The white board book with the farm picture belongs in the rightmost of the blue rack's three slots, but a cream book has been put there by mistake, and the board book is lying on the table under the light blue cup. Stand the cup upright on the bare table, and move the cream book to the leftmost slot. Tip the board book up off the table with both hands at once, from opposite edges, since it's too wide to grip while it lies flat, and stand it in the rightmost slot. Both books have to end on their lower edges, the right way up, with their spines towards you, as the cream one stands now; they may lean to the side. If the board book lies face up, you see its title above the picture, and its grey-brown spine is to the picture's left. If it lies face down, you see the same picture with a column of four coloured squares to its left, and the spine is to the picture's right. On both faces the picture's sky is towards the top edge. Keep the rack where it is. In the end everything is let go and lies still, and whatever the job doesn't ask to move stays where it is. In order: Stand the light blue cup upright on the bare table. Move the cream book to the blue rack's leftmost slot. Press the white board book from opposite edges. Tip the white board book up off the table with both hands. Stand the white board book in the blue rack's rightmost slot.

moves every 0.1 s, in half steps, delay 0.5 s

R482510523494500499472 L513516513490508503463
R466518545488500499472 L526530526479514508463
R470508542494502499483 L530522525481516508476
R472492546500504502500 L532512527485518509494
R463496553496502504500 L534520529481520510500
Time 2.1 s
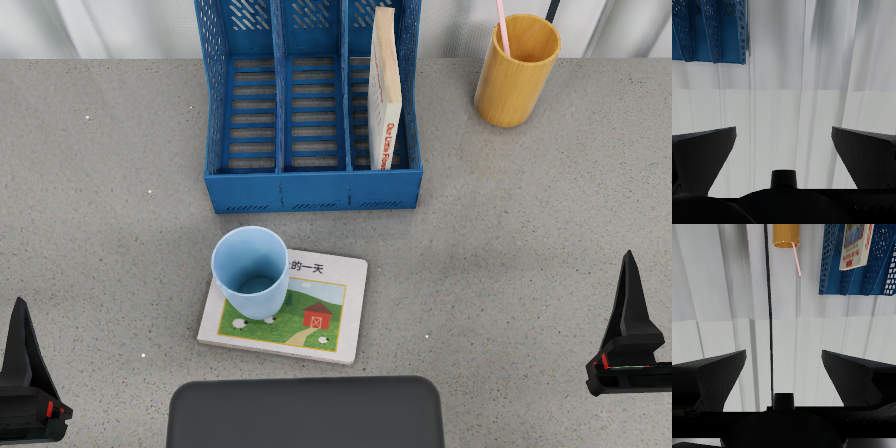C563 R560604297498505600400501498085 L435607290496505600400505495085

R468498545496502504500 L530516525485518509500
R468498547497502506500 L530516527485518509500
R463506555494502503500 L533522533481520510500
R466504545494502503500 L532518527483518509500
R466504545494502503500 L532518527485518509500
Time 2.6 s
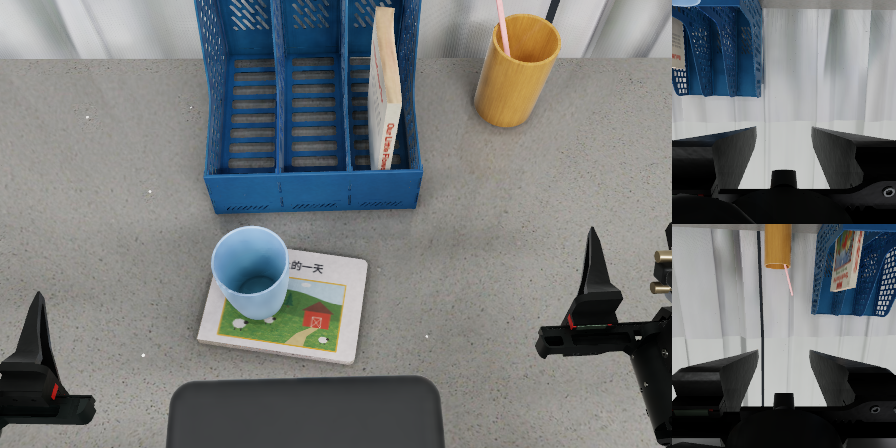C563 R552612307497519598400504496057 L440616296506526597400501506048

R461512553490502503500 L535524531481520508500
R466512545492500503500 L530522527483518509500
R466512545492502503500 L532522527481520508500
R460516551488502503500 L534530529477522510500
R466516543490502501500 L532528523479520506500
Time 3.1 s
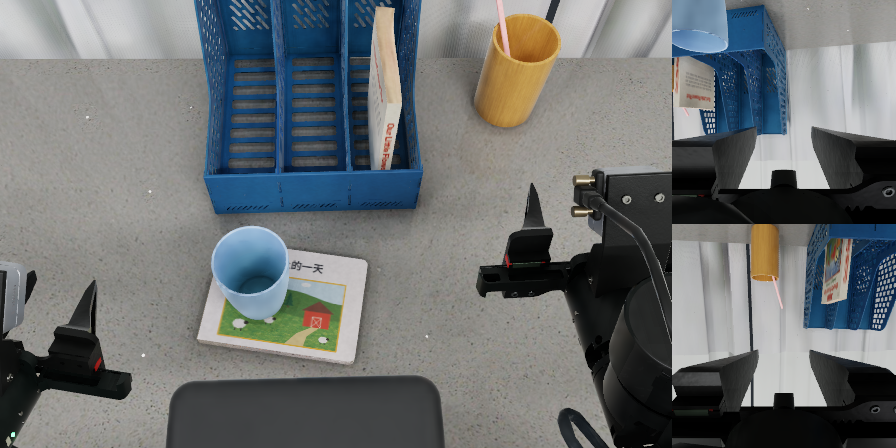C563 R544614318497526596400503496057 L446623302515541590402497518048

R466522541488502501500 L532530521479518508500
R462524549486502501500 L536532527477520508500
R466520543488500501500 L530528523479518508500
R466522543486500501500 L530530521477520508500
R460526549484500501500 L534536525475522508500
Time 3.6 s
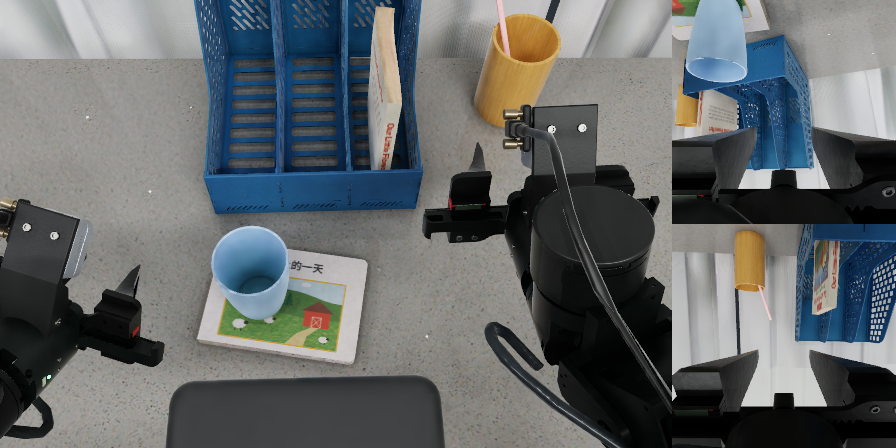C563 R535618330497535594400502496057 L453630308523558578405495532048

R464524541486500501500 L531532519479518506500
R465528537486500501500 L531532517477518506500
R464526541486500501500 L533530519477520506500
R463524539486500501500 L531532519477518506500
R478518522490500501500 L520522506486514505500
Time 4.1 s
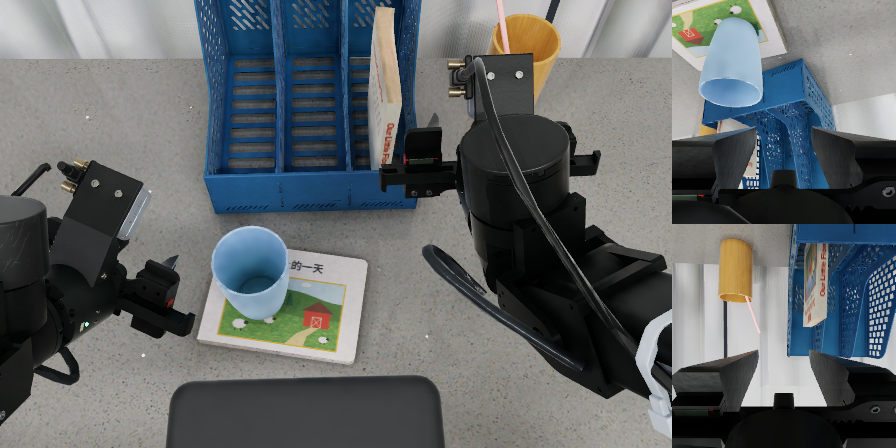C563 R528621340497543590400502496057 L459636314528571565410496543048

R483518517492500501500 L518518504488512503500
R482518519494500499500 L517516508488510503500
R480516520494500499500 L519516508488510501500
R483514517494500499500 L516516503490510501500
R485512513494500501500 L514514503492510501500
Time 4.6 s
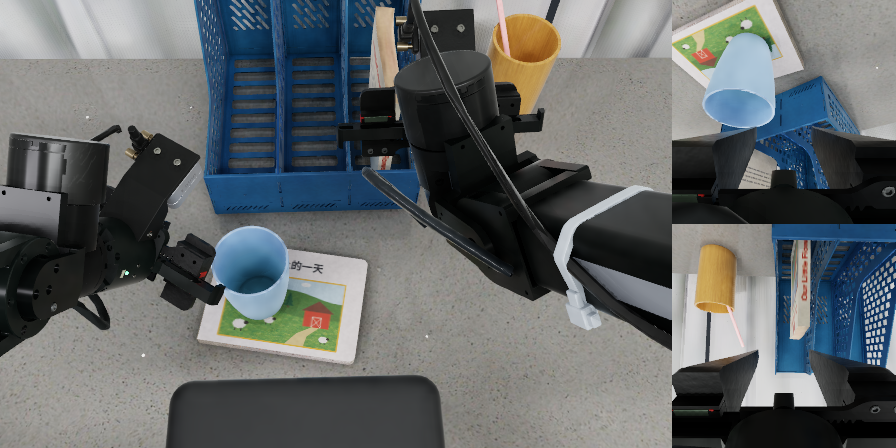C563 R519626350497552585400501495057 L464644319530583548416499554048

R487514511494500501500 L514512503492508501500
R487514509 L514510503492508501500
R489514511494502499500 L514512501492508501500
R487512511 L514512501492508499500
R492510505 L510508499494506499500
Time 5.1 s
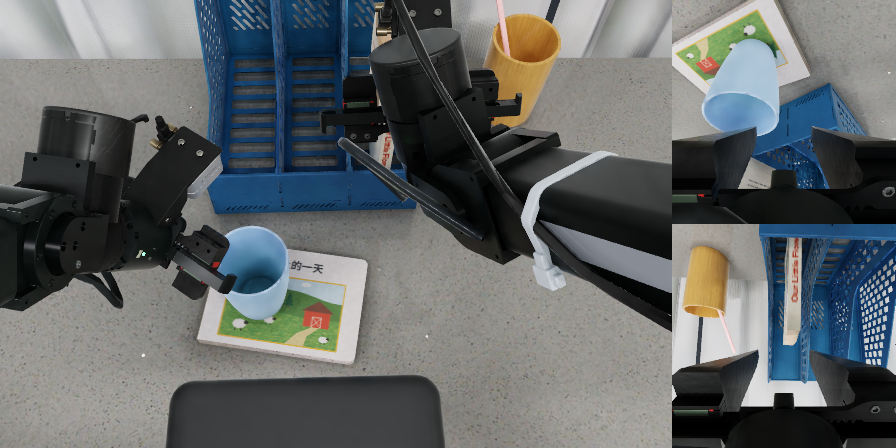C563 R516628354497555583400501495057 L467647322530587540419501558048

R496510500 L508504497
R498508500 L506504497
R500508500 L506504497
R500508500 L508504497
R498508500 L506502499
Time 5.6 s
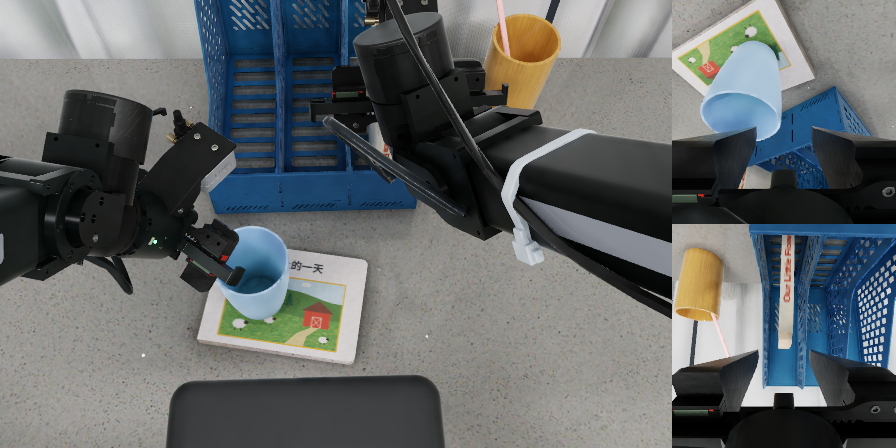C563 R514629357496557582400501495057 L468648323530589535420503561048

R500504502 L504502498
hold
hold
hold
hold
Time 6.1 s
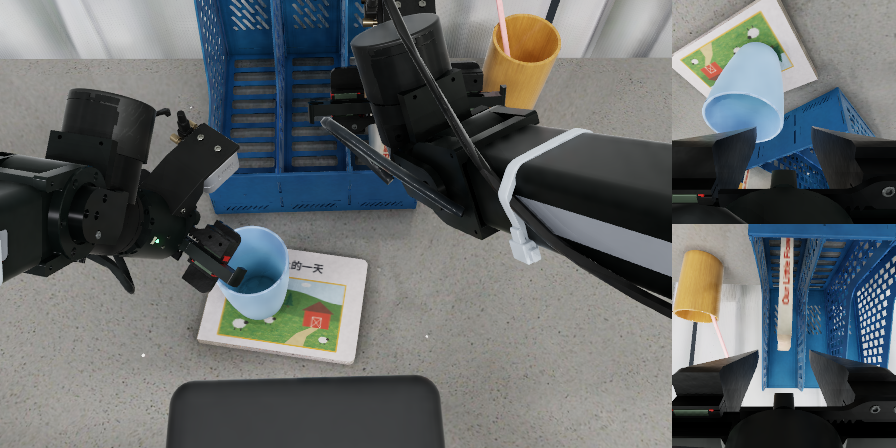C563 R514630357497558582400501495057 L469648322530589534421503561048

R499518510 L505516506
R500532518 L511530513
R500538518 L513532517
R499518514 L509516515
R497512514 L505510514
R497512514 L505512512
R497518510 L505514510
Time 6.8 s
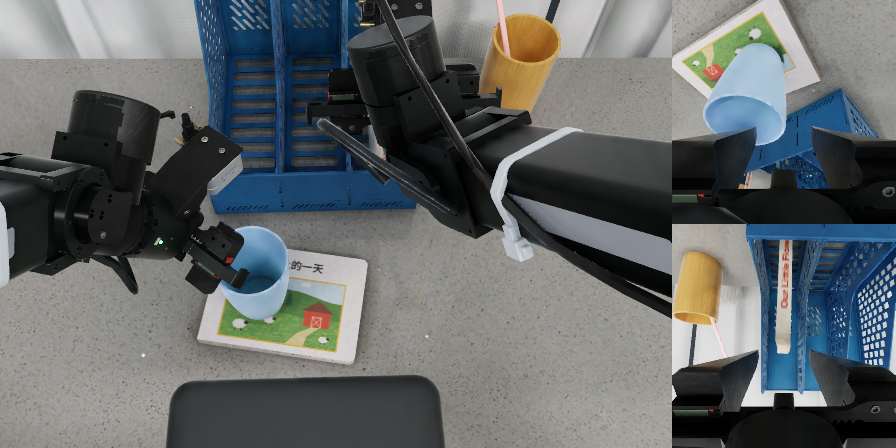C563 R514632358497558581400501496057 L469651323531589533422504562048

R497514508 L505512510
R497512510 L503510512
R497512510 L503510510
R497512510 L503510510
R497508508 L501508510
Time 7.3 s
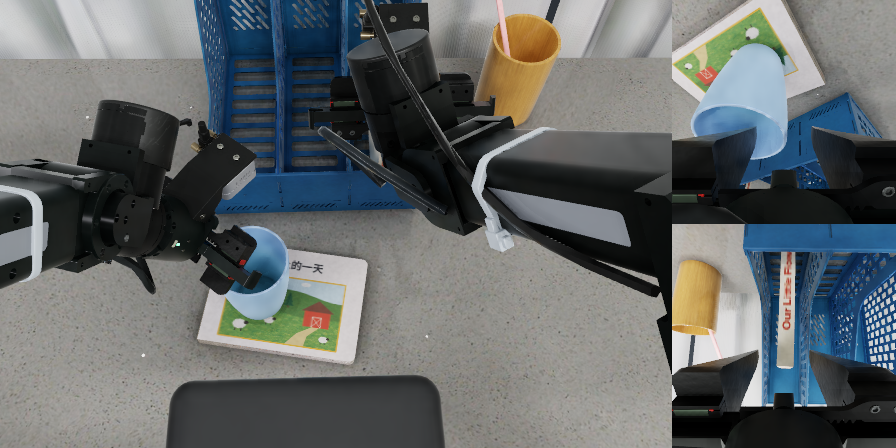C563 R514638361498558581400501497057 L472656325531589533422504563048

R497504506 L499504508
L497500506
L498500504
L498500504
L498500504
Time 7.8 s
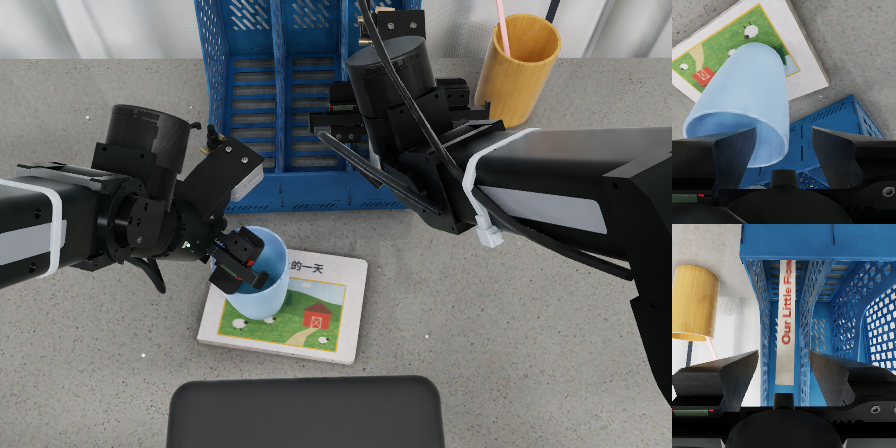C563 R514641362498558581400501497057 L473659326532589533422505563048

L498500502
L498500502
hold
R500500500500500500460 L498500502500500500460
R500500500500500500460 L500500502500500500460
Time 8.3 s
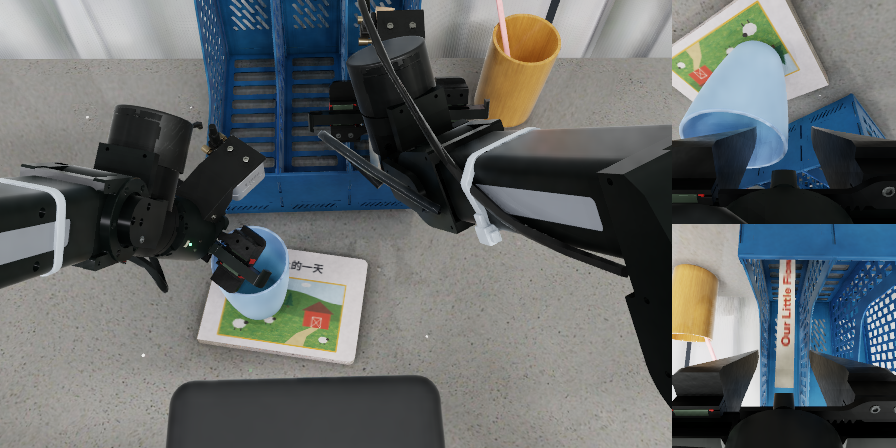C563 R514642363497558582400501496057 L473659326531589533422504562048

R500500500500500500460 L500500500500500500465
R500500500500500500476 L498500500500500500484
R500500500500500500484 L500500500500500500492
R500500500500500500484 L500500498500500500492
R500500500500500500484 L500500500500500500492
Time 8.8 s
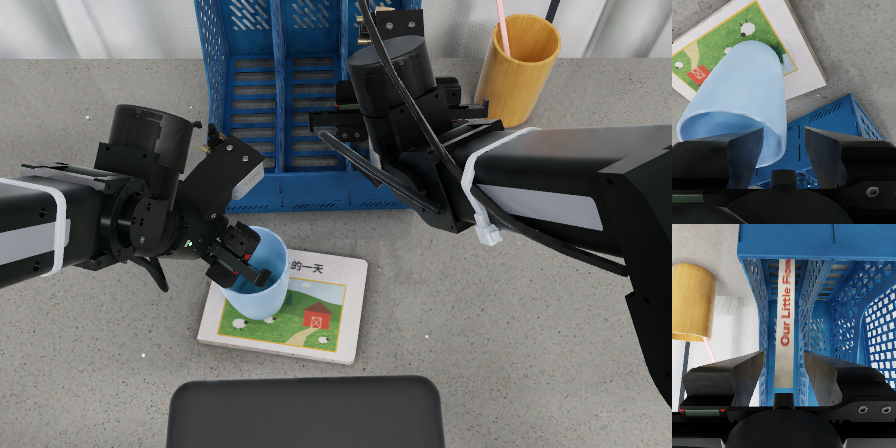C563 R514642363497558582400501496034 L473659327531589534422504562026

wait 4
R500476502 L488468501
R499454506 L476438500
R501428506 L459440507
R499404512 L451464510
R498394518508500503490 L445488505
R499394516508500503490 L447488510
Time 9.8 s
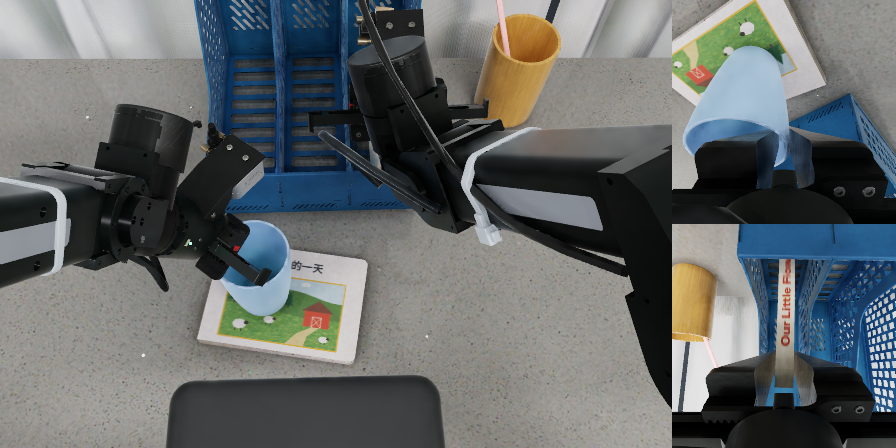C563 R514641363497558581400501496017 L473659327531589533422504562008

R501400512506502503490 L447486513
R501402510506502503490 L445490513
R500414482506502503490 L442494515
R500428452506502503490 L440496517
R498448454506502501490 L459494515
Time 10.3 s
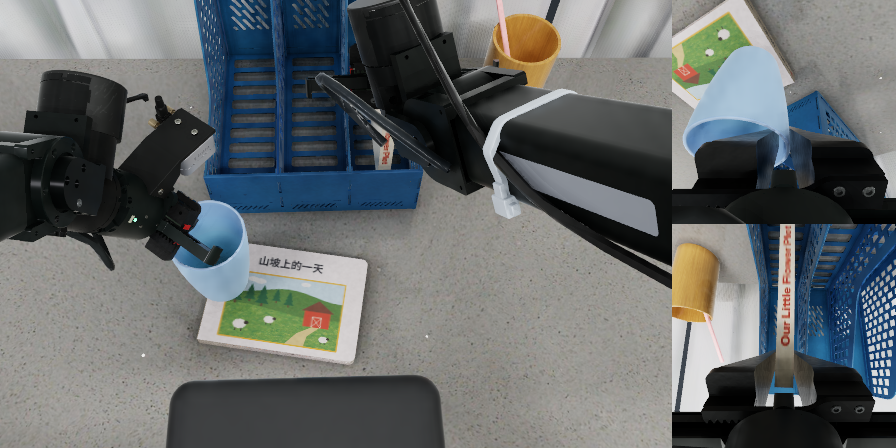C563 R513627364497560580400502494017 L460650329529589534420503560008

R492464449506502503490 L466496517
R493470441508504503490 L470498522500506496492
R491468439508504503490 L468498523
R465468465510502503490 L472500526
R443474487510502503490 L479502530
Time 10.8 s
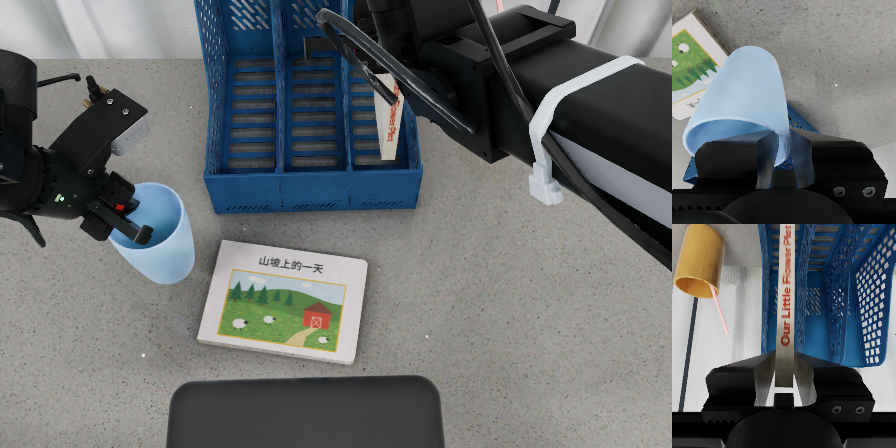C563 R513613358496561579400502493017 L444649333529589535420502560008

R436480497510502503490 L481502531
R434482500508502505490 L485504531
R433482504508504503490 L491504535
R427482506510504503490 L493506538
R425484506508502503490 L493506538
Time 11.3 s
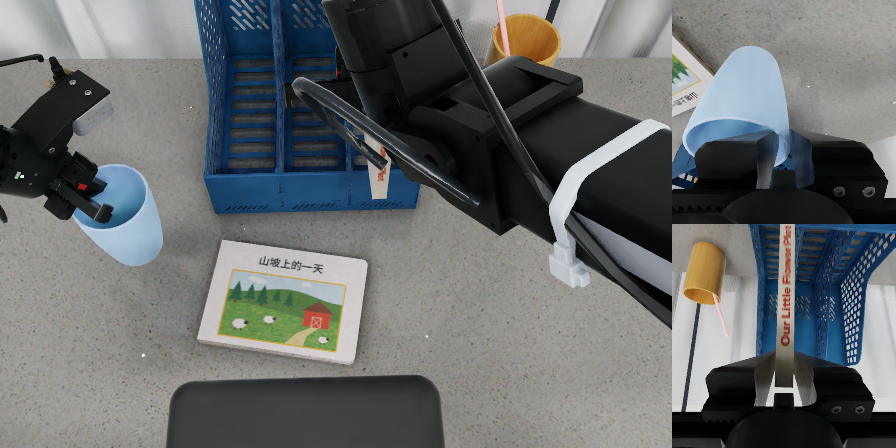C563 R507612347495561579400503492017 L436649340529589535421502561008

R427486506508502503490 L493506538
R429484506508504503490 L493506538
R430484516508504503490 L492508543
R432486524508504503490 L490510549
R456486524508504503490 L495508534
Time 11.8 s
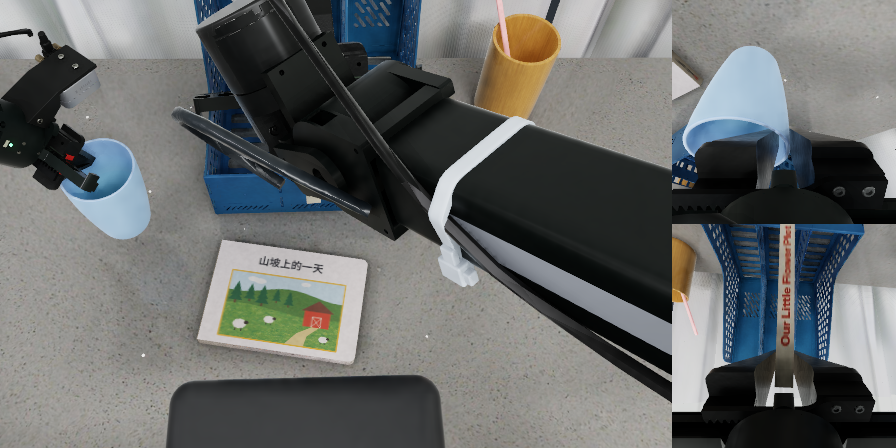C563 R488613346492560580401502489017 L432651349529589535421502561008

R486486543506506503490 L498508524
R506484567506506503490 L498508526
R513484583508504503490 L495510532
R515502580506504501490 L496514524
R506516571 L501516516
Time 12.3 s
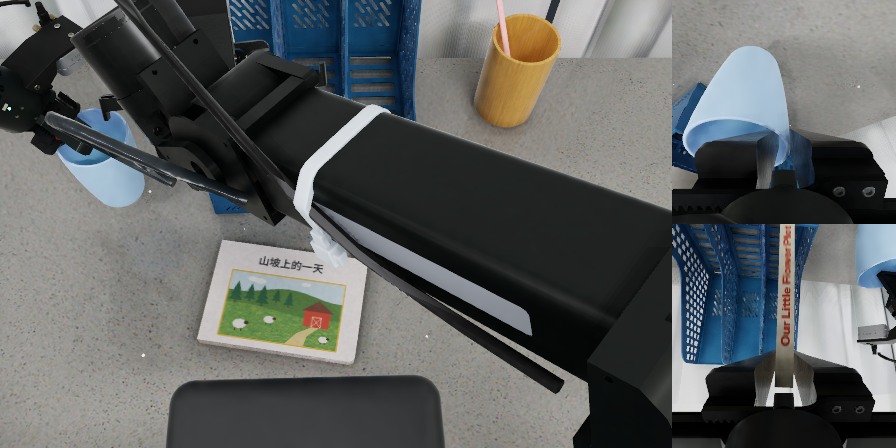C563 R471615348490559580401502486017 L428653360529589535421502561008

R500514548 L503514508
R499528530 L506514503
R496538520508502503490 L506514501
R494550518508500505490 L506516501
R499550514506502503490 L506516501
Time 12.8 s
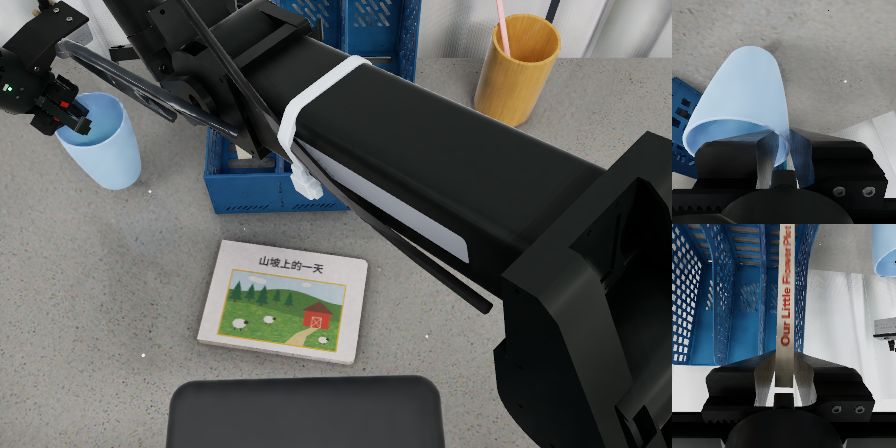C563 R473618364492559580401501489017 L426655367529589535421502561008

R499534514508502503490 L506516501
R497518514510502505490 L506516499
R497510514510502505490 L506514499
R497500512508504505490 L506510499
R499498510508504503490 L506510499
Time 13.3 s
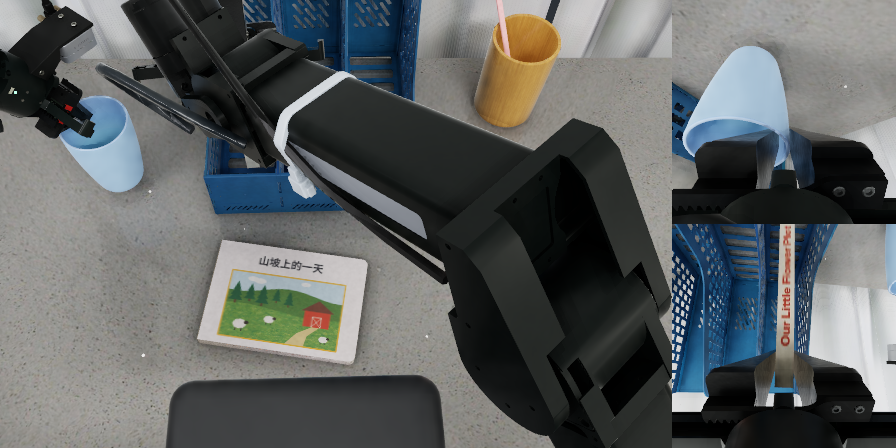C563 R474631367492560579401502488017 L426658367530589534421503561008

R499496510508502503490 L506510499
R499496510508504505490 L506512499
R499498508508504503490 L506512499
R499500508508504503490 L506510499
R501504506506502503490 L506510499
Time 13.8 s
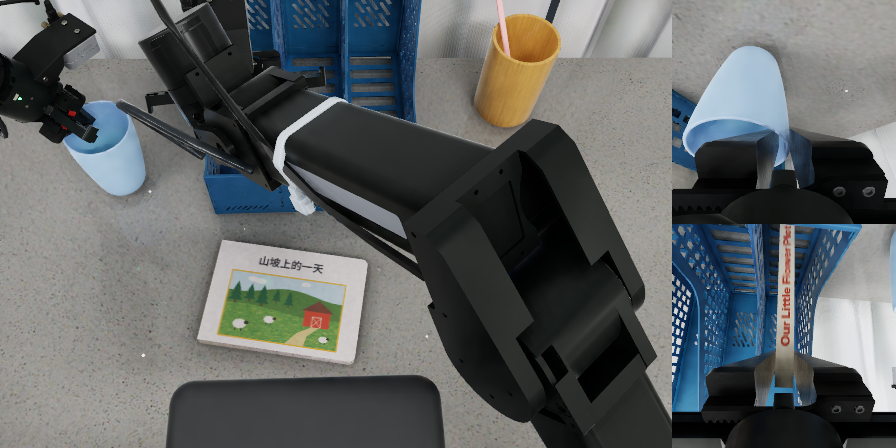C563 R474640368492560579401502488017 L426660367529589534421503561008

R502504504 L506508499
R502502502 L506508497
R502502502 L506506497
R502502502 L506504497
L506504497
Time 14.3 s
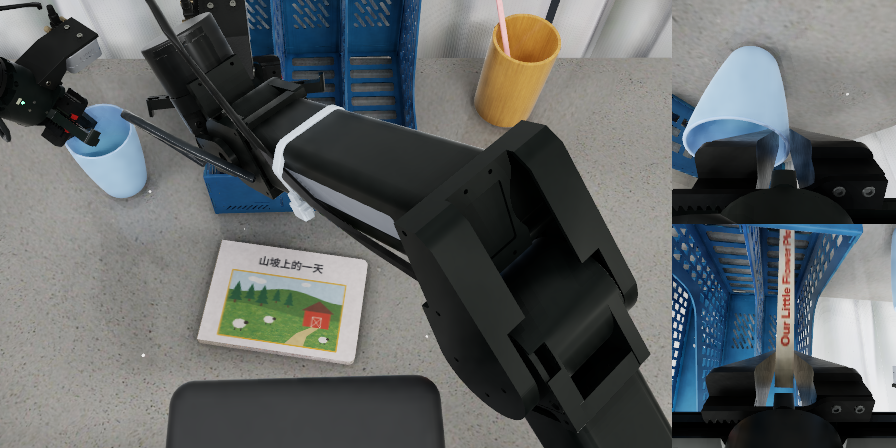C563 R473642369491558581401501488017 L426662367529589534421503561008

R502502502 L506504497
L506504497
L504504496
L504504496
L504504498
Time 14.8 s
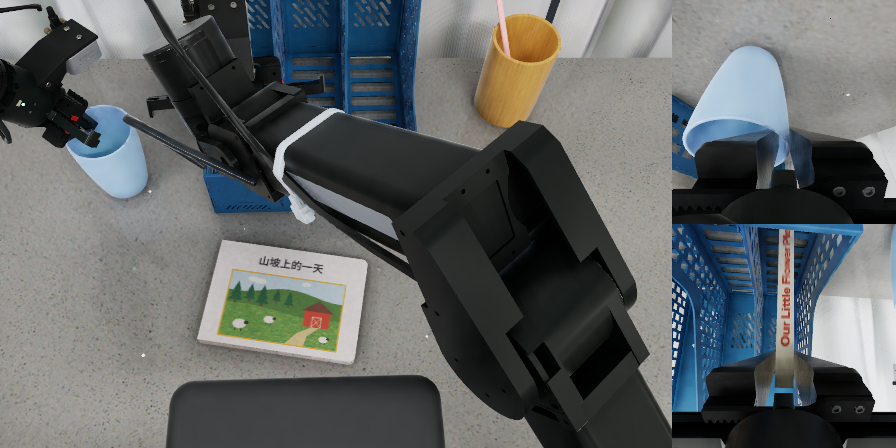C563 R473642369491557581401501488017 L426662367530589535421503562008

L502502498
L502502498
hold
hold
hold
R502502500500502498540 L500502498498498500528
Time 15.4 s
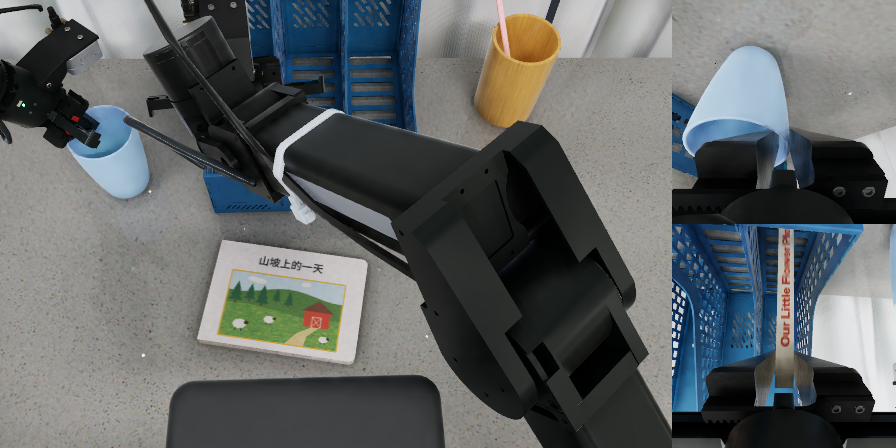C563 R473642369491557582401501488017 L427662367531589534422504562008

R502502500500502498540 L500502498498498500528
R500502498500500500532 L498500500500500500522
R496496498498498502512 L494494505502498500505
R496496498 L494494505
R496496498 L496494506
R496496498 L496496504
R496494500 L498496504
R498494500 L498496502
R498496500
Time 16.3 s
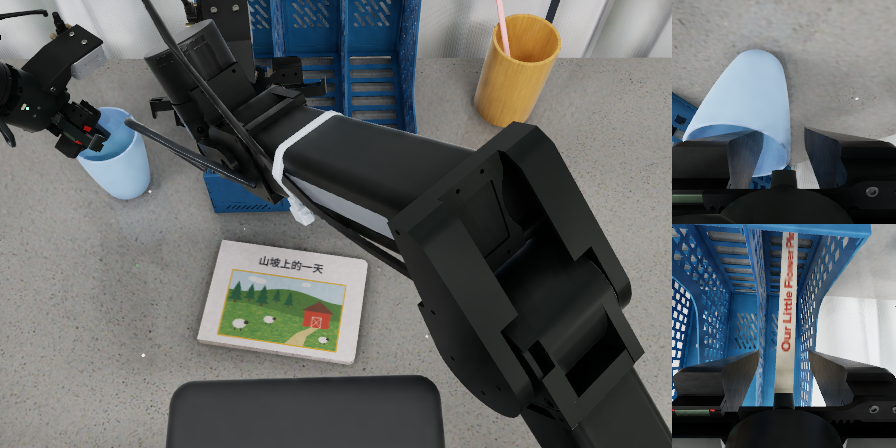C563 R474643369493557582401502490056 L427663367532589533422505562035

R501486486 L498468500
R502476472500498500500 L496438496
R501470466 L495416494
R500480476 L494438496
R505476470502498500500 L505454484502510502500
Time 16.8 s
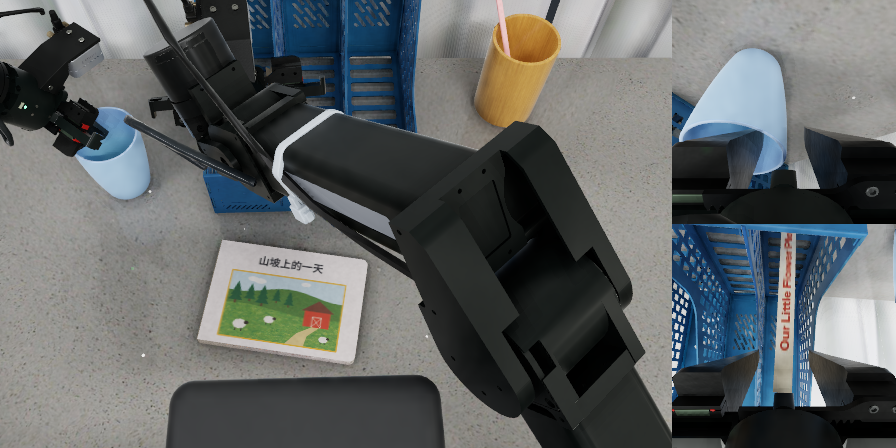C563 R473642369492557582401501489056 L427663367532589533421505562035

R510466459 L514456473506518504500
R510458451502494500500 L527464466513530507500
R512462449502492500500 L537480467519538508500
R528492454500488498500 L541496467521542510500
R538510455498484496500 L541498467521544510500
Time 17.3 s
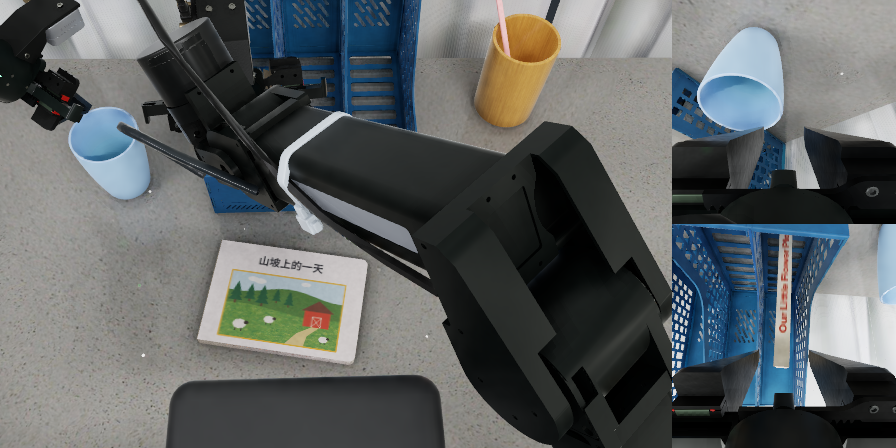C563 R474637363491558581401501487056 L426651366531589534422504562035

R546522460498480496500 L539492469523544510500
R547520462498478498500 L541492469523544510500
R545518462498476498500 L541494467523544510500
R543518462498476498500 L541494467523544510500
R545520462500476498500 L541494465523542510500
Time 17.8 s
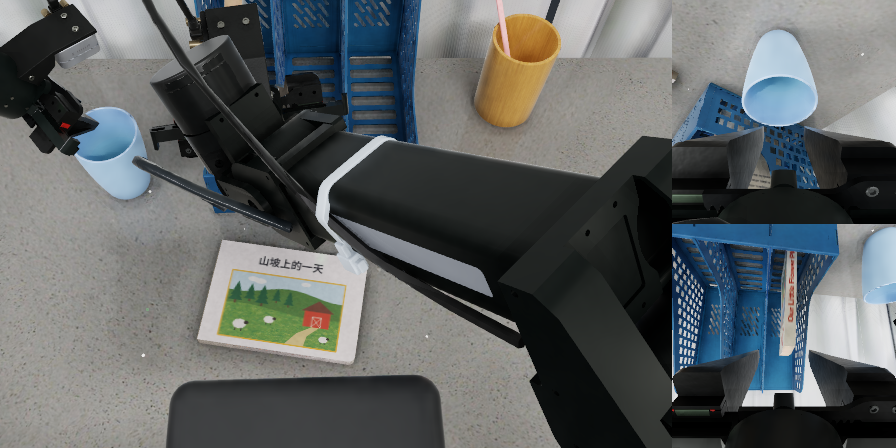C563 R480632350485559579402502481056 L433647357535587535440492580035

R545520462500476498500 L539492465523542510500
R544520460500476498500 L541492465523542510500
R544518460500476498500 L541494465521544510500
R542520459498476498500 L541496463521544510500
R538522459498476496500 L541496461521544510500
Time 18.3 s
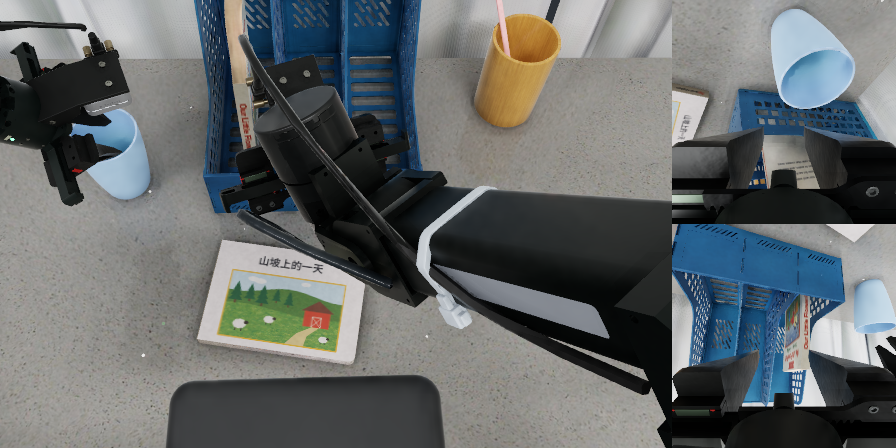C563 R492638340474562574406502465056 L441646349541584537469475592035

R528524458500476496500 L539494461521542510500
R520526456500474498500 L541494463521542510500
R510528455500474498500 L541496461521544508500
R504530456498474498500 L541498461521544508500
R492532453498474498500 L539502467521542510500
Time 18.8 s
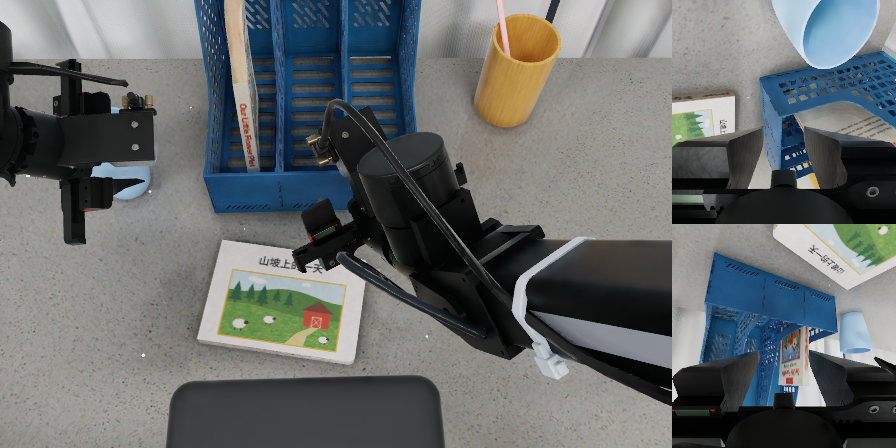C563 R503643331464565567413503451056 L449646341545581536498460592035

R486536453498474498500 L540508473521542510500
R478542448498474498500 L540520483521542510500
R472542447498472498500 L539530491519542510500
R468542447498472498500 L540544505519542510500
R468542447498472498500 L539554513519542510500
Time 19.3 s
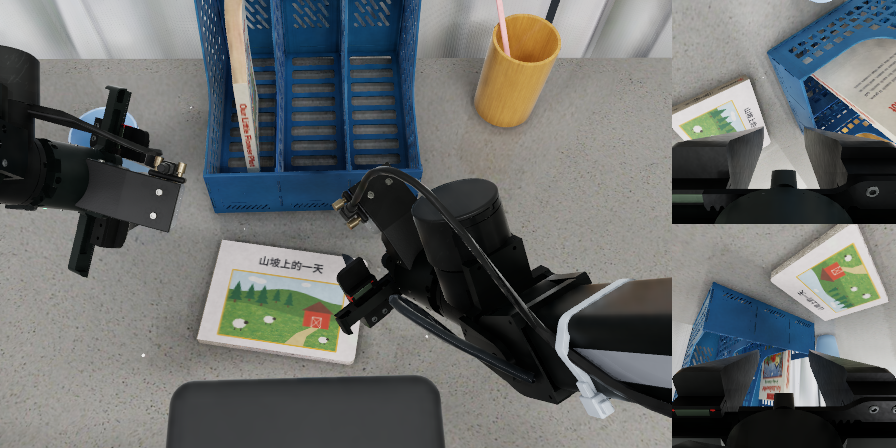C563 R507651320454568557424503435056 L458646333551579533532446578035

R470544447498474498500 L538558523519542510500
R470542449498474498500 L538562527519542510500
R481526466498482498500 L525542514511528507500
R483524468498484498500 L523538512512526505500
R483526466498484498500 L523538516512526505500
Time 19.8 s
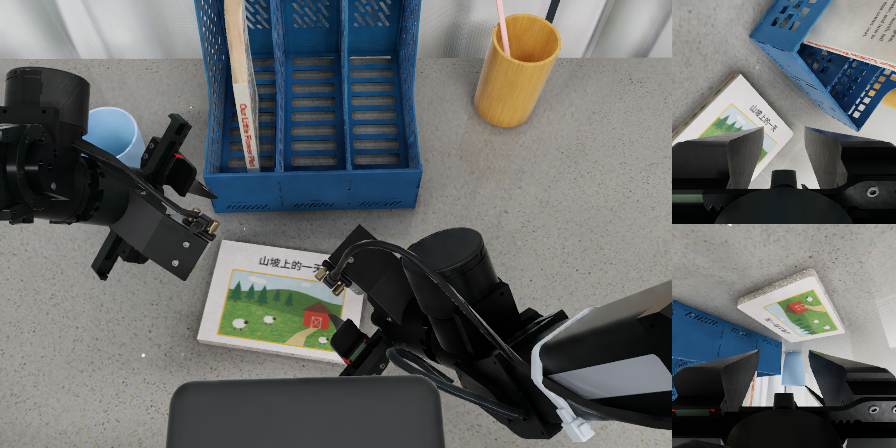C563 R501662308445571544438502421056 L467654333555578529558439554035

R481530462498482498500 L525544512509526507500
R488516477500488500500 L516528501506516504500
R492514479500490500500 L514522503506514504500
R492514479500490500500 L512524505504514504500
R490516477498490500500 L512528503504514504500
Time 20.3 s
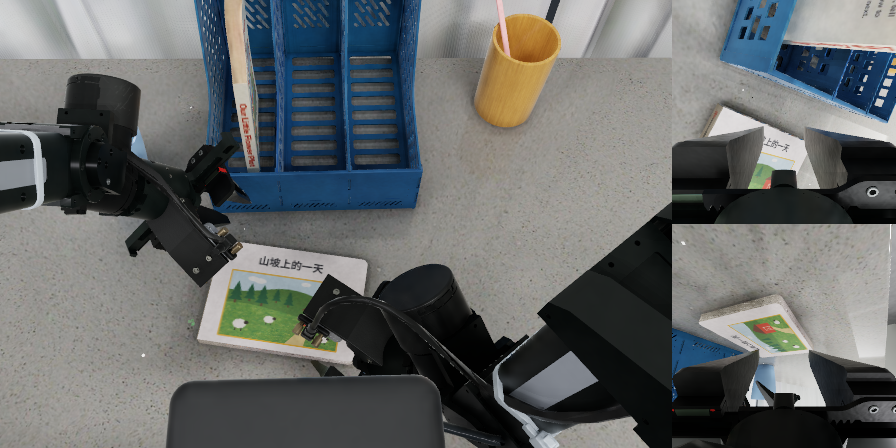C563 R496669299442573535450501413056 L473665339557578525572438531035

R492512481498492500500 L510524497502512504500
R493510483500492500500 L508520497502510502500
R493510485500492500500 L508518499502510502500
R493510483498492500500 L508518499500508502500
R493510483498492500500 L510518497500508504500
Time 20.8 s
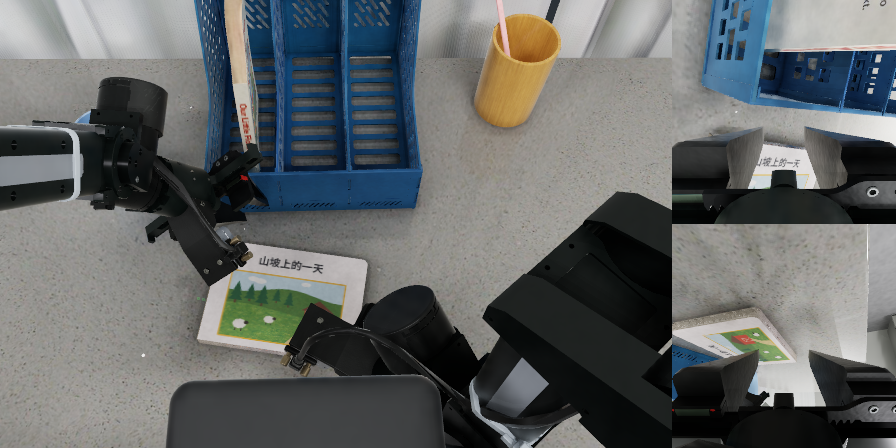C563 R494673295440574530456501410056 L476669342558578523576438519035

R497508486500494500500 L508516495500508504500
R499506490 L503512492
R501502494 L499508492
R501502494 L499508490
R501502494 L499508490
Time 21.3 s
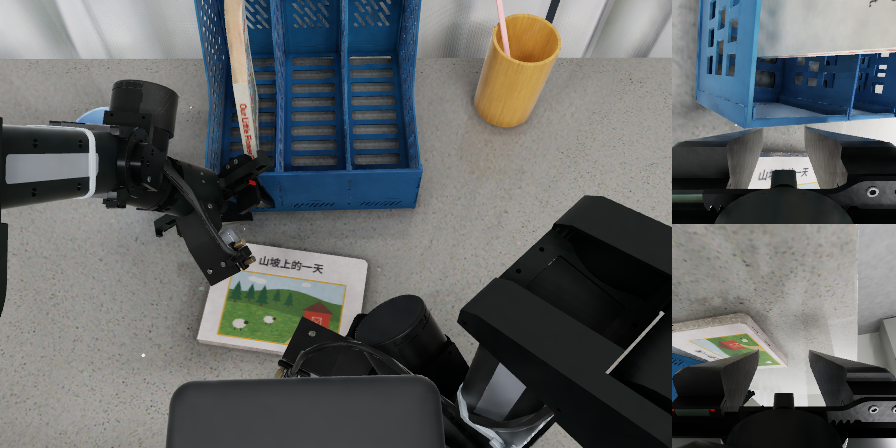C563 R492675293439575527460500408056 L478673344558578522578439511035

R501502494 L499508492
R501502494 L499508492
R500502496 L499506494
L498504496
hold
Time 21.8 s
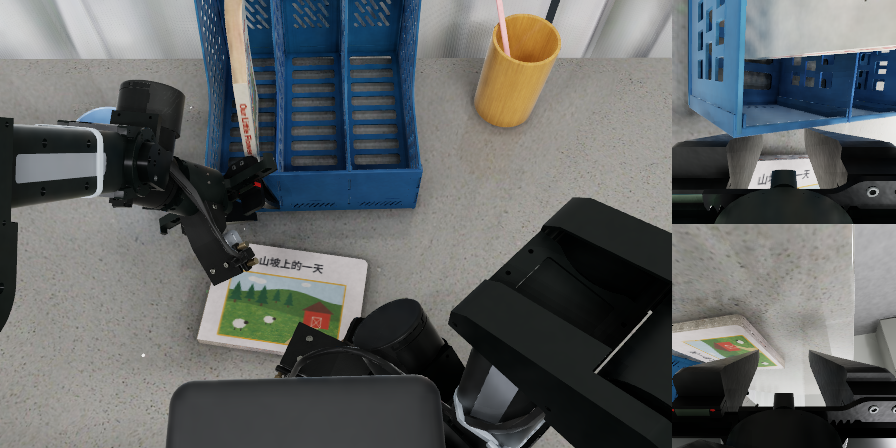C563 R492675292439574527461501408056 L478674344558578521579439509035

hold
hold
hold
R500516500 L500514500
R500530500 L500530500
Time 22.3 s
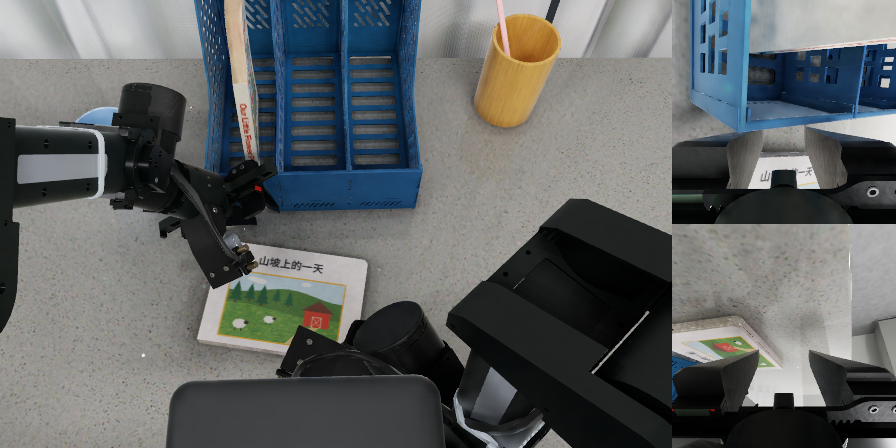C563 R492675291438574526461501408056 L478675343558579520579440510035

R500530502 L500532500
R497520508 L500524500
R499510516 L499510494
R504504520 L497506486
R515502517500496502500 L482506478491488493500
R525502512500492504500 L470506473479476488500
R533504515504492504500 L463504467471468485500
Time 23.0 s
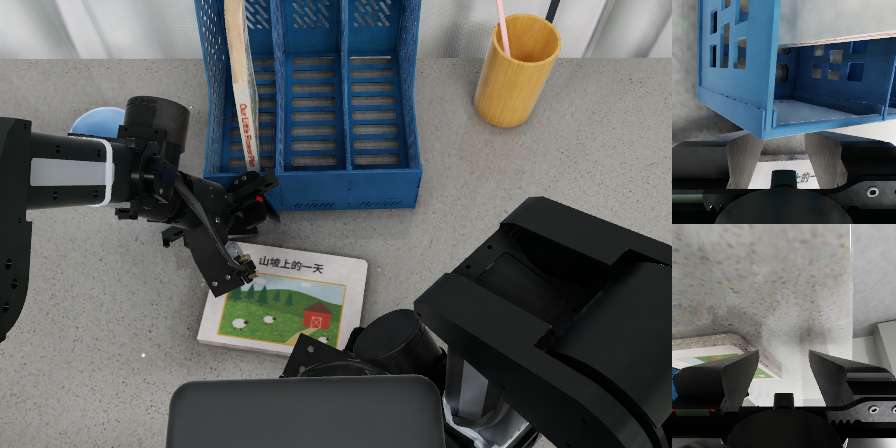C563 R492680291439575525462500408056 L478679342558580519579440510035

R535504517506494504500 L459508460467464485500
R530500521506492504500 L464510457465464487500
R528498522506492504500 L466512455463466487500
R528500526506492504500 L470514449461468487500
R526502526506492504500 L473516445459468484500
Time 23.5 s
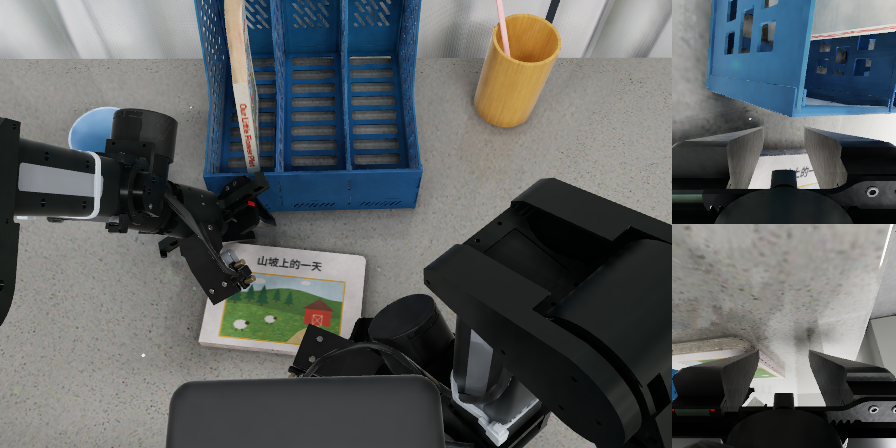C563 R495681294434572522467498406056 L475679340562575522572434520035

R524500528504492504500 L479516444459468484500
R520500528504490504500 L483516442457468484500
R518500530503490506500 L489512445459470484500
R514498527503488508500 L494504453462470481500
R512498527501488508500 L494504455464470481500
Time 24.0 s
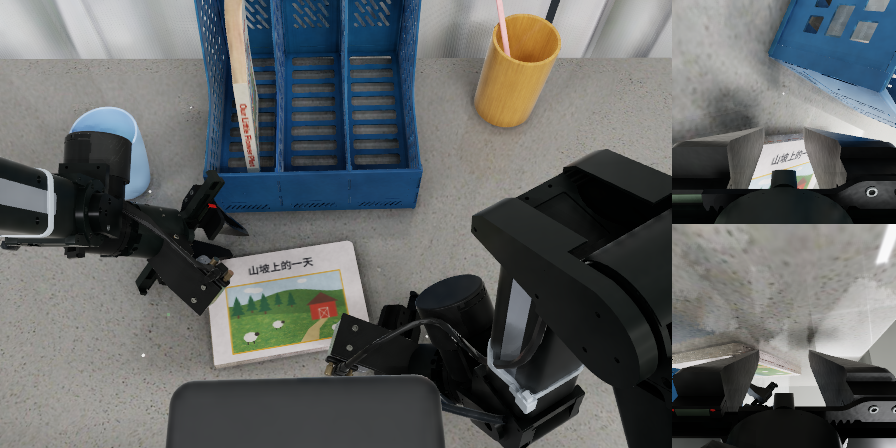C563 R501681298429568519473499404055 L468678333567571523555432549035

R508500527501488508500 L494504457463470483500
R506500525499488506500 L495506459463472483500
R504500524499488506500 L499506460461472483500
R500500526499488508500 L501506460461472483500
R498500526499488508500 L503506460461474483500
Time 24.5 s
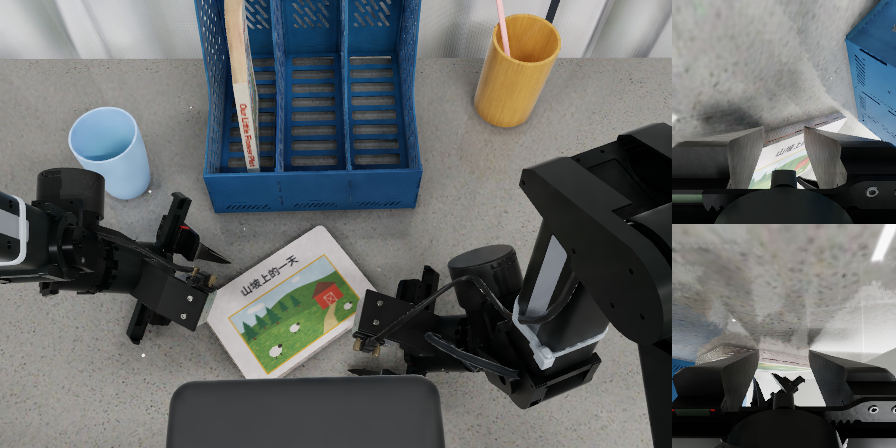C563 R505681304425564516479500402055 L466679324570568521535442573035

R494500526497488508500 L505506462461474483500
R492498523497488510500 L505506462461474483500
R490500521497490510500 L509506465461474483500
R486498521497488510500 L509506465463476483500
R482498521497488508500 L511506467463476483500
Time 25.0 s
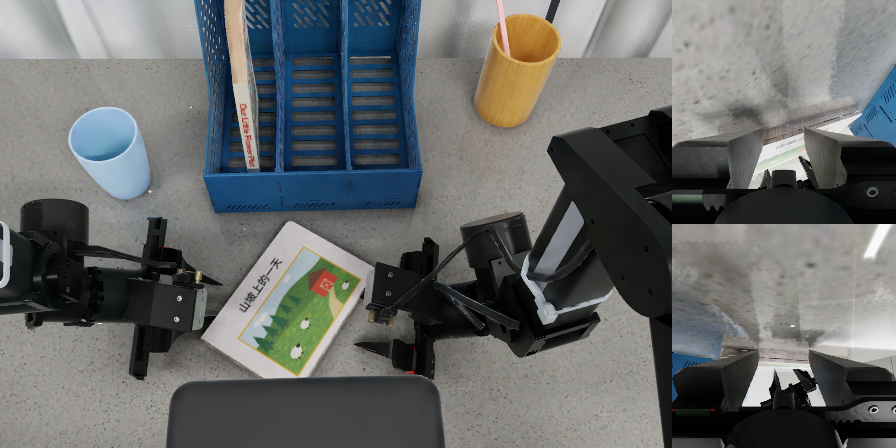C563 R506682313421560510488501401055 L465680316575563519509462592035

R482498519495488508500 L513506469461476483500
R504500502495492508500 L494506505475484482500
R523500488495494508500 L472504542492490479500
R523502486496496506500 L471502540501496488500
R511504487496496504500 L483504539503498490500
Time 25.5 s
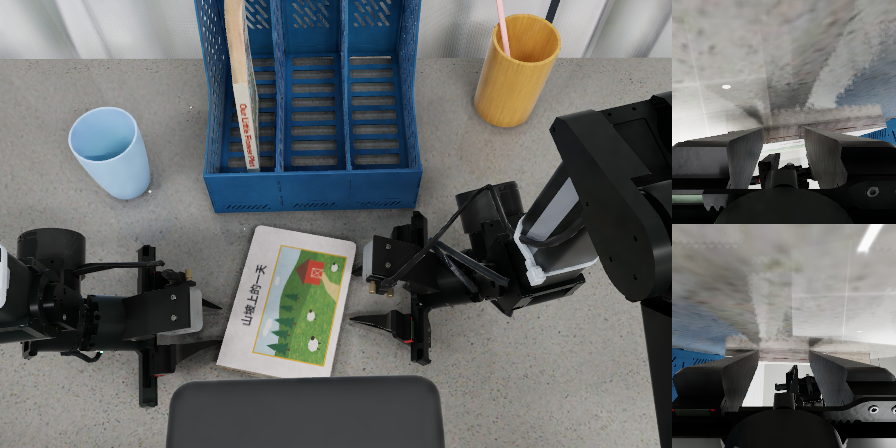C563 R504682319417556505495502400055 L466681309579559517489486598035

R499502486496496504500 L497506540501498488500
R499502488496498504500 L497506538501498490500
R493502489496498504500 L501506532501498494500
R489502489 L508508527499498494500
R489502491 L508508519
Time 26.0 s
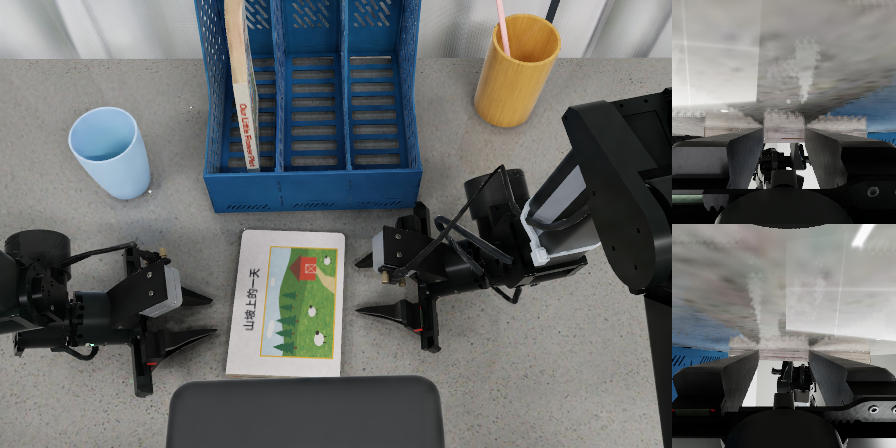C563 R506682321415552501500502400055 L464681314586548518479501598035

R487502493 L511508509
R486502497 L512508503
R484502497 L516510501
R486504497 L514510501
R486504497 L514508501
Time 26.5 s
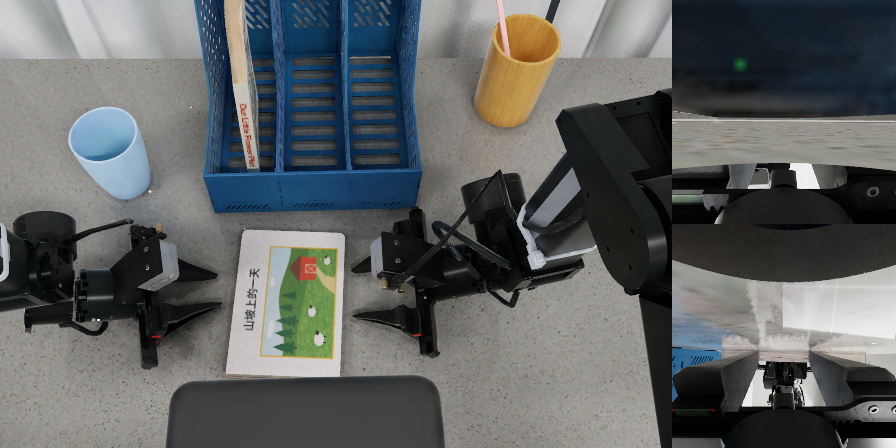C563 R505682319414550499502502400055 L465681321590540520478500598035

R482502494 L516508499
R481502492 L518508498
R481502490 L516508497
R483502489498494502500 L516508497
R483502487498494502500 L516508497
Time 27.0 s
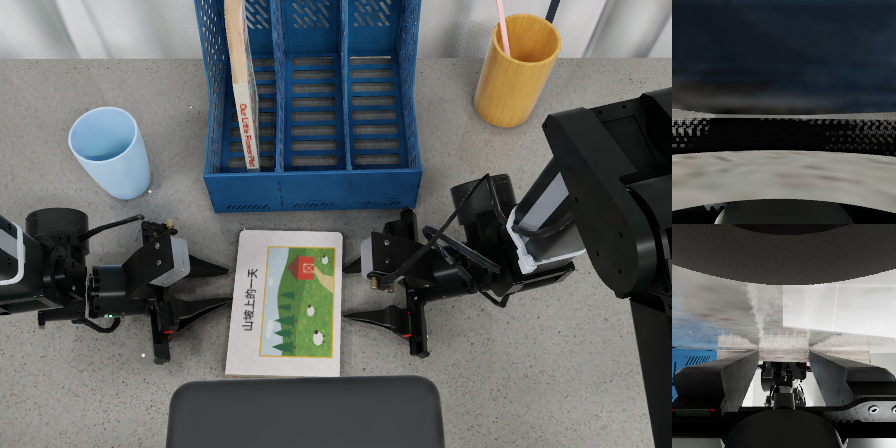C563 R502682320414550500500501400055 L468681322590539521477501597035

R481500486498494502500 L516508497
R483500487498494502500 L516508495
R483502487498494502500 L516508495
R483502487498494502500 L516508495
R483502487498494502500 L516508495
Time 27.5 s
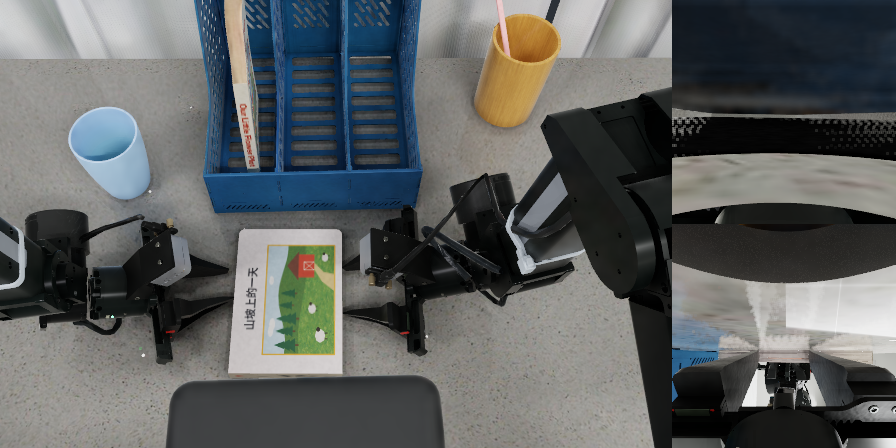C563 R502682321414551501499501400056 L468681323590539522476501597035

R483500487498494502500 L516508495
R483500487498494502500 L516508495
R483502487498494502500 L516508495
R483502487498494502500 L516508495
R483500487498494502500 L516508495
R483500487498494502500 L518498496
R483500487498494502500 L522488496499502506500
R483500487498494502500 L524474496
R483500487498494502500 L526460496
R485500487498494502500 L532440497501506492500
R485500487498494502500 L539422495501508486500
R487500487498494502500 L549416496501508484500
R489500487498494502500 L557418495503510484500
R489500487 L563426493490504481500
R489500485498494502500 L567434492474496480500
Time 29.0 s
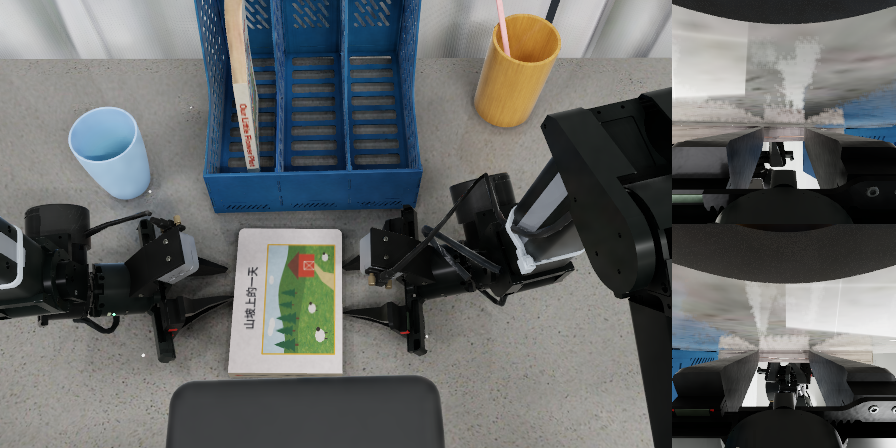C563 R502682321414551501499501400056 L468679323585548523473500596035

R489500485500494502500 L565448488464492479500
R489500485500494502500 L563460485462492479500
R489500483500494504500 L560472483460492480500
R487500483500494502500 L554482481457490484500
R487500483500492502500 L544496480457488490500
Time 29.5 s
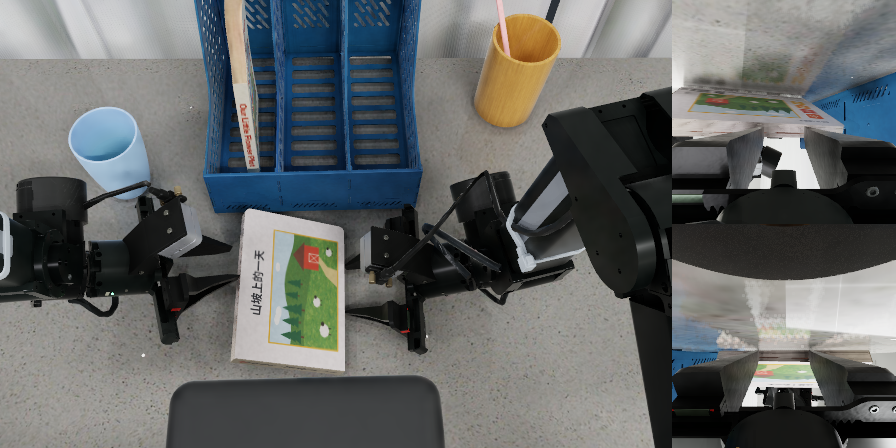C563 R502682321414551501499500400056 L472666324586546525469507595035

R489500485498494502500 L534508481454486494500
R489500483498494502500 L528514480452486496500
R489500483498494502500 L524516482452484498500
R489500485498494502500 L520518482452484498500
R491500485496494502500 L516520481454482498500
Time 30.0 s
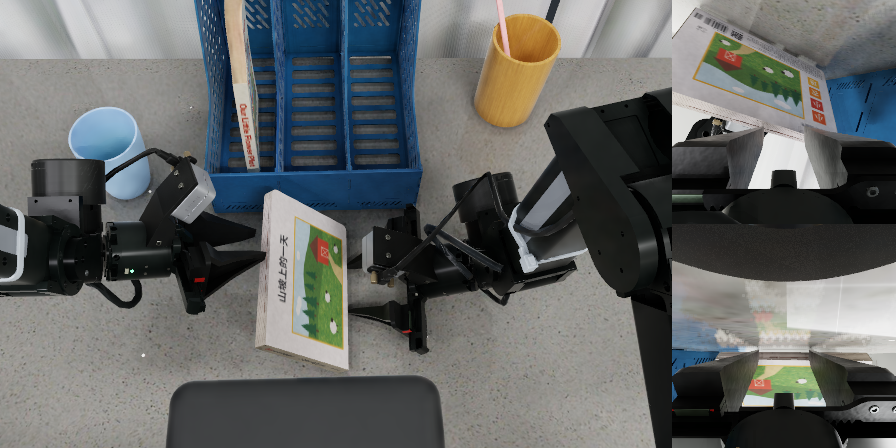C563 R503682321414551502498501400056 L480657324590538523462537585035

R491500485496496502500 L512518481454482498500
R493500483496496502500 L510514483454482500500
R495500486496496502500 L507504485454482500500
R497500490 L503496486456482498500
R501500492 L501492490458480496500
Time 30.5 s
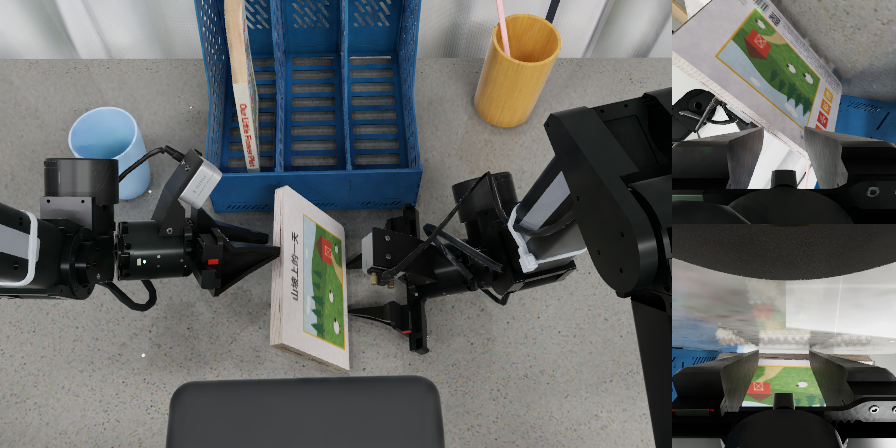C563 R503682321414551501500502400056 L483655323590537521458565564036

R502500496 L501486492458480494500
R522476500492514495500 L516484501469492491500
R544454502485528489500 L534480507477502486500
R541460514489526489500 L530482507489506487500
R535466517489530487500 L530486507489506487500
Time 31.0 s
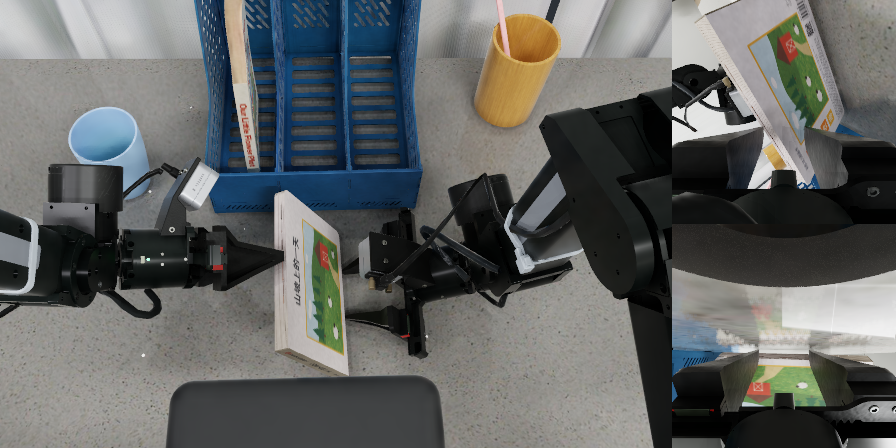C563 R502682319414550499502501400056 L484655320589540520455582535036

R532466503483536483500 L533490513485508487500
R528456504484542481500 L539490517483510485500
R521456508486544481500 L537492515485508485500
R520460504484544481500 L529496515487506487500
R522460504484544481500 L525496518489506487500
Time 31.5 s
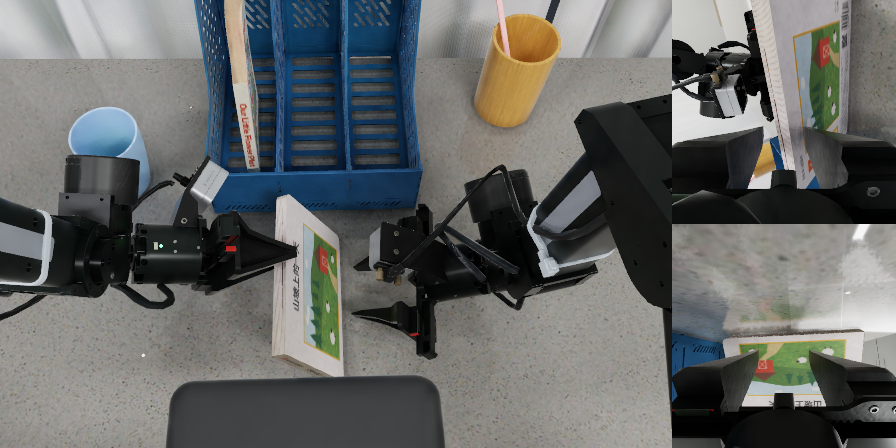C563 R506675317417555504490493401056 L488654320591540515458590512036

R524460502482544480500 L521494518491506489500
R524462498480546480500 L517496515493504491500
R524462498482546480500 L513498513497502494500
R524462498482546478500 L509500511498502496500
R526462498482546478500 L503500510
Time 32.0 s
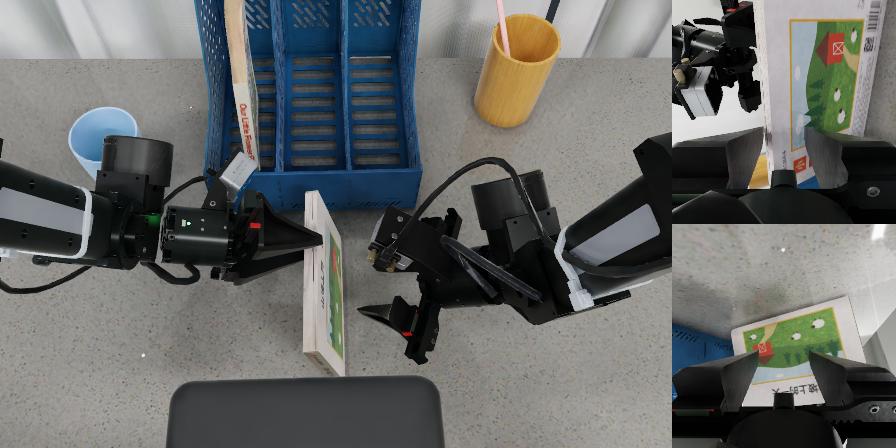C563 R508666315427566518464486408056 L495655324594534506466594502036

R526462496482546480500 L499500508
R520464498482546480500 L499500506
R516466499482546480500 L499500506
R508472503484546479500 L499500506
R506476503484546479500 L499500506
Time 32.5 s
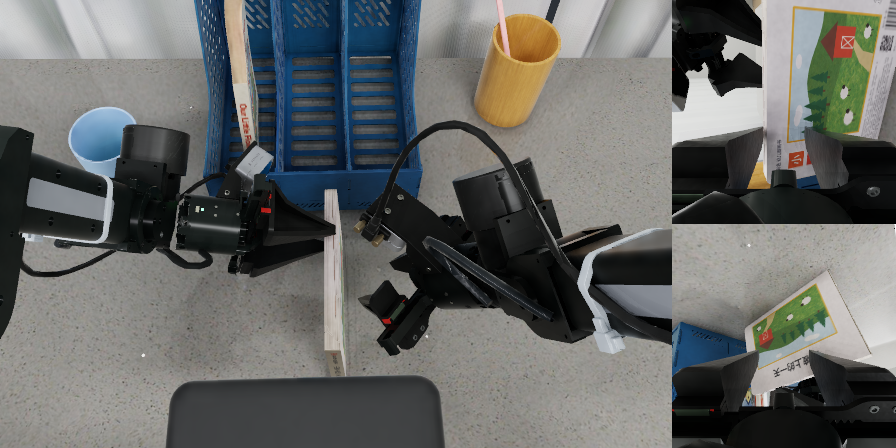C563 R510656312447580527435482427056 L498655326596528500472596497036

R496482504484546479500 L500500504
R492488505484546479500
R486496505484546479500
R483498507486548479500
R483498509486546477500
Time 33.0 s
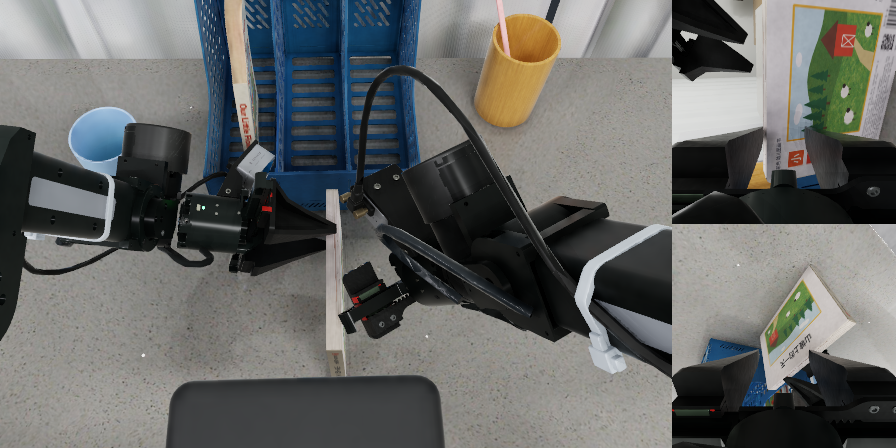C563 R509649310467590528414484451056 L498655326596528501472596497036

R483498509486546477500
R493514507490538481500 L494500501
R503528506493530485500 L490500501
R513540509499518490500 L466500499
R515538515503510494500 L450498498
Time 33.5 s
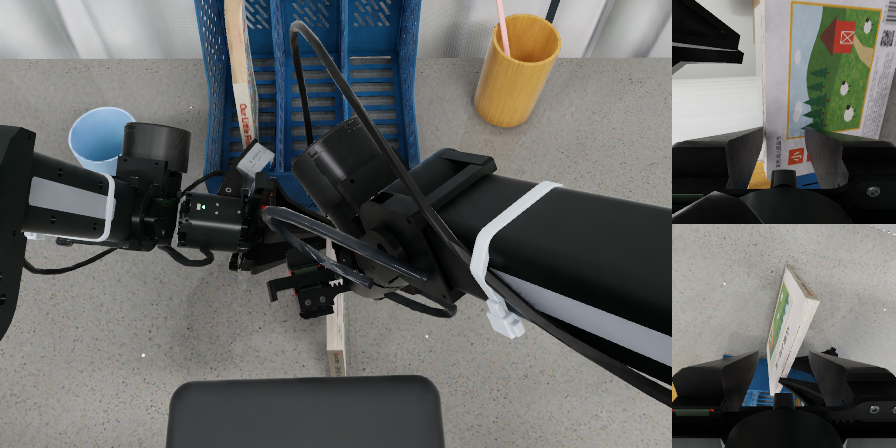C563 R501648309485596522403491477056 L498655326596528501472596498036

R515532517504506496500 L448498496
R515526517506506497500 L458498492
R517520517506506497500 L471494489498504496500
R517516517504506494500 L475492490499502494500
R517512517504506494500 L481490492499502494500
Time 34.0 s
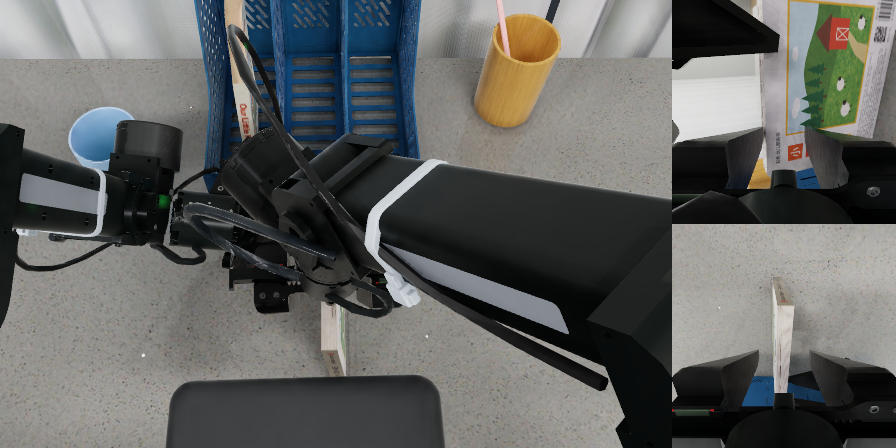C563 R497654308498599515400499495056 L494655327596529502471596499036

R517510517504506494500 L484490495499502494500
R516506519506506497500 L488490495499502494500
R517508517506506497500 L486490495497502494500
R517508515504506494500 L488490495499502494500
R519508516504506494500 L488490495499500494500
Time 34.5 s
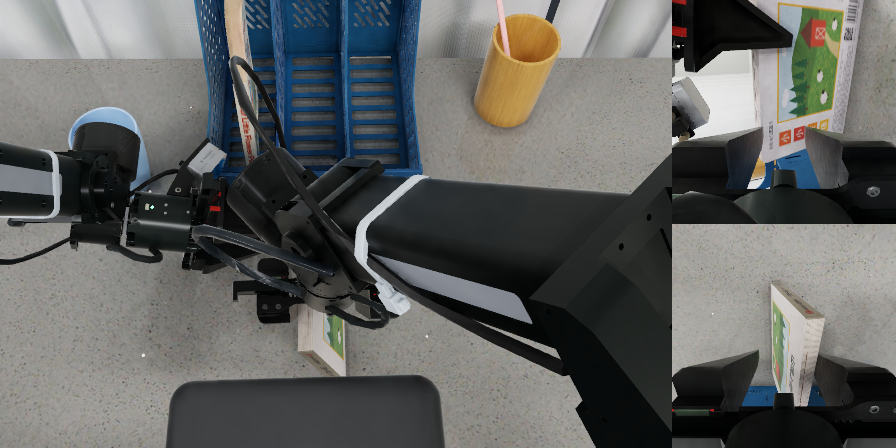C563 R497661308498599514400499495056 L484656327595531502469595499036

R519504516504506494500 L494490496499500494500
R517498517506506497500 L500490496497500494500
R517498517504506494500 L504490496497500494500
R517498515504506494500 L504490498499500494500
R517496515504506494500 L504490498499500494500
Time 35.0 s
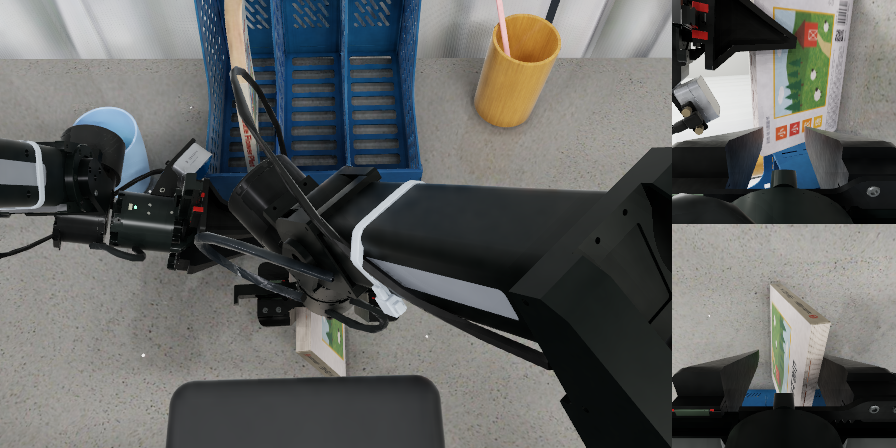C563 R497663308498599515400499495056 L481656327595531502469595499036

R515498513504506496500 L504490496497500494500
R509498509 L504492496497500494500
R504498504 L502496498
hold
hold
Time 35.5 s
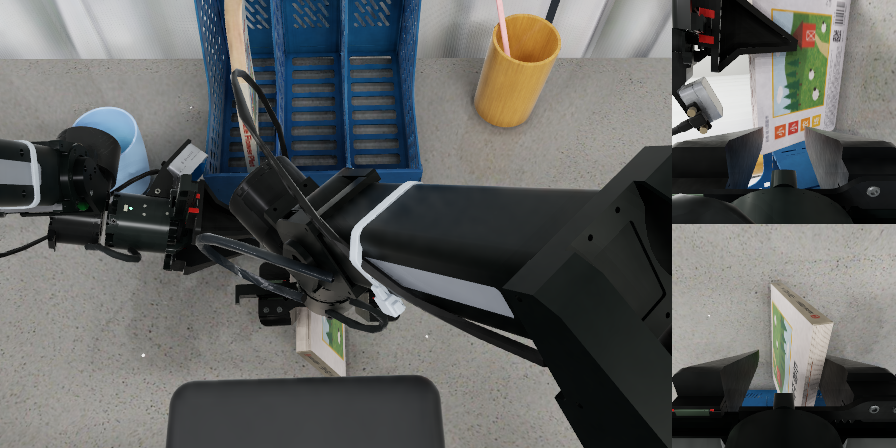C563 R497663309498599516400499496056 L480656327595531502469595499036

hold
hold
R500498500500500500460
R500498500500500500460
R500498500500500500460
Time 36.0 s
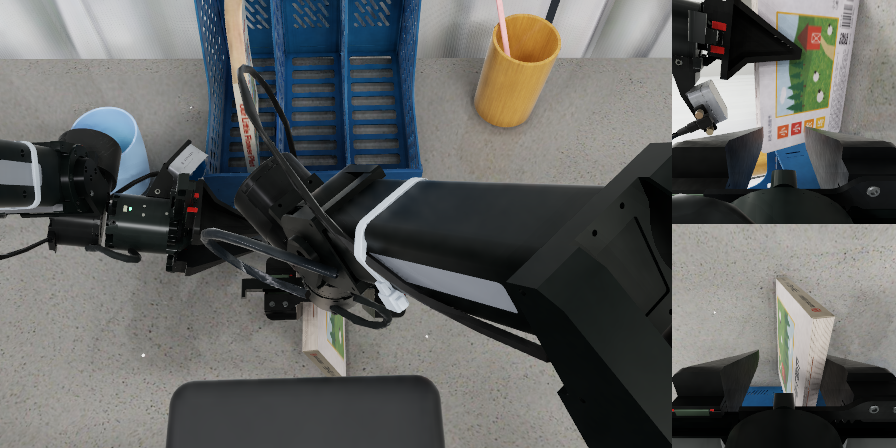C563 R499663310500599517400501498056 L480655326596528501472596498036

R500500500500500500476
R498500500500498502486
R498500500500498502486
R496500500500498502486
hold
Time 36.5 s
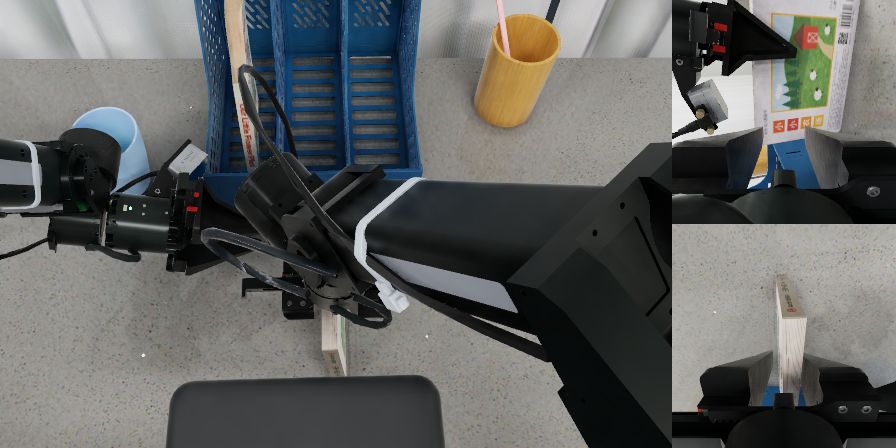C563 R499663310501599517400501499015 L480655326596528501472596498036

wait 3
R502472500 L477496488
R508446501502500500490 L456492476
R520426506508500499490 L448492469
R527420512514500497490 L454492474
R533420515518500496490 L462494475
R527448510512502495490 L473498484
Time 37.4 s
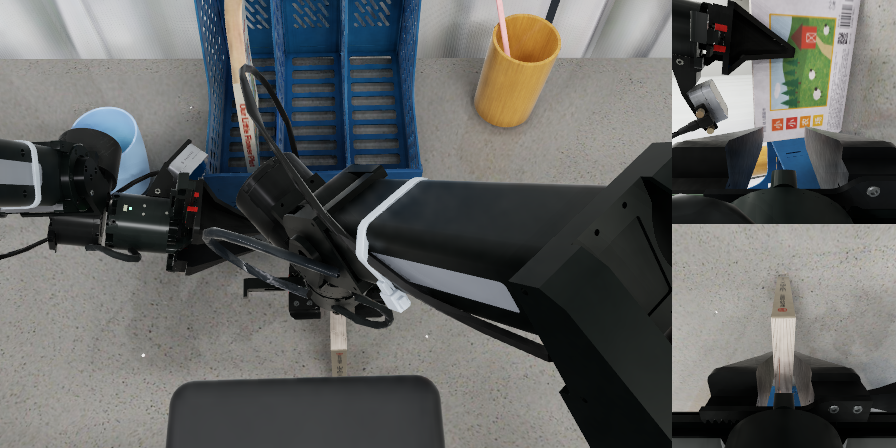C563 R499663310500599517400501498015 L480655326596528501472596498036

R527450516514502495490 L470500479
R532442521516500495490 L464500477
R534430527518500496490 L460498474
R536444549520502496490 L473500482
R537462565520502496490 L491502487
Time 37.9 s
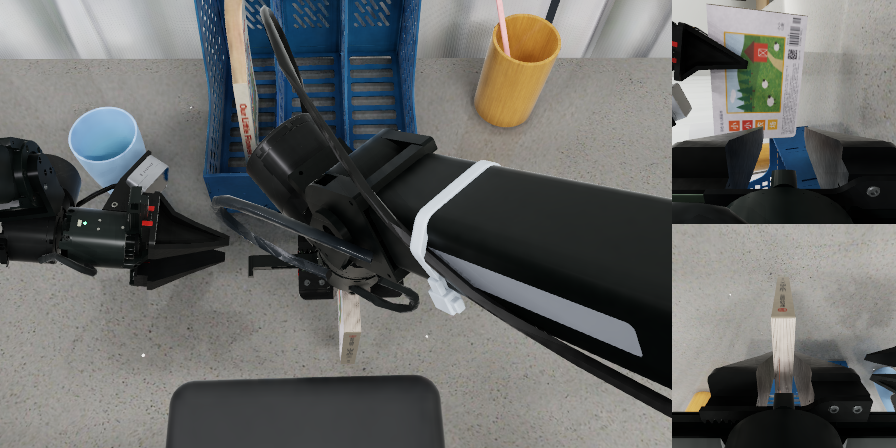C563 R502646311497597524400498497015 L470652321596526502474596497036

R534470573522502496490 L499504492
R525474580522500498490 L499504494
R521478586520500498490 L499504494
R522484590520502498490 L499504494
R517488562516502497490 L498502496
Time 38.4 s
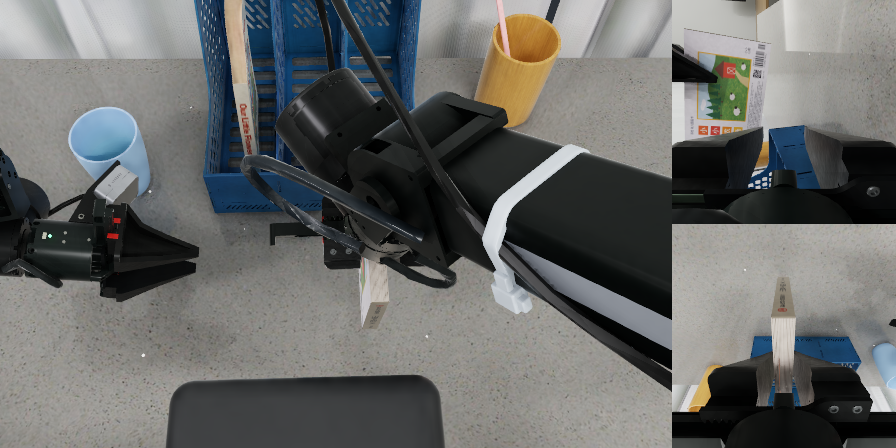C563 R508636316498595532400499496015 L464652318596526503474596498036

R508490565512502499490
R503490577508500499490
R506492591508502499490
R505494561506502499490
R501496556
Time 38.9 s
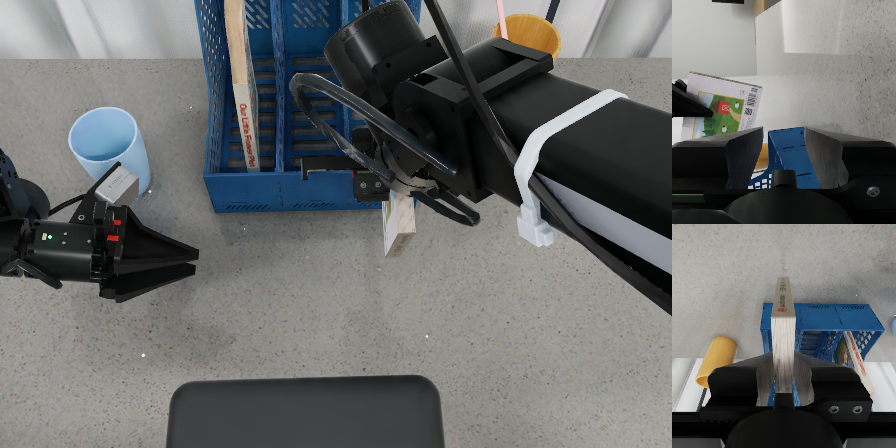C563 R514633333498590544400500496015 L464652317596527502473596498036

R498496568
R501494586
R505496559
R503504554
R498508566
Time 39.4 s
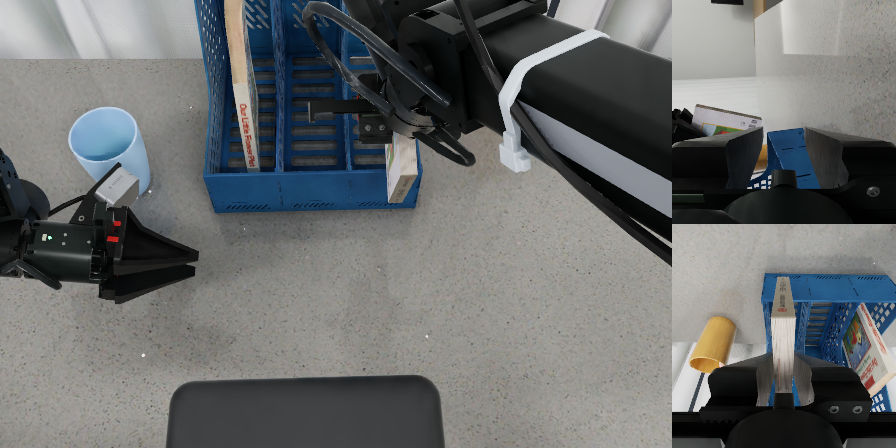C563 R514632347498589546400500496015 L464652317596528501472596498036

R500510574
R504536547496502498490
R504560520490500497490
R503576508486500499490
R503572508484502499490
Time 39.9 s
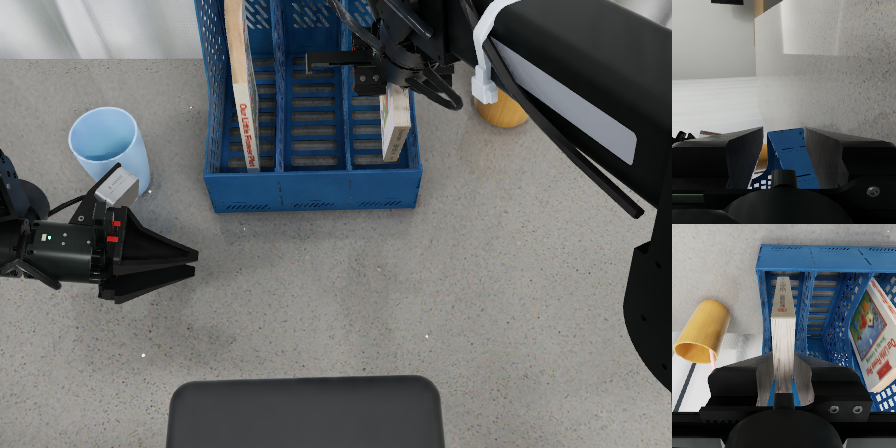C563 R513633363498588547400500496015 L464652317596528501472596498036

R503558512484502499490
R503546512484502499490
R503540506484502499490
R506528503490502499490
R504522500494502497490
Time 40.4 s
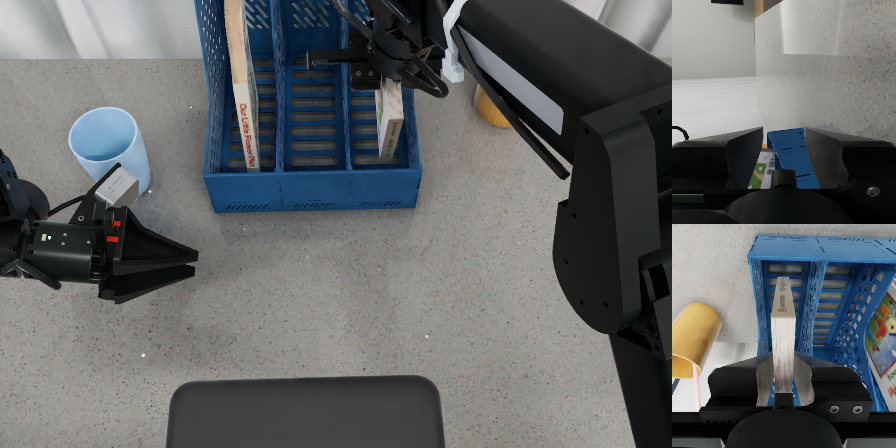C563 R514645368498592540400500495015 L464652317596528501472596498036

R504520504
R503520506498502498490
R503520506
R504518504498502500490
R504516504498502500490
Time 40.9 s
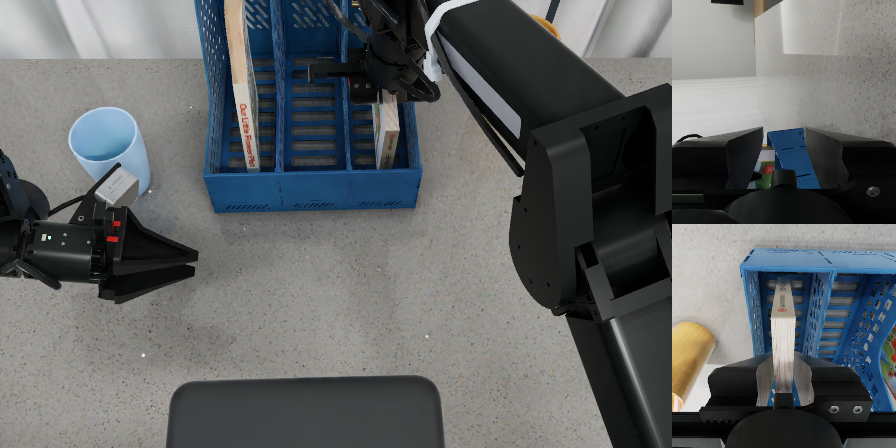C563 R514655370499596528400500496015 L464652317596528501472596498036

R504516504498502500490
R504512502
R504508502
R504504504
R504504504
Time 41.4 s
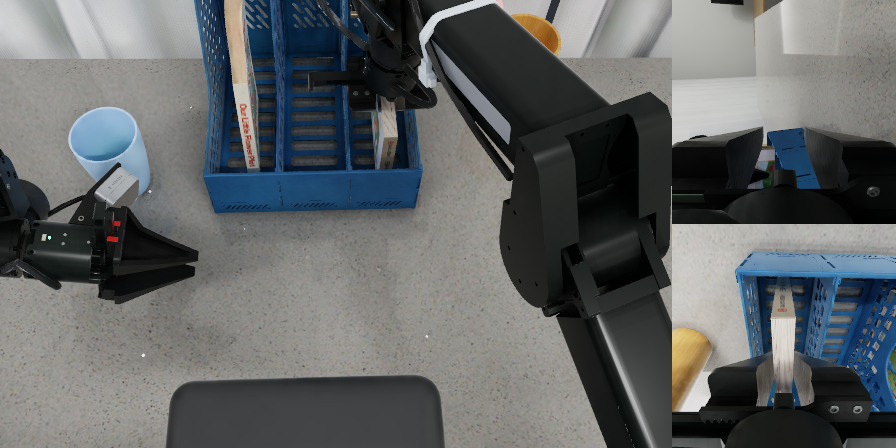C563 R514659370498596527400500496015 L464652317596528501472596498036

R504502504
R504502502
R504502502
R504502504
R504502502
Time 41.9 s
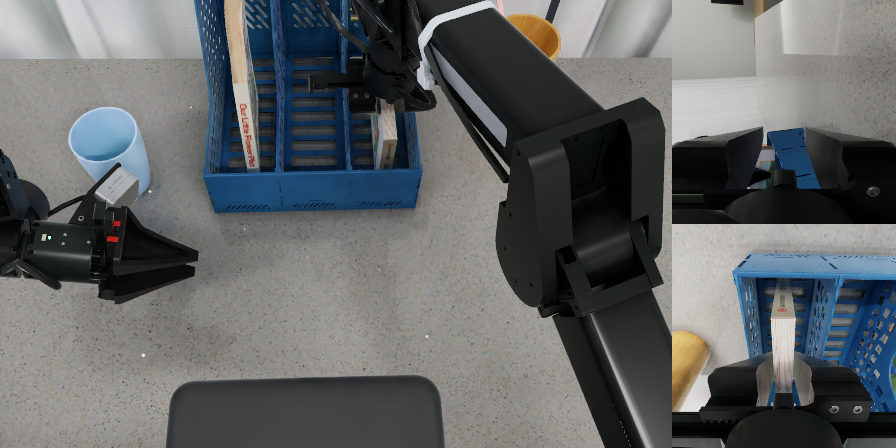C563 R514661370498597526400500496015 L464652317596528501472596498036

R504502502
R504502502
hold
hold
R502502500500500498528
R502502500500500498528
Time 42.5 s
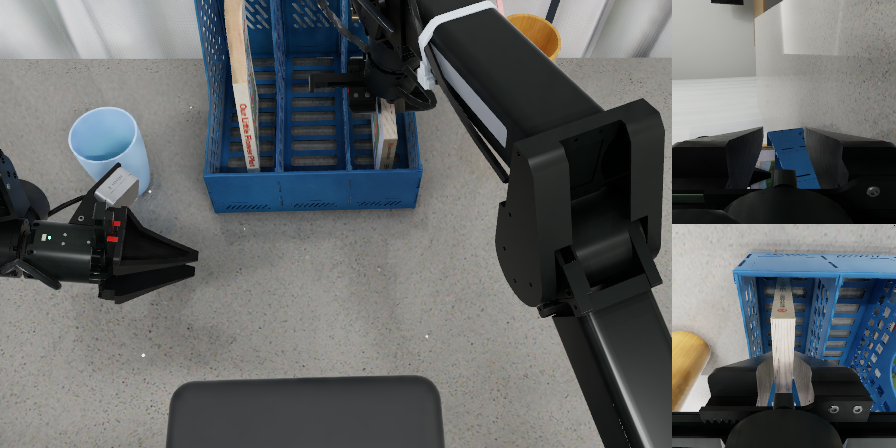C563 R514661370498597526400499496015 L464652317596528501472596498036

R500502498498500500522
R495502494496498502505
R497504492
R497506492
R496504496
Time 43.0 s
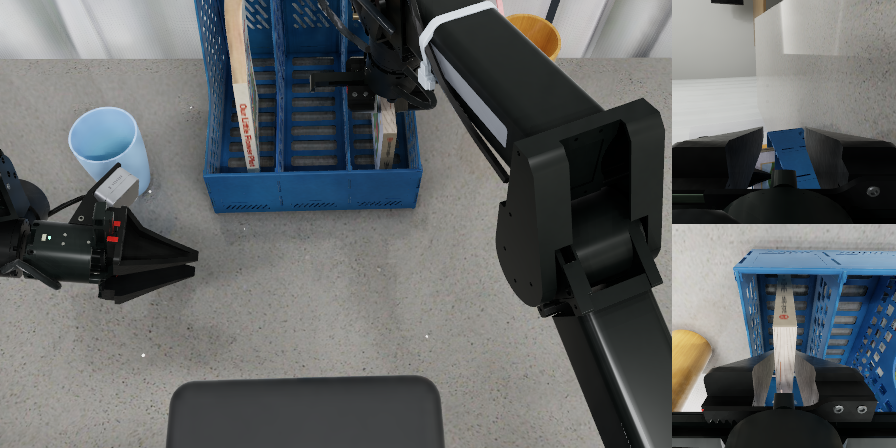C563 R514661371500596527400501497028 L464652317596528501472596498036

hold
hold
R499468490506500501500
R500438480514500501500
R497406484522500502500
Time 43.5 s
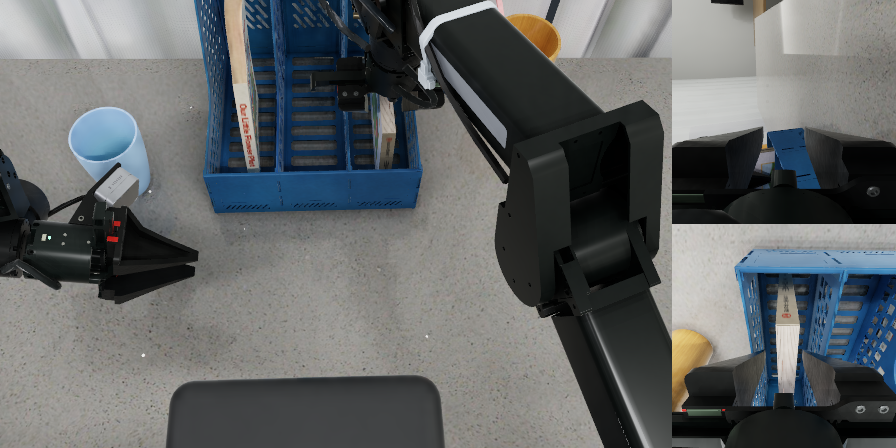C563 R514661371499597526400500497042 L464652317596528501472596498036

R493394493528500502500
R504400476522502500500
R514402459518502500500
R518396453516502501500
R518394453516502501500
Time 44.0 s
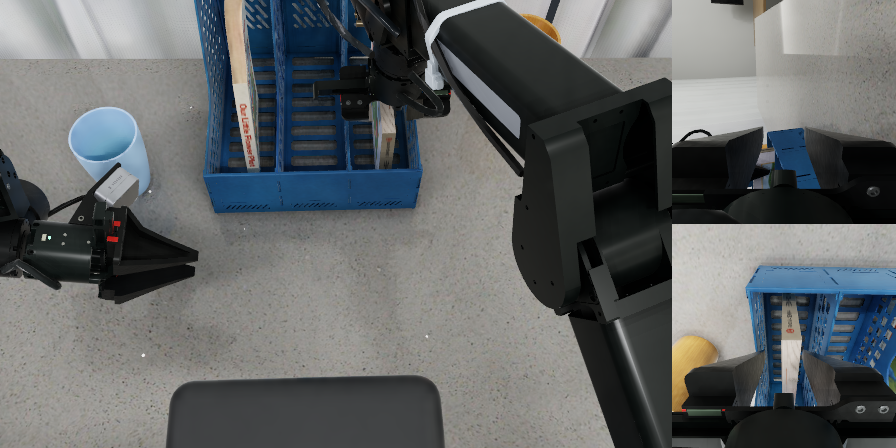C563 R515653366499596529400500496042 L464652317596528501472596498036

R512432473512502501500
R505468490506502501500
R502496500
hold
R502496502
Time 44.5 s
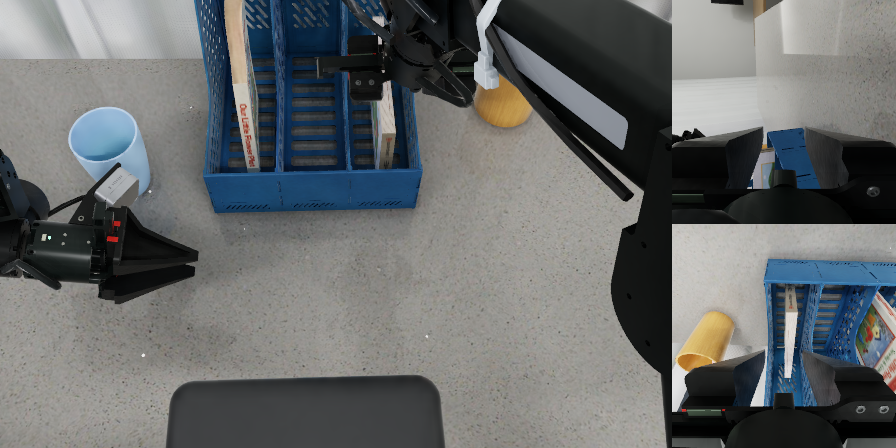C563 R517631356499591540400501495042 L464652317596528501472596498036

R502496502
hold
hold
hold
hold
hold
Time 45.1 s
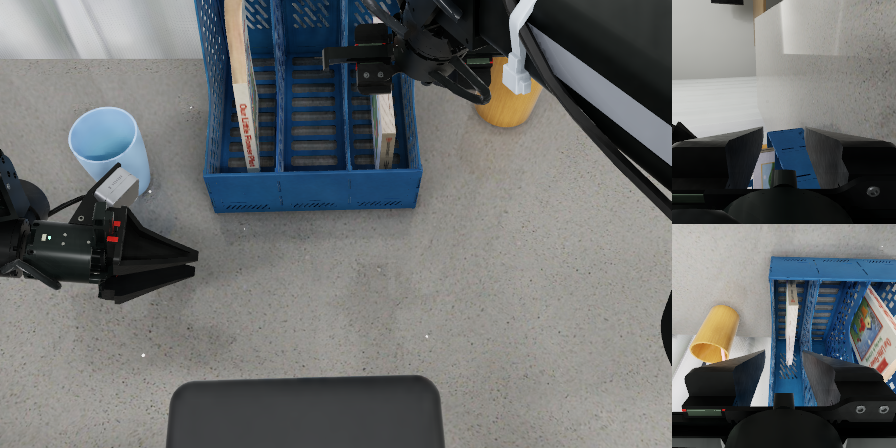C563 R518627355498591542400500496042 L464652317596528501472596498036

hold
hold
hold
hold
hold
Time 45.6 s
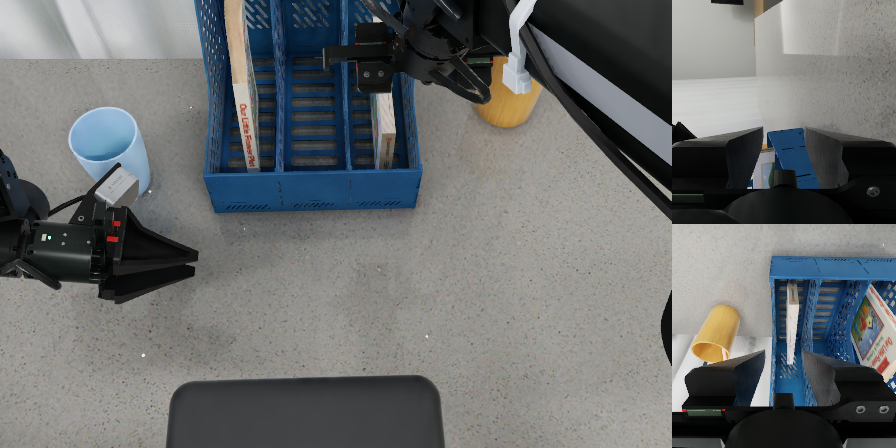C563 R518627355499590543400501496042 L464652317596528501472596498036

hold
hold
hold
hold
hold
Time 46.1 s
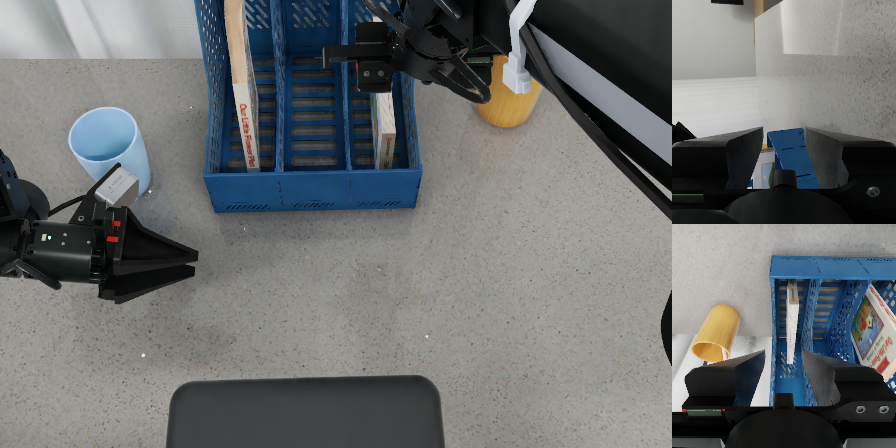C563 R518627355499590543400501496042 L464652317596528501472596498036

done
